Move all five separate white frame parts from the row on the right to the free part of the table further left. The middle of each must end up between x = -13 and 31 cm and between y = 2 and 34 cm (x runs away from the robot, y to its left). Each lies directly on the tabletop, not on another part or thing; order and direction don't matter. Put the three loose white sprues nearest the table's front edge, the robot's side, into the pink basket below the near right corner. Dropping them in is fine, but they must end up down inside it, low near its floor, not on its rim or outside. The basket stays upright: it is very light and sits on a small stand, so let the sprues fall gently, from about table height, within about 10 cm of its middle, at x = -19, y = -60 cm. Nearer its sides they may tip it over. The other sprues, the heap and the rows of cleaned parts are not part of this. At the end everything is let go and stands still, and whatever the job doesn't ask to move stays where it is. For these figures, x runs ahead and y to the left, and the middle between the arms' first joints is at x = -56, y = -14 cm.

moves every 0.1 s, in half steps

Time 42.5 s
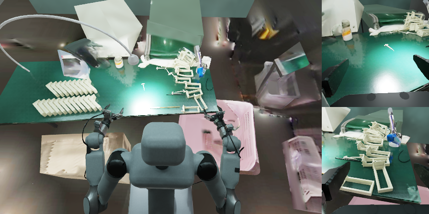C562 R583763391478524594597500523101e587775234 L418764393528528592596500471100e405775239

R475516503492504499460 L479496495
R450532509483506497460 L458492494
R437524509485502496460e535486511 L451494494e465462483
R437522509486504495460e547482517 L451494494e459454481
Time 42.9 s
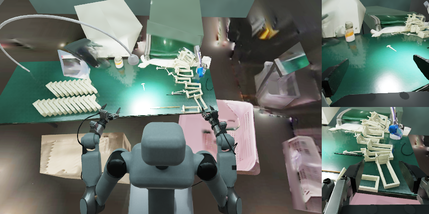C562 R576769393484534592598500517053e592774237 L412762392528527592596499471100e401771238

R432536505482504496470 L447500489
R435528506484502499483 L451498491
R437524509486504498495e601452560 L451496494e473464487
R434532508482504496500e611446587 L448494493e468456486
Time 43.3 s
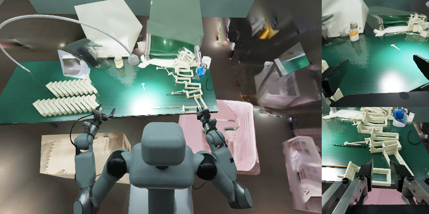C562 R565776395489546588599501512031e605769247 L403760391528527592596499471100e396765235

R434530504482500496500 L450500492
R438526506483502497500 L451496491
R437528509483504497500e540500619 L452492493
R441522511488502497500e526504613 L454494494e479468491
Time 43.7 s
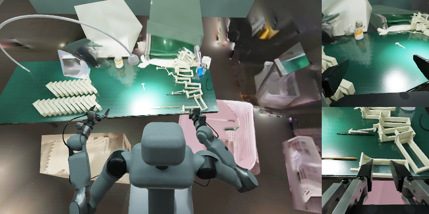C562 R553782396493558581600500508031e616767267 L394759389528527592596499471100e393761234

R464510509494500499500 L470496497e480466490
R473510507494502499500 L476502495
R475516506492504499500e497514560 L476498495
R469514505493502500500e500504562 L475496496
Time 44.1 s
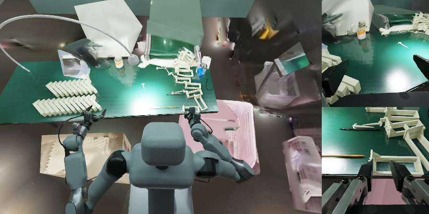C562 R547785397495562578600500506031e615770279 L389759388528527592596500471100e391757233

R480508507494502499500 L480498497e488480497
R482508506 L484498499e488478494
R486508505497500500500e507490537 L486502498
R490510503494502499500e516480543 L486498498
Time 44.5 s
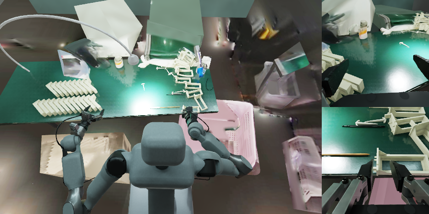C562 R543787397495564576600501506031e615770285 L386759388528527592596500471100e389755233

R491506504 L489498498
R486504505496502498500 L489498498
R491504504e510482535 L492498499
R495500504e522472523 L494498499e492486496
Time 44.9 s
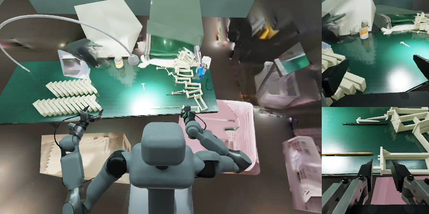C562 R541788398497567574600500504031e616769293 L385758388528527592596500471100e389754233

R504500502 Le495486496
hold
hold
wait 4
R500526517
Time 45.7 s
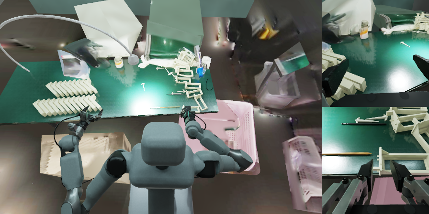C562 R541789399497566575600499504031e617767294 L384758388528528592596500471100e388753233

R499550533
R500568534e507488517
R501554524e515476521
R504534519
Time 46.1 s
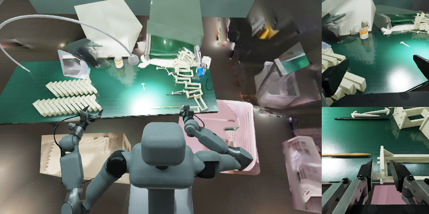C562 R541799405497567575600500504031e618766296 L384758388528528592596500471100e388753233

R501514509500500500469
R501506502498500501469e505492504
R500502500500500500481
hold
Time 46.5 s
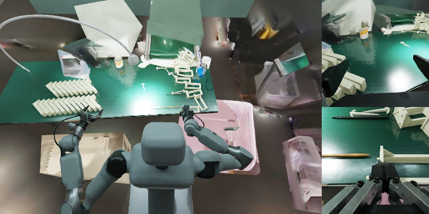C562 R541800405497567575600500504004e618765297 L384758388528528592596500471100e388753233

hold
hold
R497480500
R494460499
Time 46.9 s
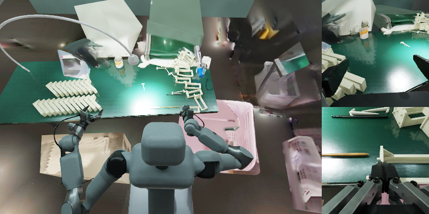C562 R541799405498568574600499503004e617765299 L384758388528528592596500471100e388753233

R471422504e492494553
R451398504e474500586
R460426507
R482470506
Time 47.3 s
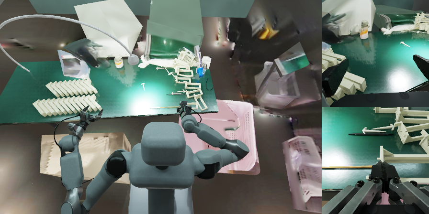C562 R535785406497567574600500504004e614765309 L384758388528528592596500471100e388753233

hold
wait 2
R490500503500496500496e499500506
R459502512499490506496e491502519
R419504525499484513496e480504537
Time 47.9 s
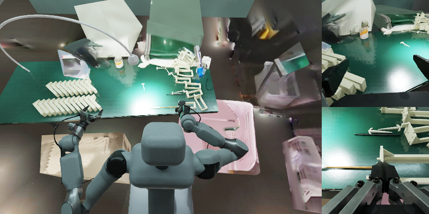C562 R529785407491567574600503509004e613765312 L384758388528528592596500471100e388753233

R382506532502476516496e468504558
R348504537501468519496e459500572
R322502531500462517496e447492591
R303494525502456516496e438482602
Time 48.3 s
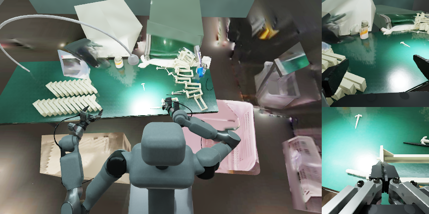C562 R494785413464563568593516534004e603764328 L384758388528528592596500471100e388753233

R289490510505450514496e432468607
R292490496506448508496e426452609
R300496481507446502496e420436608
R318502472509446499496e420422601
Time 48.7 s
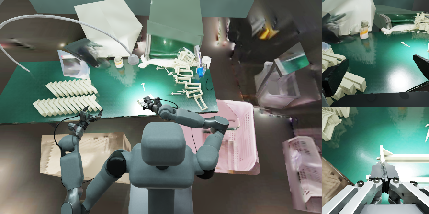C562 R450783409435557550570520569004e588754349 L384758388528528592596500471100e388753233

R345512467510448493496e419412589
R375520468511452487496e420406576
R404526474513456483496e423404564
R431528484514462482496e429406549
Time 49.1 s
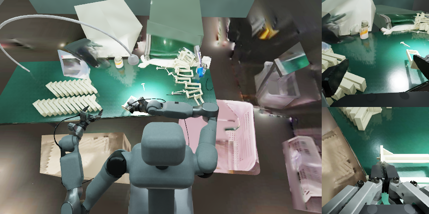C562 R426786400425560530545512589004e573738363 L384758388528528592596500471100e388753233

R454528494511470482496e437414536
R471524501510476483496e448428523
R485518506509484489496e462446516
R494510509507492492496e479468508
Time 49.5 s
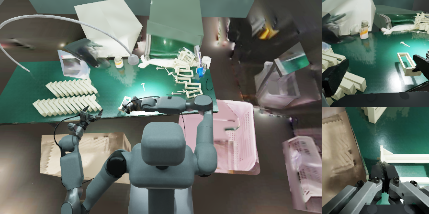C562 R418791398428566520528501596004e562724369 L384758388528528592596500471100e388753233

R499504506502496496496e491488501
hold
hold
hold
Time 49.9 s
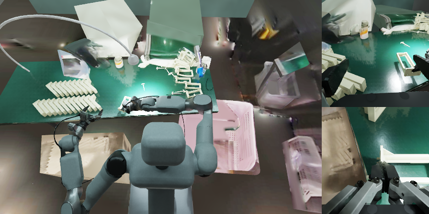C562 R418792399428567520527500596004e561723369 L384758388528528592596500471100e388753233

hold
R486526505
R472550508
R478546504
R492530503
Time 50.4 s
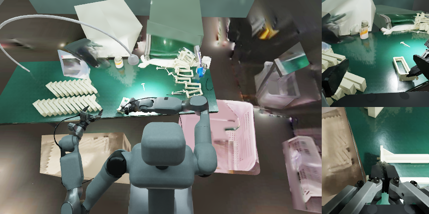C562 R414798400428567519526500597004e556726369 L384758388528528592596500471100e388753233

R496520505
R496516498500500500526
R498508497500500500526
R499504498500500500521
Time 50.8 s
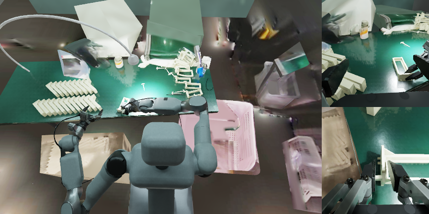C562 R414800400428567520526500596025e555727369 L384758388528528592596500471100e388753233

R499504498500500500506
hold
hold
hold
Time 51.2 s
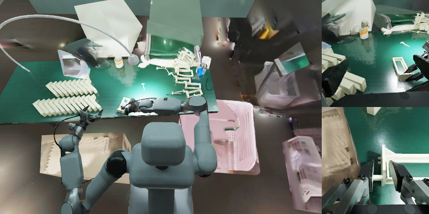C562 R414800400428567520526500596028e555727369 L384758388528528592596500471100e388753233

hold
R515456497
R527410493
R516424495
R501468494e507474502
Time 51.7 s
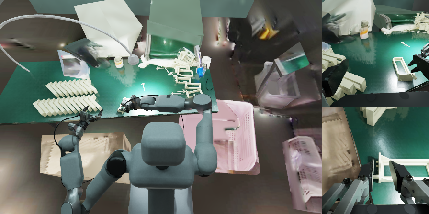C562 R417789400428567520527499596028e560721369 L384758388528528592596500471100e388753233

R502500493e498486501
hold
hold
R498498497
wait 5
R506500518501506502500e504502499
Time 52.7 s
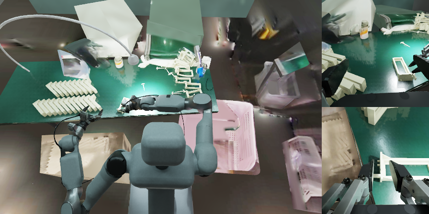C562 R417789400428567520527500596028e560720370 L384758388528528592596500471100e388753233

R523502565501522504500e512502499
R554508624502542506500e520504497
R592516673505560506500e528506494
R627522690504570505500e531508495
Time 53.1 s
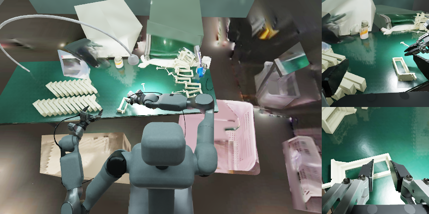C562 R430790426436562545557500582028e564720369 L384758388528528592596500471100e388753233

R652530681502572503500e530508493
R662530657501568502500e528506494
R645532614500556497500e524506495
R596520566500534497500e515504497
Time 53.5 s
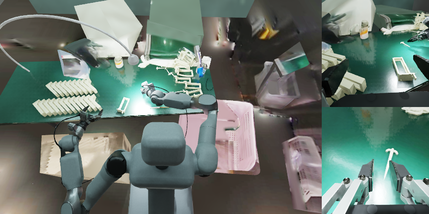C562 R459795454461561568586500550028e569721368 L384758388528528592596500471100e388753233

R541512525500512500500e508504497
R513506508
R507506502
R504504502
R504504502
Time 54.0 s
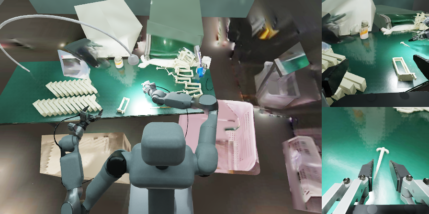C562 R462796456463561569588500548028e570721368 L384758388528528592596500471100e388753233

R504502502
hold
hold
hold
hold
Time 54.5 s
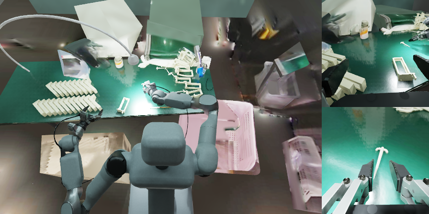C562 R462796456463561570588500547028e569722368 L384758388528528592596500471100e388753233

R491526514500498500516
R481550529500496500516
R479564533499496498511
R489542525
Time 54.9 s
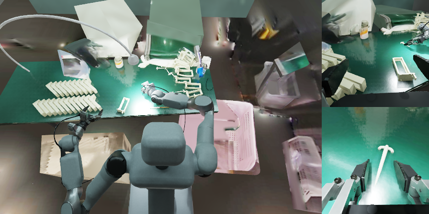C562 R458804461461562568587500550043e564726368 L384758388528528592596500471100e388753233

R497522517
R499508508500502500460e498520497
R499508498500500500460e500518497
R501508494497500500468
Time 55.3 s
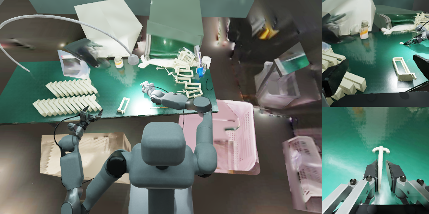C562 R458805463461561569587500550017e562729368 L384758388528528592596500471100e388753233

R503508498497500500483
R503508498497500500483
R503508498499500498483
R502486496
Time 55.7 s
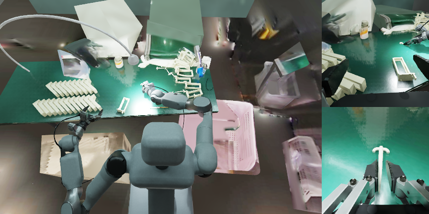C562 R458805463461561569587500549017e563728368 L384758388528528592596500471100e388753233

R502462496
R522426486
R535394477
R543386471
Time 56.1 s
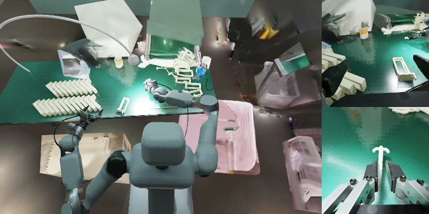C562 R465796461463563569588499548017e570722367 L384758388528528592596500471100e388753233

R536388464e572456480
R515426477e542478486
R493466490
R488490494
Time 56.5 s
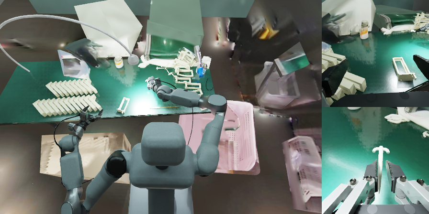C562 R470782456462562569587499549017e580717365 L384758388528528592596500471100e388753233

R492490499
R493492500
R493492500
R493492500
R496492501
R498494501
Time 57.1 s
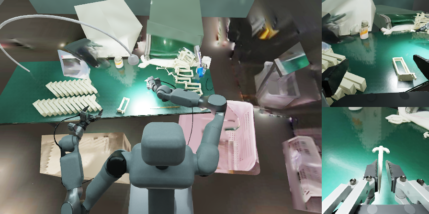C562 R470782456461562569587499549017e580717365 L384758388528528592596500471100e388753233

R498496501
hold
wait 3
R507500502e504500499
R523500508e517500493
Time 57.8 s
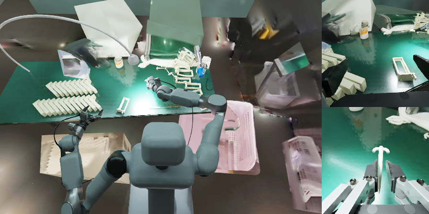C562 R470781456461561569587500550017e581717364 L384758388528528592596500471100e388753233

R552500517503502500490e537500486
R581500523e554500475
R604504523503502500490e570500466
R627506524506502501490e581500455
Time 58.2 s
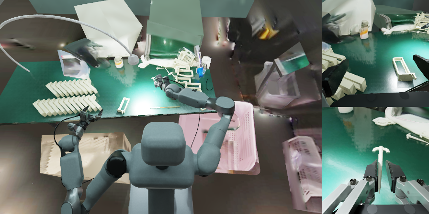C562 R487780461461558571587499549017e592717358 L384758388528528592596500471100e388753233

R646508517504502499490e589500442
R664512507503504498490e597500429
R676514493503504498490e599500415
R683520475502502496490e598500401
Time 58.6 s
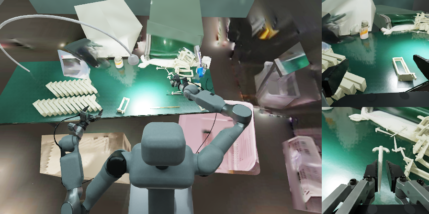C562 R521781462462556574588496548017e612716343 L384758388528528592596500471100e388753233

R691524459e595500386
R693528438499500496490e588498373
R693530418498502494490e577496362
R686536399495502494490e566496353
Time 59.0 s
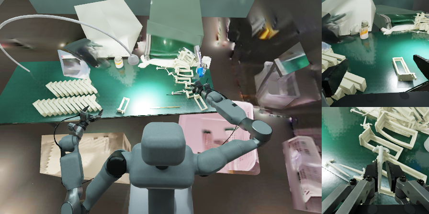C562 R561785449464557574587492548017e629716316 L384758388528528592596500471100e388753233

R671536382492500493490e551496349
R662538366491502494490e535494345
R647540352488502494490e521492343
R630540343486502495490e505492345
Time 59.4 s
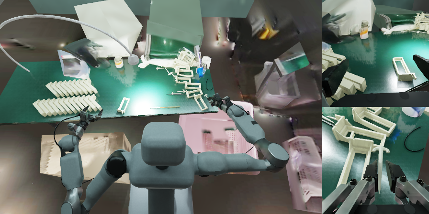C562 R590791425467562571587491549017e636715288 L384758388528528592596500471100e388753233

R611536340486502498490e493490352
R594536337486502498490e480492358
R573532342486502498490e470494368
R559528350486502498490e464494383
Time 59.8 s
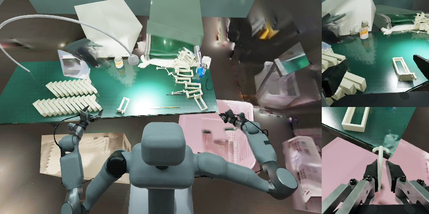C562 R612799388469571563587494549017e631713256 L384758388528528592596500471100e388753233

R544526361486502501490e459494396
R531522376487504502490e459494411
R521518393490504503490e460494425
R511514413491502501490e465494442
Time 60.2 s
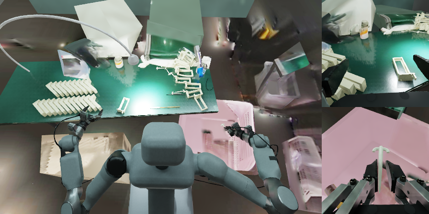C562 R618803364469576558588499548017e624712238 L384758388528528592596500471100e388753233

R507512435493502500490e475496459
R502508462e485498476
R500506483e494498492
R498504494
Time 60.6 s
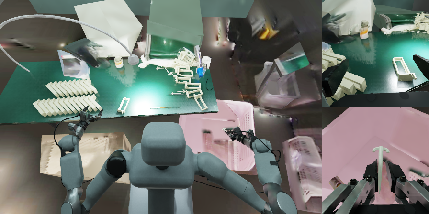C562 R619804357470577556588499548017e621711234 L384758388528528592596500471100e388753233

R499504496
R500504497
R500504497
hold
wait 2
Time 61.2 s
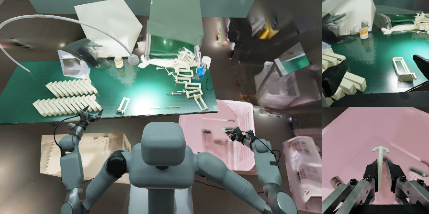C562 R619804357470577556588500548017e621711234 L384758388528528592596500471100e388753233

R500500500500500500540
R500500500500500500540
R500500500500500500540
R500500500500500500531
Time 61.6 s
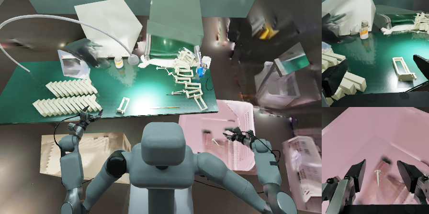C562 R619804357470577556588500548055e621711234 L384758388528528592596500471100e388753233

R500500500500500500519
R500500500500500500509
hold
hold
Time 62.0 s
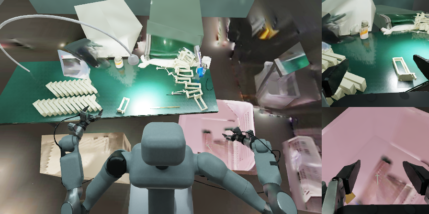C562 R619804357470577556588500548072e621711234 L384758388528528592596500471100e388753233

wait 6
R495498514e505502506
R478494551505502504500e517510527
R456486599512502506500e533518555
R434480633516502508500e543522580
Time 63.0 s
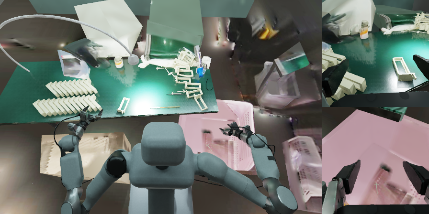C562 R614802371469573561589500546072e625713242 L384758388528528592596500471100e388753233

R415474651516504508500e547522602
R402472651511504509500e546516617
R394470642508502507500e539508628
R398474624505502504500e528500626
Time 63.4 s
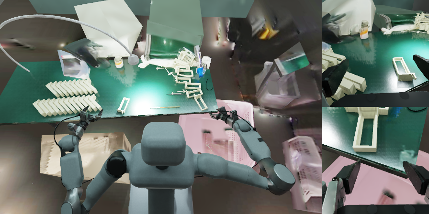C562 R595797402468566568591502541072e634716265 L384758388528528592596500471100e388753233

R407478603503502500500e518492616
R422484577499502496500e509486600
R441488551e503486575
R463492527498500497500e500490544
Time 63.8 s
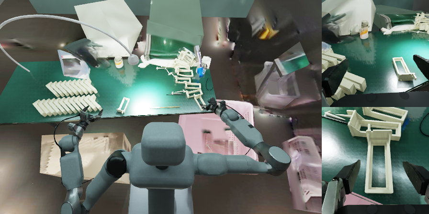C562 R581794416470567568592501540072e636714284 L384758388528528592596500471100e388753233

R487496509e499494518
R495496504
hold
hold
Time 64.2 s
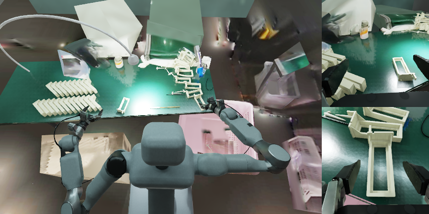C562 R580794417471567568592500540072e636713287 L384758388528528592596500471100e388753233

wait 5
R492526513
R486550528
R490568530
R498554521
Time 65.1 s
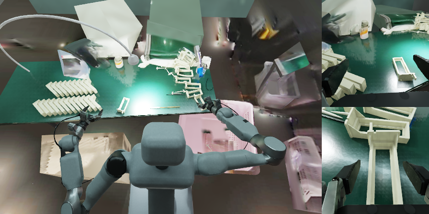C562 R577802422470567568592500540072e635712296 L384758388528528592596500471100e388753233

R501538514
R503518508500502500460
R504508502500500500460
R504504499500500500460
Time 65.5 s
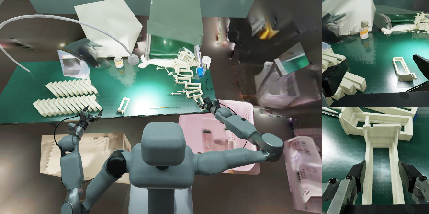C562 R576805424470567568592500540051e634712300 L384758388528528592596500471100e388753233

R504504499500500500460
R504502499500500500460
R504502499500502500460
R503480498
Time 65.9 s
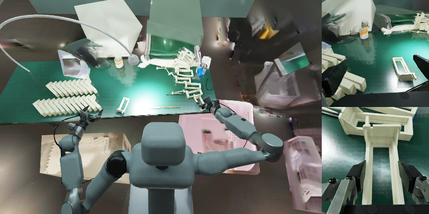C562 R577805424471567568592500540051e635712299 L384758388528528592596500471100e388753233

R504458495
R475422489
R445398483
R452428488504496502490
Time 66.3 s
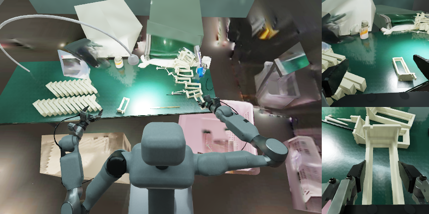C562 R573792421472568568592500539051e635712293 L384758388528528592596500471100e388753233

R476468498
R497496500
R497496500
R497496500
R497496500
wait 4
R496500505e499498508
R486502518500494497490e496494528
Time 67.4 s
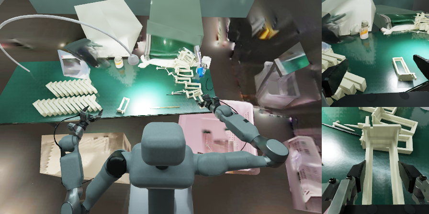C562 R570790421470567568591500541051e635711294 L384758388528528592596500471100e388753233

R473506537500490493490e491490556
R458508558500486490490e484488583
R438510570500482490490e474488606
R415512580500478490490e460492621
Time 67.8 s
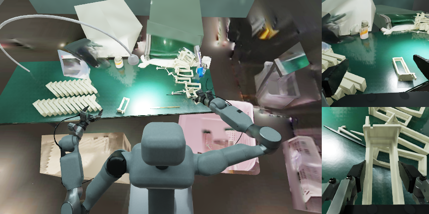C562 R561791431467569565587495550051e632709308 L384758388528528592596500471100e388753233

R387514586500474490490e444498633
R357514585500472493490e425504642
R332516578499472496490e408512639
R308518566500472497490e392522634
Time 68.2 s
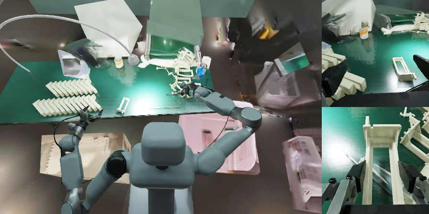C562 R525794448457571556572490569051e614710340 L384758388528528592596500471100e388753233

R288518549500470500490e380530620
R277516527498472504490e370536607
R277514510498474507490e368538587
R281512489496476508490e368540570
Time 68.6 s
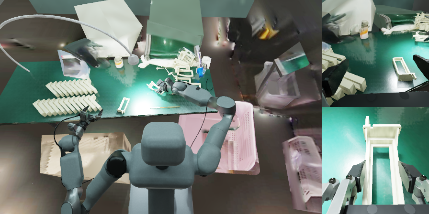C562 R478796451444570544556493583051e588716360 L384758388528528592596500471100e388753233

R299510476496480508490e376540551
R320504468495482511490e388536537
R354504466494486509490e406530524
R394502474496490505490e431522514
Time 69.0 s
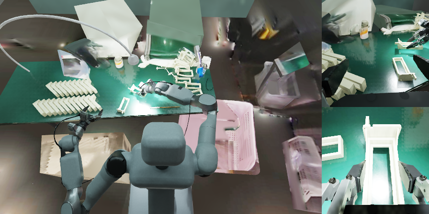C562 R444797444434568534545499589052e568723368 L384758388528528592596500471100e388753233

R439502485498494504490e460514507
R479502498e484506502
R499502506
hold
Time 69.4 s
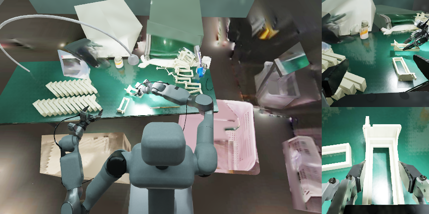C562 R439797443433567532543500590052e562724369 L384758388528528592596500471100e388753233

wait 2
R485528506
R472554513
R482546506
R499528508
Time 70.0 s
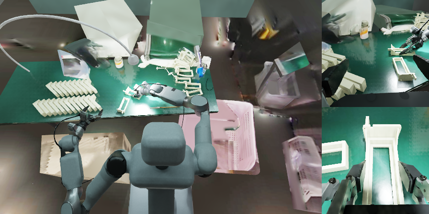C562 R435804444433567532543500590052e557728369 L384758388528528592596500471100e388753233

R500518510
R497516502500500500519
R499508498500500500519
R500508497499500498516
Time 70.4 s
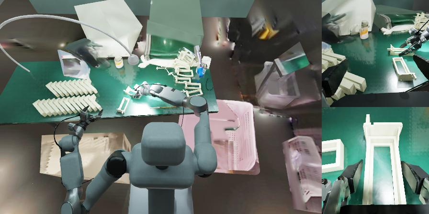C562 R434805445433566532543500590064e556729369 L384758388528528592596500471100e388753233

R500502500499500498505
hold
hold
hold
R511454495
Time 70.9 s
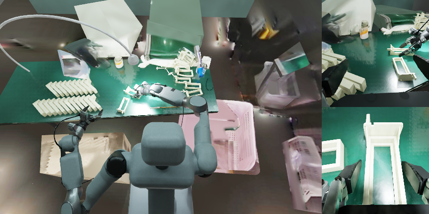C562 R435805444433567532543501590069e557728369 L384758388528528592596500471100e388753233

R520408490
R509420499
R495466496
R497500492
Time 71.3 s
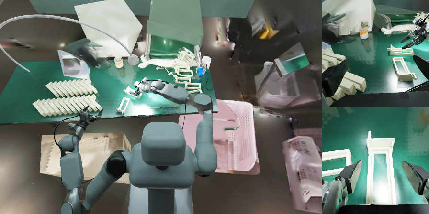C562 R437794444433567532543500590069e561723369 L384758388528528592596500471100e388753233

hold
hold
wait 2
R514500505503502500500e512498499
R549496519504508499500e534488495
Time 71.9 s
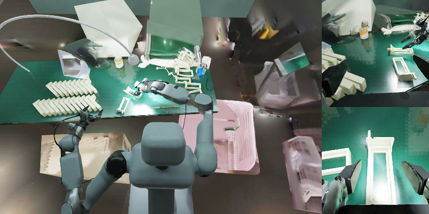C562 R439794444434567534545499589069e564722369 L384758388528528592596500471100e388753233

R599492537506516495500e566472489
R645484550510524493500e593458479
R682480545511528495500e616448465
R710480530509534496500e631444446
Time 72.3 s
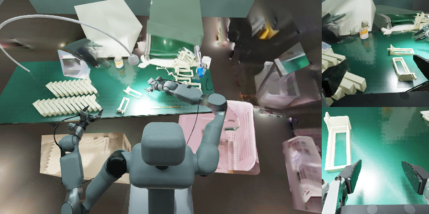C562 R473792455445567550562492578069e583714362 L384758388528528592596500471100e388753233

R729480511506540495500e636444428
R729480484503542498500e633448410
R721482460501542502500e626454395
R703488438499542506500e613464387
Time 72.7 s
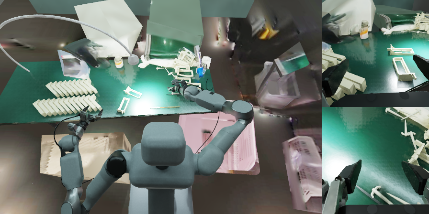C562 R522788452465566567584491554069e610705344 L384758388528528592596500471100e388753233

R674494422496542508500e597476385
R641498414494538509500e577488392
R603498420494530509500e559496405
R569498435494524509500e540500426
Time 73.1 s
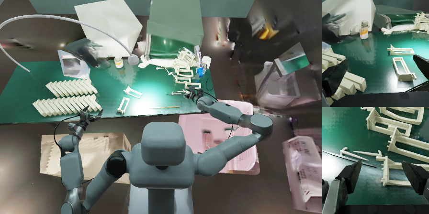C562 R551789437480567571596498529069e625702324 L384758388528528592596500471100e388753233

R533496461498514507500e521500457
R507496485e508500484
R499496498
R500496503
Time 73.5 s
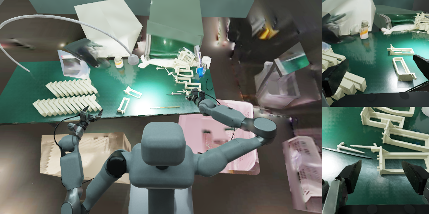C562 R553789433481567572597500526069e627703320 L384758388528528592596500471100e388753233

R500496503
R500496503
R500496503
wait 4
R496524515500500500461
R491550531500500500461
R494566536499500498472
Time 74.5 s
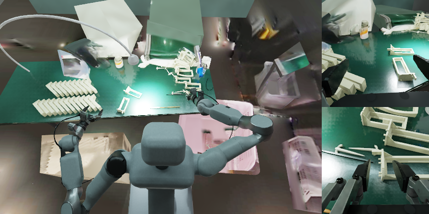C562 R552794437481566572597500526036e625704324 L384758388528528592596500471100e388753233

R500554527499500498490
R502540516
R500520507499500498469
R501510502499500498469
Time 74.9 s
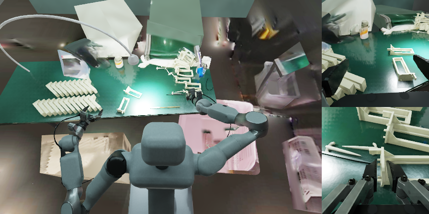C562 R551800441481567572597500526019e622705329 L384758388528528592596500471100e388753233

R502504499500500500481
R502504499
R502504499
R502504499
R499484496
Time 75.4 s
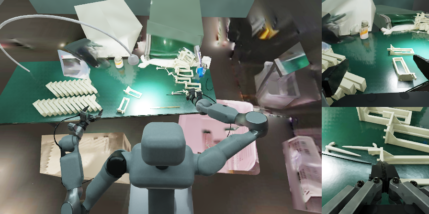C562 R551800441481566572597500526004e622705329 L384758388528528592596500471100e388753233

R496464491
R471432477
R447412465
R453440477
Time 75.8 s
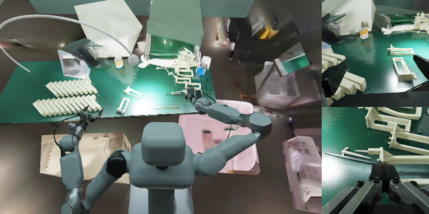C562 R547788436482567572597500525004e624702326 L384758388528528592596500471100e388753233

R480476493
hold
hold
R481498501500496500496e494498509
R434498504500482497496e479498533
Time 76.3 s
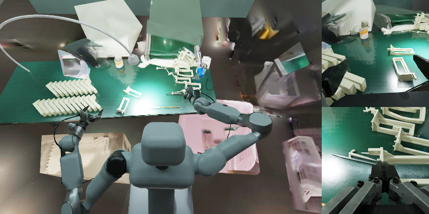C562 R545787435481567572596500526004e624701326 L384758388528528592596500471100e388753233

R369500504502464496496e459502562
R313504495502450496496e438508588
R269514473501440494496e417516600
R242516446500432497496e399526606
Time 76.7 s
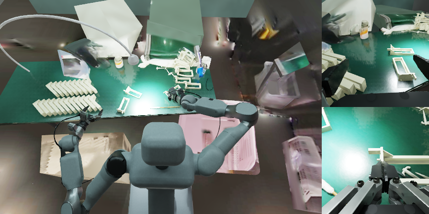C562 R501788431456567559577496563004e609703345 L384758388528528592596500471100e388753233

R234518415498430501496e389536599
R245516392497434502496e383542588
R270512376495442504496e384546572
R308506380495450504496e396544554
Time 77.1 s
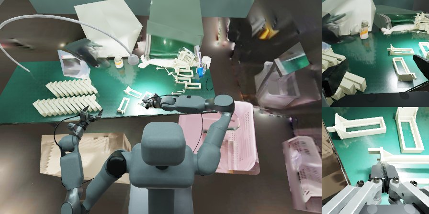C562 R451792408433568531541498591004e587711362 L384758388528528592596500471100e388753233

R358502401496462505496e419536535
R417498441498480504496e451522518
R470498480498494501496e482510506
R493498498
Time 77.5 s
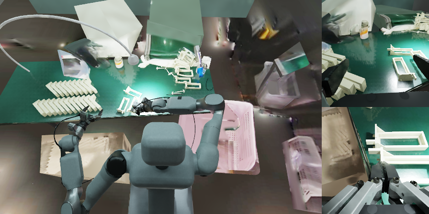C562 R436792397429567521528500596004e576715366 L384758388528528592596500471100e388753233

hold
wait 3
R485524506
R472550508
R478542504
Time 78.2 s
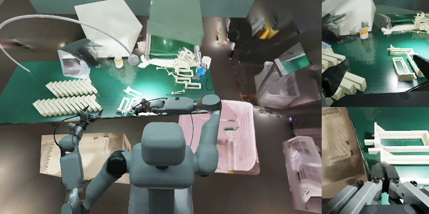C562 R432797398429567521528500596004e573718367 L384758388528528592596500471100e388753233

R492528503
R495518506
R497516500500500500526
R500510497500500500526
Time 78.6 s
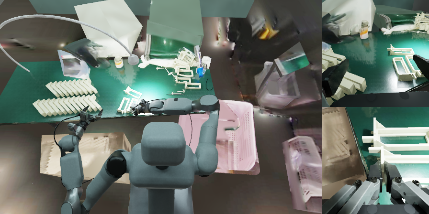C562 R431800399428567521528500596008e571720367 L384758388528528592596500471100e388753233

R500506497500500500521
R500500500500500500506
hold
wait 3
R514456495
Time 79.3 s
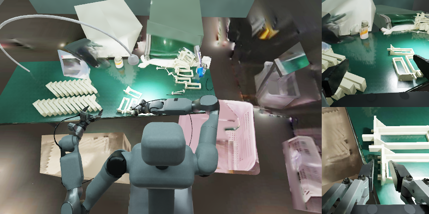C562 R432800398429567521528500596028e572720367 L384758388528528592596500471100e388753233

R526410491
R516426498
R500472497
R501500494
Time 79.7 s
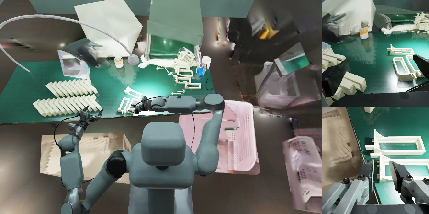C562 R435789398428566521528500596028e576714366 L384758388528528592596500471100e388753233

hold
hold
R518500521500506500500e508496497
R562500581501528502500e532484489
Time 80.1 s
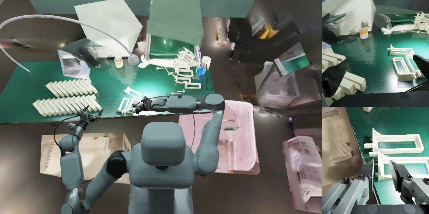C562 R436789398429567521529500596028e577714366 L384758388528528592596500471100e388753233

R632496656503556500500e561472475
R707494705503578500500e583464461
R777490719504594502500e595460447
R682496627504558499500e558476465
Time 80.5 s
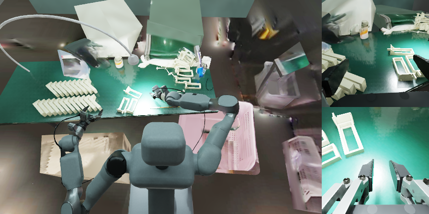C562 R476788437449565556575501567028e592708359 L384758388528528592596500471100e388753233

R706494602502560499500e556476461
R786492606498586501500e571472445
R719494575500560497500e555482457
R681498534499548498500e540486463
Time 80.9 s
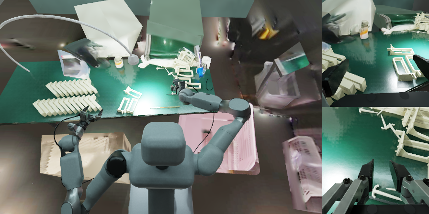C562 R525788455483566573597500523028e605703349 L384758388528528592596500471100e388753233

R703500520497558500500e544484458
R678500513499546498500e539490462
R564498503500516500500e514496485
R511496502
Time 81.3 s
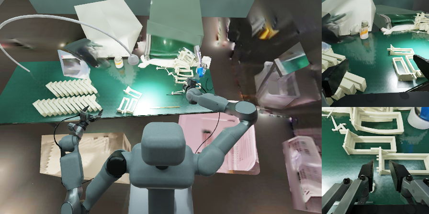C562 R551789457502567574600499498028e611702344 L384758388528528592596500471100e388753233

R498496501
R498496501
R497496502
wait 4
R502526516
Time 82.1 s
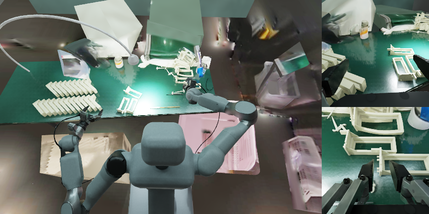C562 R550789458501567575600500498028e610702344 L384758388528528592596500471100e388753233

R501550532
R506568538
R508554528
R509538518
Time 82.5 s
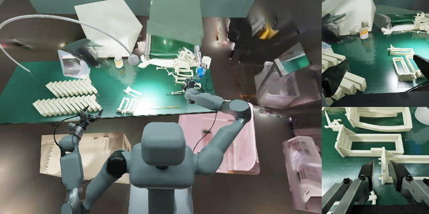C562 R550798464501567574600500498028e606706349 L384758388528528592596500471100e388753233

R506520508500502500471
R504510502500500500471
R503506500500500500482
R503504500
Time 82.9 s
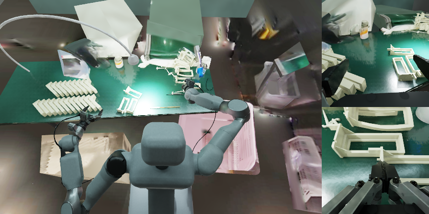C562 R550800465501566575600500498004e605707350 L384758388528528592596500471100e388753233

R504504499
R504504499
R499484496
R499464491
R472432478
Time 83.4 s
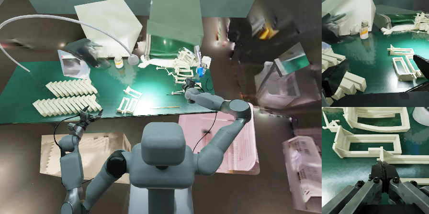C562 R551796463503567574600499497004e606705349 L384758388528528592596500471100e388753233

R447412465
R452440475
R479478491
hold
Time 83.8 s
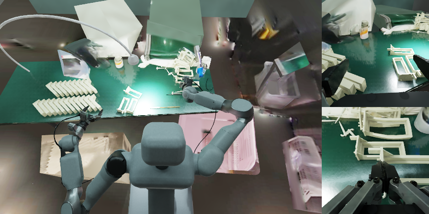C562 R544786460502566575600500498004e606701348 L384758388528528592596500471100e388753233

hold
hold
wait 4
R483498500500494500496e497498502
R430494496503478500496e490498510
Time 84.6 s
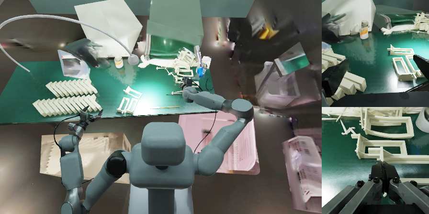C562 R542786459499566575600500502004e606701348 L384758388528528592596500471100e388753233

R362490487506456501496e479500518
R304494463507436502496e469500525
R271498427507424502496e462500530
R263508386503418500496e456502532
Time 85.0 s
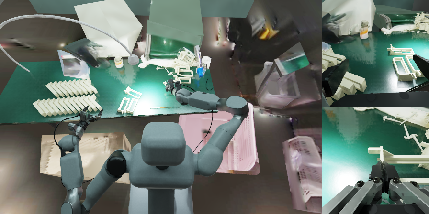C562 R501785449463562569588499548004e600701353 L384758388528528592596500471100e388753233

R272518347499414498496e455504533
R300522324498416497496e455504530
R336526317495422496496e456504527
R380526330494434495496e462504523
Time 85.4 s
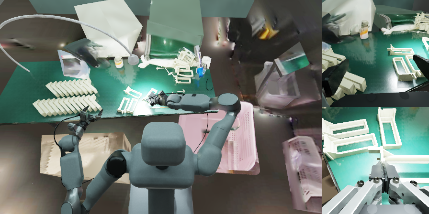C562 R463789414433565536546499589004e591701358 L384758388528528592596500471100e388753233

R424520365496450495496e470504517
R456512416498470497496e483502510
R484506467497488500496e491502504
R494500492
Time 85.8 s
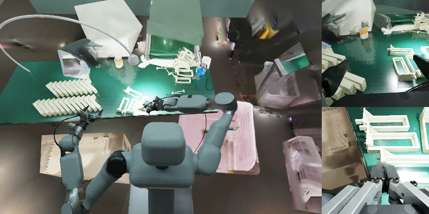C562 R455792399429567521529500596004e588701360 L384758388528528592596500471100e388753233

hold
hold
hold
hold
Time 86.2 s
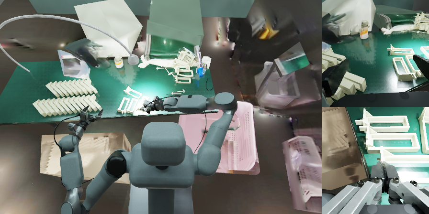C562 R455791399429567521529500596004e587702361 L384758388528528592596500471100e388753233

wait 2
R485528503
R470552507
R481544504
R493526508
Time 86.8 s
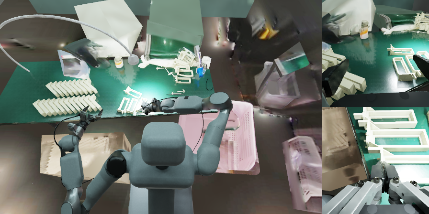C562 R451798400428567520528501596004e583706363 L384758388528528592596500471100e388753233

R496518508
R498514501502502499526
R501508502500502497526
R502506496499500498521
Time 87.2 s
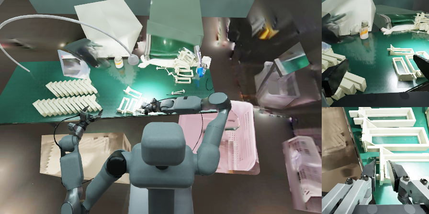C562 R450800401429567522529500596025e582707364 L384758388528528592596500471100e388753233

R500502497500500500507
hold
hold
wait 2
R514456495
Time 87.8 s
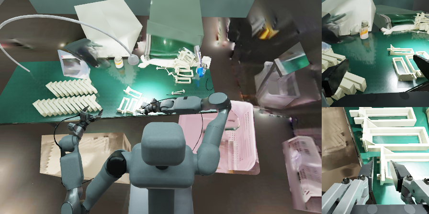C562 R451800400429567522529500596029e582706363 L384758388528528592596500471100e388753233

R527410490
R515424497
R499470498
R498500494
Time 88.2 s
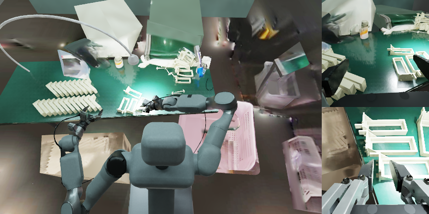C562 R454789400429567522529499596029e587700360 L384758388528528592596500471100e388753233

hold
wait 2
R503498515500504500500e500498500
R516494563500520503500e502500499
R542488628504542505500e503500498
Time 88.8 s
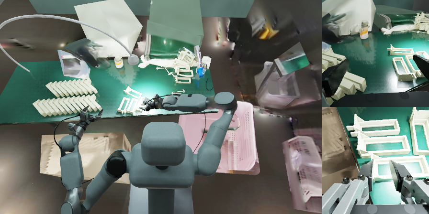C562 R456789408431566529539500592029e587701360 L384758388528528592596500471100e388753233

R575486680506560505500e506502498
R616488705505574504500e508502497
R658490712502584503500e508502497
R690496695501588502500e509504496
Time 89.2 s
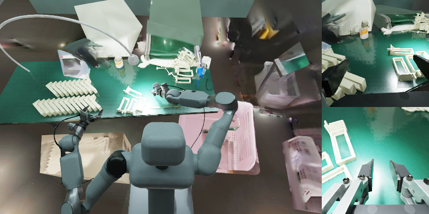C562 R482787448455564563582501558029e588701360 L384758388528528592596500471100e388753233

R709500664499586498500e508504497
R709504622496580498500e508504497
R689504585496570498500e508502497
R649506552496552498500e506502498
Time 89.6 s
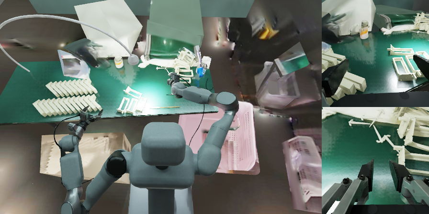C562 R521788470494566574600500507029e589701359 L384758388528528592596500471100e388753233

R592504527499530498500e503502498
R541502512500514500500e502502499
R512502503
R504500502
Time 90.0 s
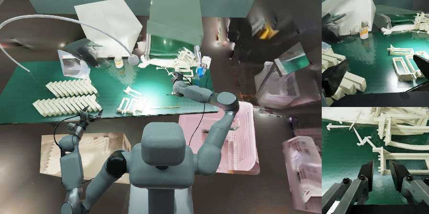C562 R529788472502567574600500498029e589702360 L384758388528528592596500471100e388753233

R504498502
R504498502
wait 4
R503526518
R504552532
R506566538
R507540522
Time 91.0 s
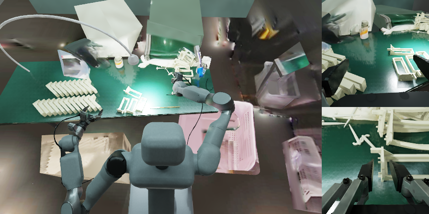C562 R530797478502567574600500497029e586707362 L384758388528528592596500471100e388753233

R505522514
R498518514
R496516508500498500470
R500508503499498498470
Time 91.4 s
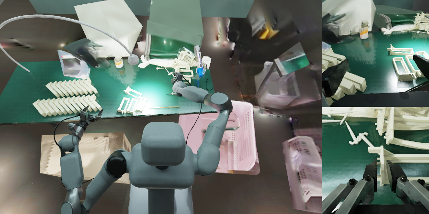C562 R530800480502567574600500497011e584709363 L384758388528528592596500471100e388753233

R500500500499498498481
hold
hold
hold
R495480496
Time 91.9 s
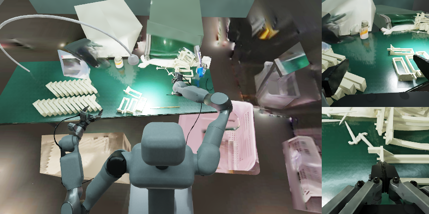C562 R530800479502567574600500498004e584708363 L384758388528528592596500471100e388753233

R494460492
R472432478
R450416465
R454442474
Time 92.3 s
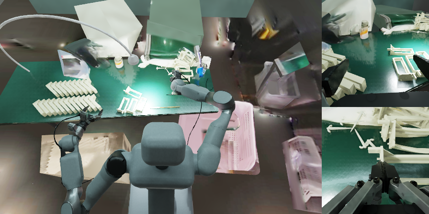C562 R525788475502567574600500498004e585703362 L384758388528528592596500471100e388753233

R479478491
hold
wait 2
R494500502503498500496e498502501
R475494511504492502496e495504504
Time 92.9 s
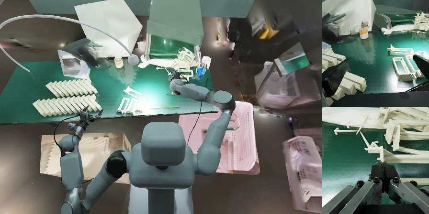C562 R523786475500566575600500500004e585702362 L384758388528528592596500471100e388753233

R447488519507482502496e491508504
R423480527511472505496e486512508
R405476525511466505496e484514509
R394478521511460505496e480516510
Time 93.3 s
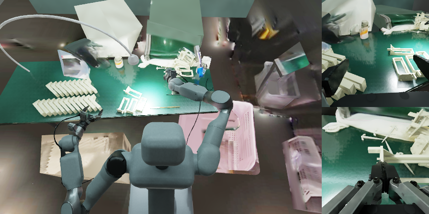C562 R509783479485562577598501518004e583703363 L384758388528528592596500471100e388753233

R379478511511454505496e477518512
R383486499508452501496e477522512
R382492485507450500496e474522512
R387500471504450499496e474522512
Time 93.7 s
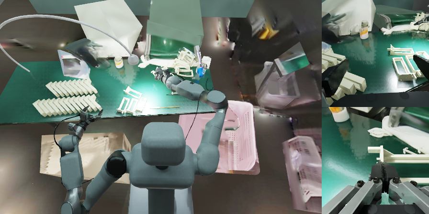C562 R480780477453556568582500557004e577708365 L384758388528528592596500471100e388753233

R399510460500452497496e473524510
R415518451499454496496e474524509
R428524446497456492496e474522509
R444530444494460492496e476522508
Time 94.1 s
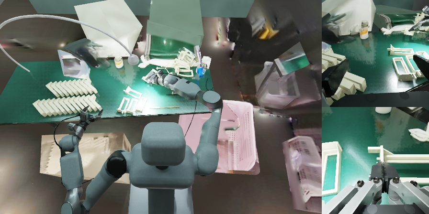C562 R462785465435560547557497582004e572712367 L384758388528528592596500471100e388753233

R458528446492466493496e478520507
R473530453492472493496e481518504
R482524461492478493496e484514505
R489518471495484494496e488510504
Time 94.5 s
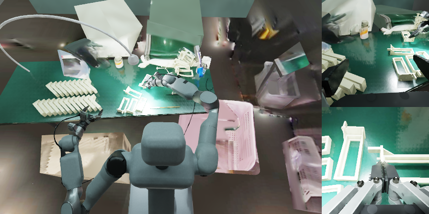C562 R456791454431566530539499592004e569715368 L384758388528528592596500471100e388753233

R492508486498492497496e494506502
R496504495e497504500
hold
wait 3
R485524506
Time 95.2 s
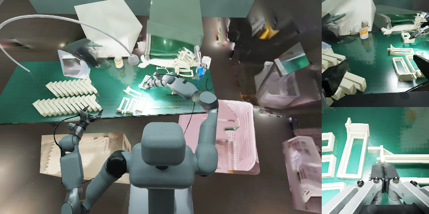C562 R455792454431567528538500593004e567717368 L384758388528528592596500471100e388753233

R471550511
R478542507
R495528506
R500518510
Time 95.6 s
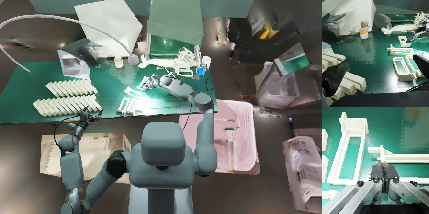C562 R452799455431567528537500593004e562721369 L384758388528528592596500471100e388753233

R497514502500500500526
R499506498500500500526e502514499
R502502499500500500521e504510499
R500500500500500503506
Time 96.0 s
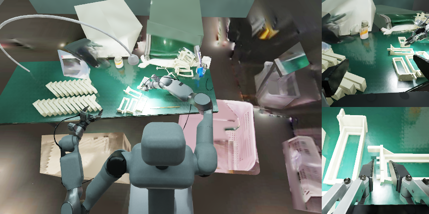C562 R451800455431567528538500593027e562723369 L384758388528528592596500471100e388753233

hold
hold
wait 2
R514456495
R526412488
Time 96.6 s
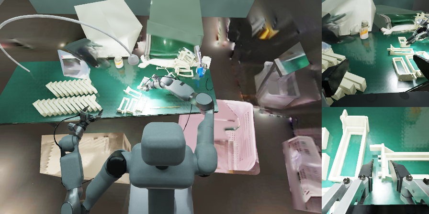C562 R453799454431567527537501593028e564722369 L384758388528528592596500471100e388753233

R516424495
R496468495
R494502492
R496502495
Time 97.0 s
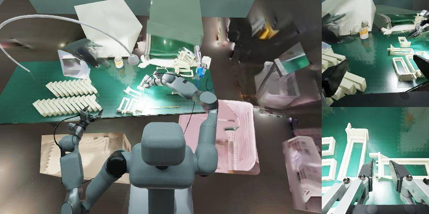C562 R455789454431566528538500593028e568717368 L384758388528528592596500471100e388753233

R496502495
R498502497
hold
hold
R507500502500498497500e500496500
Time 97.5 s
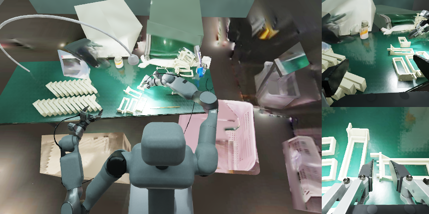C562 R455789454431566528537500593028e568717368 L384758388528528592596500471100e388753233

R529500509505494494500e506488498
R561500520510486490500e515478497
R599500527514480485500e524470495
R637504531513478478500e528462492
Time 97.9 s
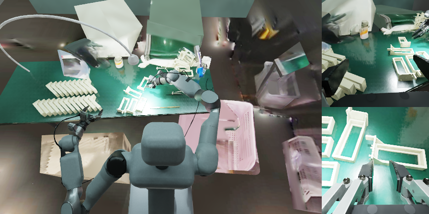C562 R468791455434571523524491597028e571712368 L384758388528528592596500471100e388753233

R664506521510474470500e532458489
R690508512508472464500e533456488
R708504504505472459500e534456485
R720502493499474458500e531458485
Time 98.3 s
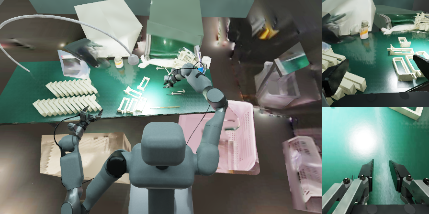C562 R507794453451586512498485599028e577704365 L384758388528528592596500471100e388753233

R711494484495480459500e527462486
R695490481493486463500e524468485
R649482480492490472500e517476490
R596486489496494481500e510484493
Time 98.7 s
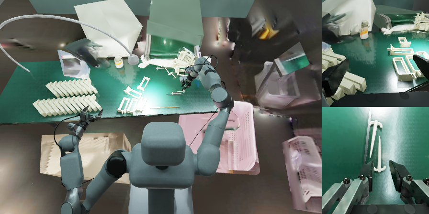C562 R541793449472596502485493599028e581699363 L384758388528528592596500471100e388753233

R537490500501498494500e505492496
R510496500
hold
hold
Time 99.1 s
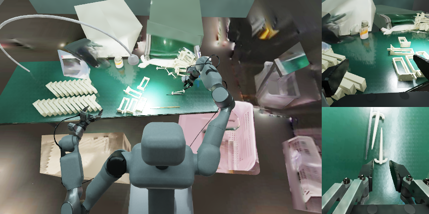C562 R544793448473596502484494599028e582698362 L384758388528528592596500471100e388753233

R501496502
R501496502
hold
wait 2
R494524502500500500517
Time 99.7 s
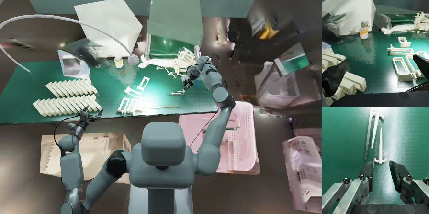C562 R544793449473596503484493598031e582698362 L384758388528528592596500471100e388753233

R490548503500502500517
R486566498497502500511
R489564498
R493546500
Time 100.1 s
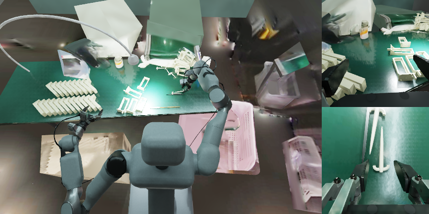C562 R542803449473596502485493599044e580703364 L384758388528528592596500471100e388753233

R496530501
R498514501502502499460
R500506500500502500460
R501506494499500498467
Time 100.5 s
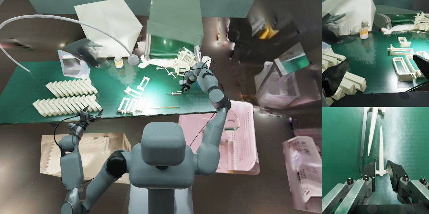C562 R541806450473596503486493599022e580705364 L384758388528528592596500471100e388753233

R500504497499500498478
R500504497499500498478
R500504497499500498478
R510500500
R520496503
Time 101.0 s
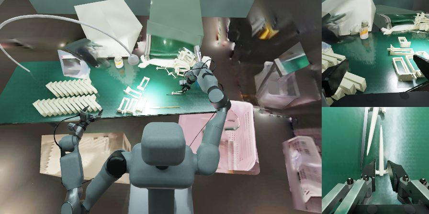C562 R542806449474596502485494599022e580704364 L384758388528528592596500471100e388753233

R520474503
R514452502
R514424492
R516412478
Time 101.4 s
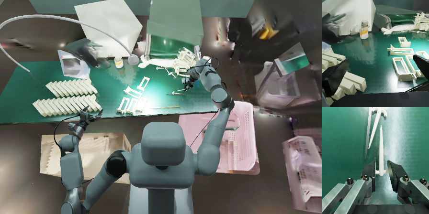C562 R545798448474597502486494599022e582700363 L384758388528528592596500471100e388753233

R511442485
R501478494
R496500495
hold
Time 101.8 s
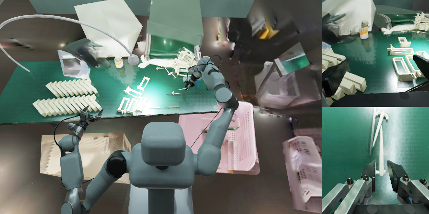C562 R547791446474596502485494599022e586695360 L384758388528528592596500471100e388753233

hold
hold
R516496498e508498497
R559490486498502501490e530490483
R618484468497504502490e556480464
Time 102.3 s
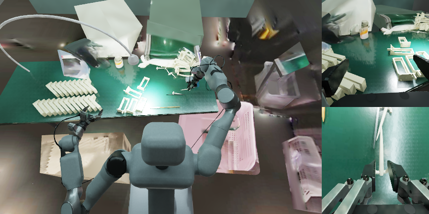C562 R551791445473596502485494599022e588695359 L384758388528528592596500471100e388753233

R669482446497508502490e582474443
R696484416496510505490e598472421
R703490381493510510490e605476403
R698502350492510516490e604486389
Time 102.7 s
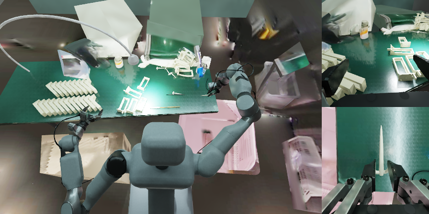C562 R589787428469595500491497600022e607689343 L384758388528528592596500471100e388753233

R674518328492512523490e601498377
R638532310493512528490e592514368
R595544309495510531490e578526369
R552550321498508534490e562538378
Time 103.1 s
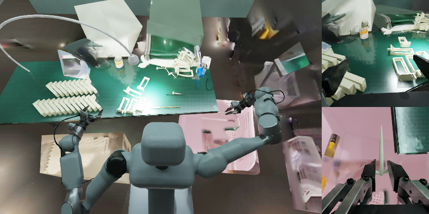C562 R621795386448586499500501600022e627693314 L384758388528528592596500471100e388753233

R519552343499504533490e546544394
R495548372502504530490e532544412
R485536409503504525490e520536436
R487520448501502514490e510524463
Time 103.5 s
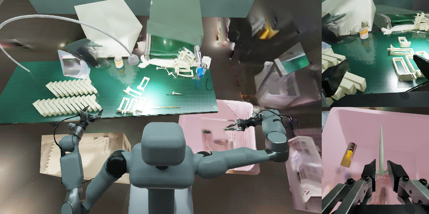C562 R621803363434575501503501600022e634700298 L384758388528528592596500471100e388753233

R493504483502500506490e503508488
R496498501
hold
R498498504
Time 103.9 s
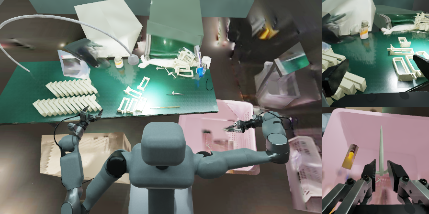C562 R620804360432573502503500600022e634701296 L384758388528528592596500471100e388753233

R500498503
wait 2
R500498503500500500520
R501500502500500500520
R500500500500500500517
R502500499500500500506
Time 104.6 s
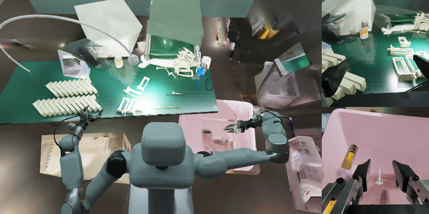C562 R620804361432573502502500600039e634701296 L384758388528528592596500471100e388753233

hold
hold
hold
hold
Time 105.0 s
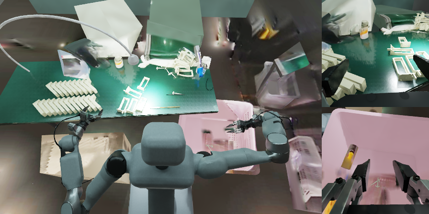C562 R620804361432573502503500600041e634701297 L384758388528528592596500471100e388753233

hold
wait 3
R501496512499500498500e499496508
R505484541499502491500e493484528
R504468584497502482500e483470552
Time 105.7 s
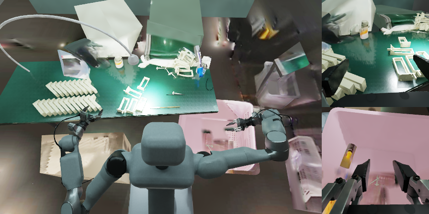C562 R621803364433574502504501600041e634700298 L384758388528528592596500471100e388753233

R493452626497502475500e474462576
R471444660499502471500e460460598
R437444685502502472500e448462615
R397452697503502473500e432474627
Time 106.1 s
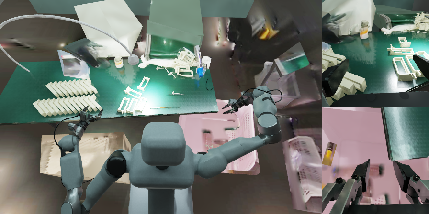C562 R612791400451587502507502600041e624692321 L384758388528528592596500471100e388753233

R352466698502500476500e416488633
R309480687503500480500e404502633
R276494661503500488500e395516624
R260508626502498493500e392530609
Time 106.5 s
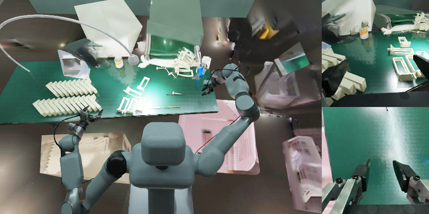C562 R572788436463593504509499600041e604692346 L384758388528528592596500471100e388753233

R258518593e394538592
R273522562500500500500e401542575
R304522534498502504500e414540555
R353518516e436532537
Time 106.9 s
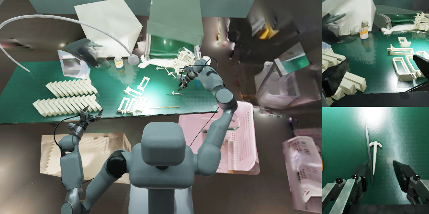C562 R529792447463593503509500600041e586699361 L384758388528528592596500471100e388753233

R416512507e461520521
R468504504e484508509
R497500502
R502500503
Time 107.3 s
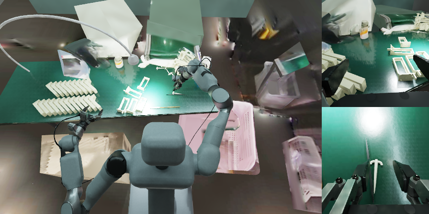C562 R522792448462593503509500600041e582702363 L384758388528528592596500471100e388753233

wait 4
R491530501
R482558503
R480564497
R489548498
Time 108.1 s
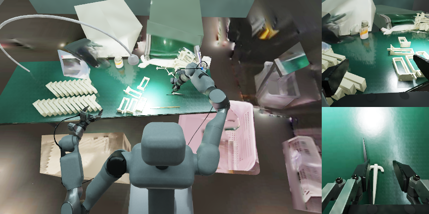C562 R519802448463593504509500600041e579706365 L384758388528528592596500471100e388753233

R494534502
R496524501
R494516499
R503506500
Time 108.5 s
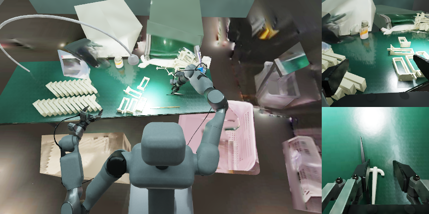C562 R518806448463593504509500600041e578709365 L384758388528528592596500471100e388753233

R510504500
R520504510497506500500
R531504519497512500500
R533504525500520500500
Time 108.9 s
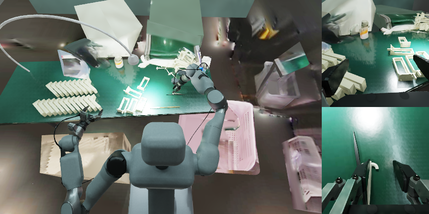C562 R522806451463593505515500599041e579709365 L384758388528528592596500471100e388753233

R531504525500524500500
R519488509500522500500
R505472494500518500500
R511470482500512500500
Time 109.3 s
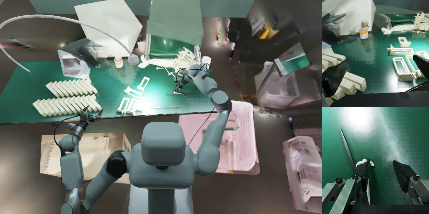C562 R527804453464593511530500595041e583708363 L384758388528528592596500471100e388753233

R518478477500508500500
R522488476498508501500
R516490481498506501500
R512492486500504500500
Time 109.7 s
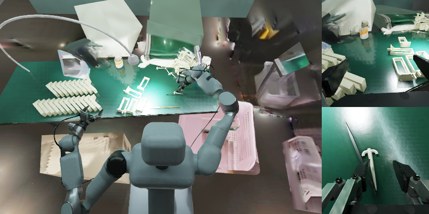C562 R531801449465593513536501593041e591704359 L384758388528528592596500471100e388753233

R509492489
R507492490501504502500e510476490
R509494491e509474491
R515496489500502497500
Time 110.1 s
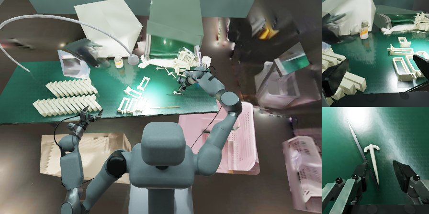C562 R533800448465593514539500592041e594701357 L384758388528528592596500471100e388753233

R512496489
R504496492
R502500496
hold
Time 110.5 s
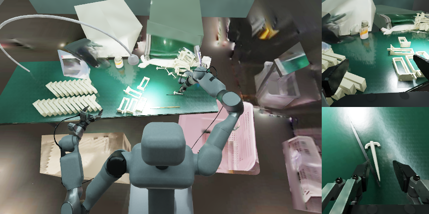C562 R534799447466593515539500592041e595700356 L384758388528528592596500471100e388753233

Re496490501
Re496490501
hold
hold
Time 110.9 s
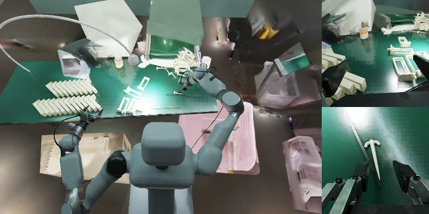C562 R535800447466593515539500592041e595699356 L384758388528528592596500471100e388753233

hold
hold
hold
hold
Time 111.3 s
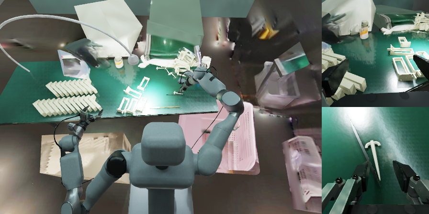C562 R535800447466593515539500592041e594699357 L384758388528528592596500471100e388753233

hold
R482504503500488500500
R464508504500474500500
R460512507500470500500
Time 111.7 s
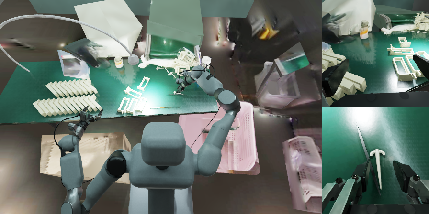C562 R528800447463593510526500596041e589700359 L384758388528528592596500471100e388753233

R467516509500472500500
R467516509499472498500
R464514509499472498500
R480520510500486500500
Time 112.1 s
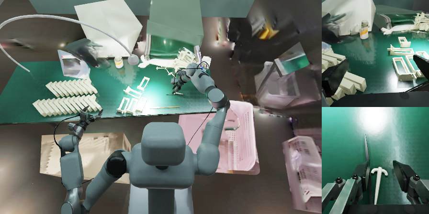C562 R520802447462593502506500600041e578704365 L384758388528528592596500471100e388753233

R499528508
R507524502
R503516500
R510508500500496500500
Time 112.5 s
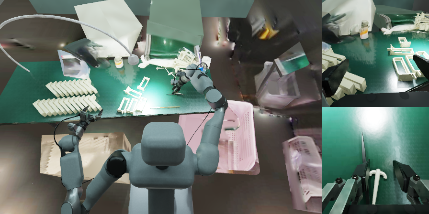C562 R520806448462592502505500600041e577707366 L384758388528528592596500471100e388753233

R520504497500492500500
R530504498
R534504500
R537504500499504498500
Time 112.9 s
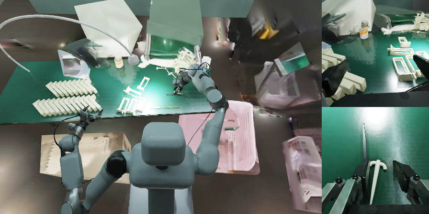C562 R524806448462592501502500600041e578707365 L384758388528528592596500471100e388753233

R533504501499506498500
R527504500499506498500
R519504499
R516504498499506498500
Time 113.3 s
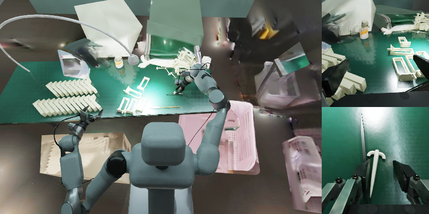C562 R528806448462592502505500600041e580707365 L384758388528528592596500471100e388753233

R519504499499508498500
R522504499500508500500
R522504499500508500500
R516504498
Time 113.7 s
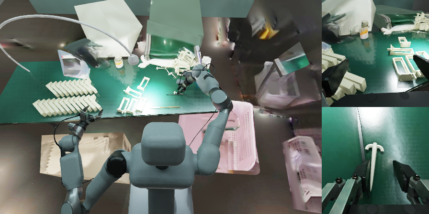C562 R531806448462592504510500599041e583706363 L384758388528528592596500471100e388753233

R509504499
R506504498
R506504498
R506504498
R506504498
R506504498
R503502498
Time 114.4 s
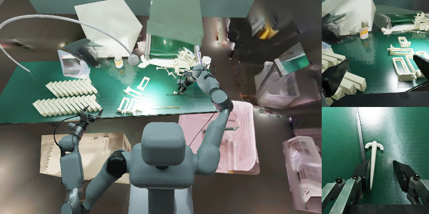C562 R532806448462592504511500599041e583706363 L384758388528528592596500471100e388753233

R503502498
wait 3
R500504497
R501506494
R499506496499500498460
R499506496499500498460
R501506502500500500470
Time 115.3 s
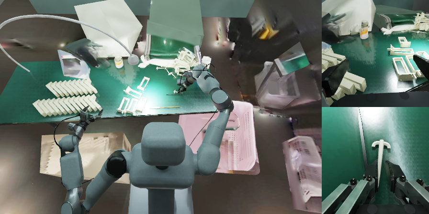C562 R532806448462593504511500599016e584706363 L384758388528528592596500471100e388753233

R500504500500500500484
R500504500500500500484
R498504501500500500484
R498482501
R500460500
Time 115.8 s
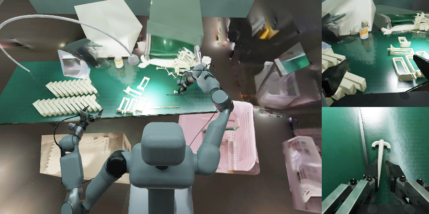C562 R533805447463593503511501599016e585705362 L384758388528528592596500471100e388753233

R518424491
R537398486
R526430491
R500470500
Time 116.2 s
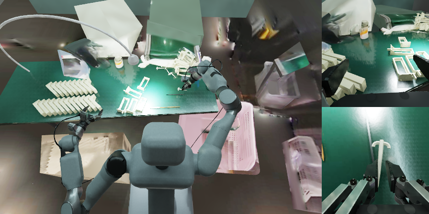C562 R539792445463593504512500599016e590697358 L384758388528528592596500471100e388753233

R489494498
R491494501
R492494503
R492494503
R494494502
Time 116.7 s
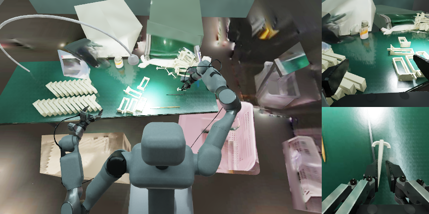C562 R538792444463593503511501599016e590697358 L384758388528528592596500471100e388753233

R497494502
R497496502
R498496501
hold
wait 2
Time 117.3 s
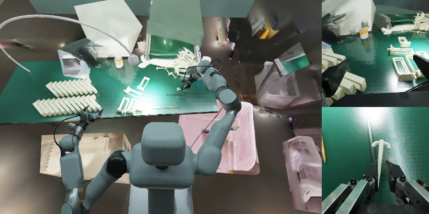C562 R538791445462593504511501599016e591696358 L384758388528528592596500471100e388753233

hold
R519496499502498496490e508492494
R573484488507494490490e529474476
R648468471509488481490e559454449
R709458444510482473490e582442423
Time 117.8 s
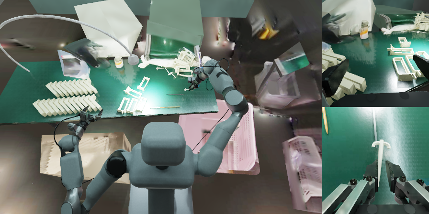C562 R559787441472596506503494600016e598691350 L384758388528528592596500471100e388753233

R739454407509476471490e596436395
R748464361501474474490e604444367
R732486320495470479490e604466347
R692514292489464485490e598494336
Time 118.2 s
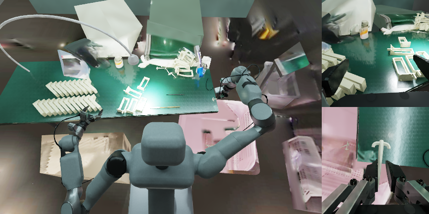C562 R609782410488599503480495598016e619683324 L384758388528528592596500471100e388753233

R637542281485460493490e585524339
R577564290487456502490e571550349
R524578316489452508490e555570368
R484582353489452513490e538582396
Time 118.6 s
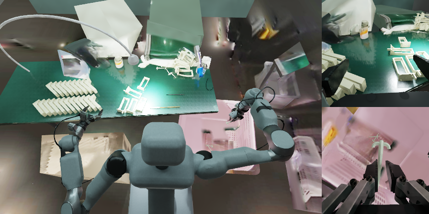C562 R625795370489599490449503586017e632692295 L384758388528528592596500471100e388753233

R462572394495454514490e524580425
R458554432498464511490e514564448
R466532463500478507490e507540472
R483512487500492503490e503516490
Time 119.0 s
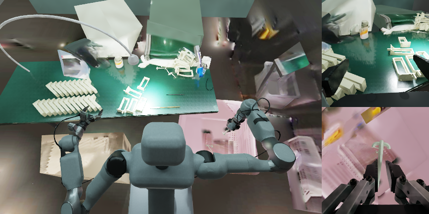C562 R619804357485598485431501573017e636704285 L384758388528528592596500471100e388753233

R496502498
R499502498
R500504497
hold
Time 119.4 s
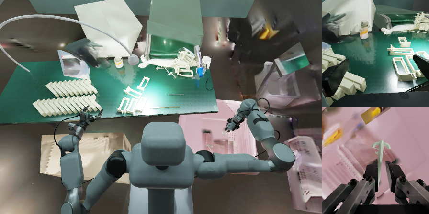C562 R618805357485598485431501572017e636704285 L384758388528528592596500471100e388753233

hold
hold
hold
R500500500500500500526
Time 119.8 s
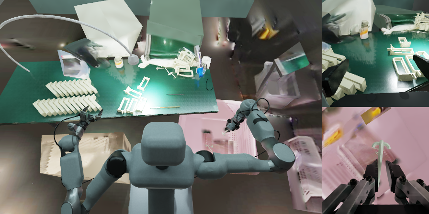C562 R618805357485598485431501573018e636704285 L384758388528528592596500471100e388753233

R500500500500500500526
R500500500500500500521
R500500500500500500506
hold
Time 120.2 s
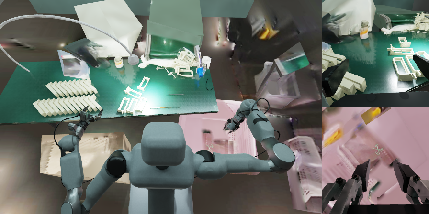C562 R618805357485598485431501573041e636704285 L384758388528528592596500471100e388753233

hold
hold
R500454500
R500410500
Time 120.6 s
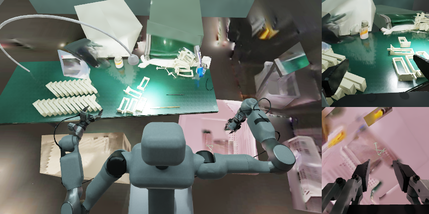C562 R619802355486598483431502573041e636706284 L384758388528528592596500471100e388753233

R495434511
R507478502e496470498
R498504494e498488501
hold
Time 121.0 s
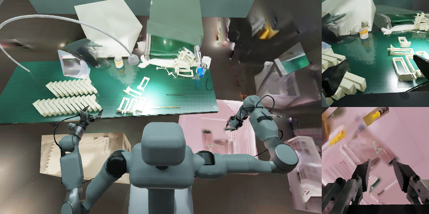C562 R619794357485598485432501573041e635700283 L384758388528528592596500471100e388753233

hold
hold
hold
hold
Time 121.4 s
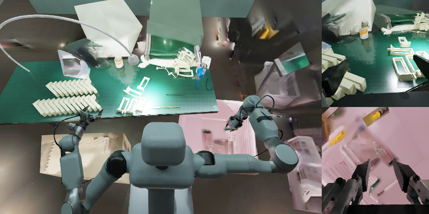C562 R618794357485598485431501573041e635700283 L384758388528528592596500471100e388753233

hold
hold
hold
hold
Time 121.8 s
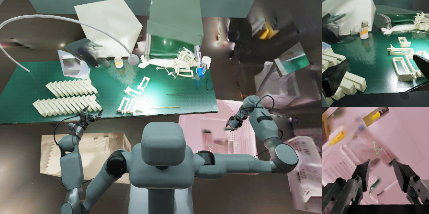C562 R618794357485598485431501573041e635700283 L384758388528528592596500471100e388753233

hold
hold
hold
hold
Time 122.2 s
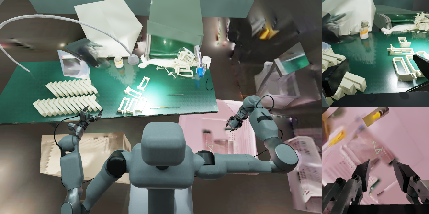C562 R618794357485598485431501573041e635700283 L384758388528528592596500471100e388753233

done
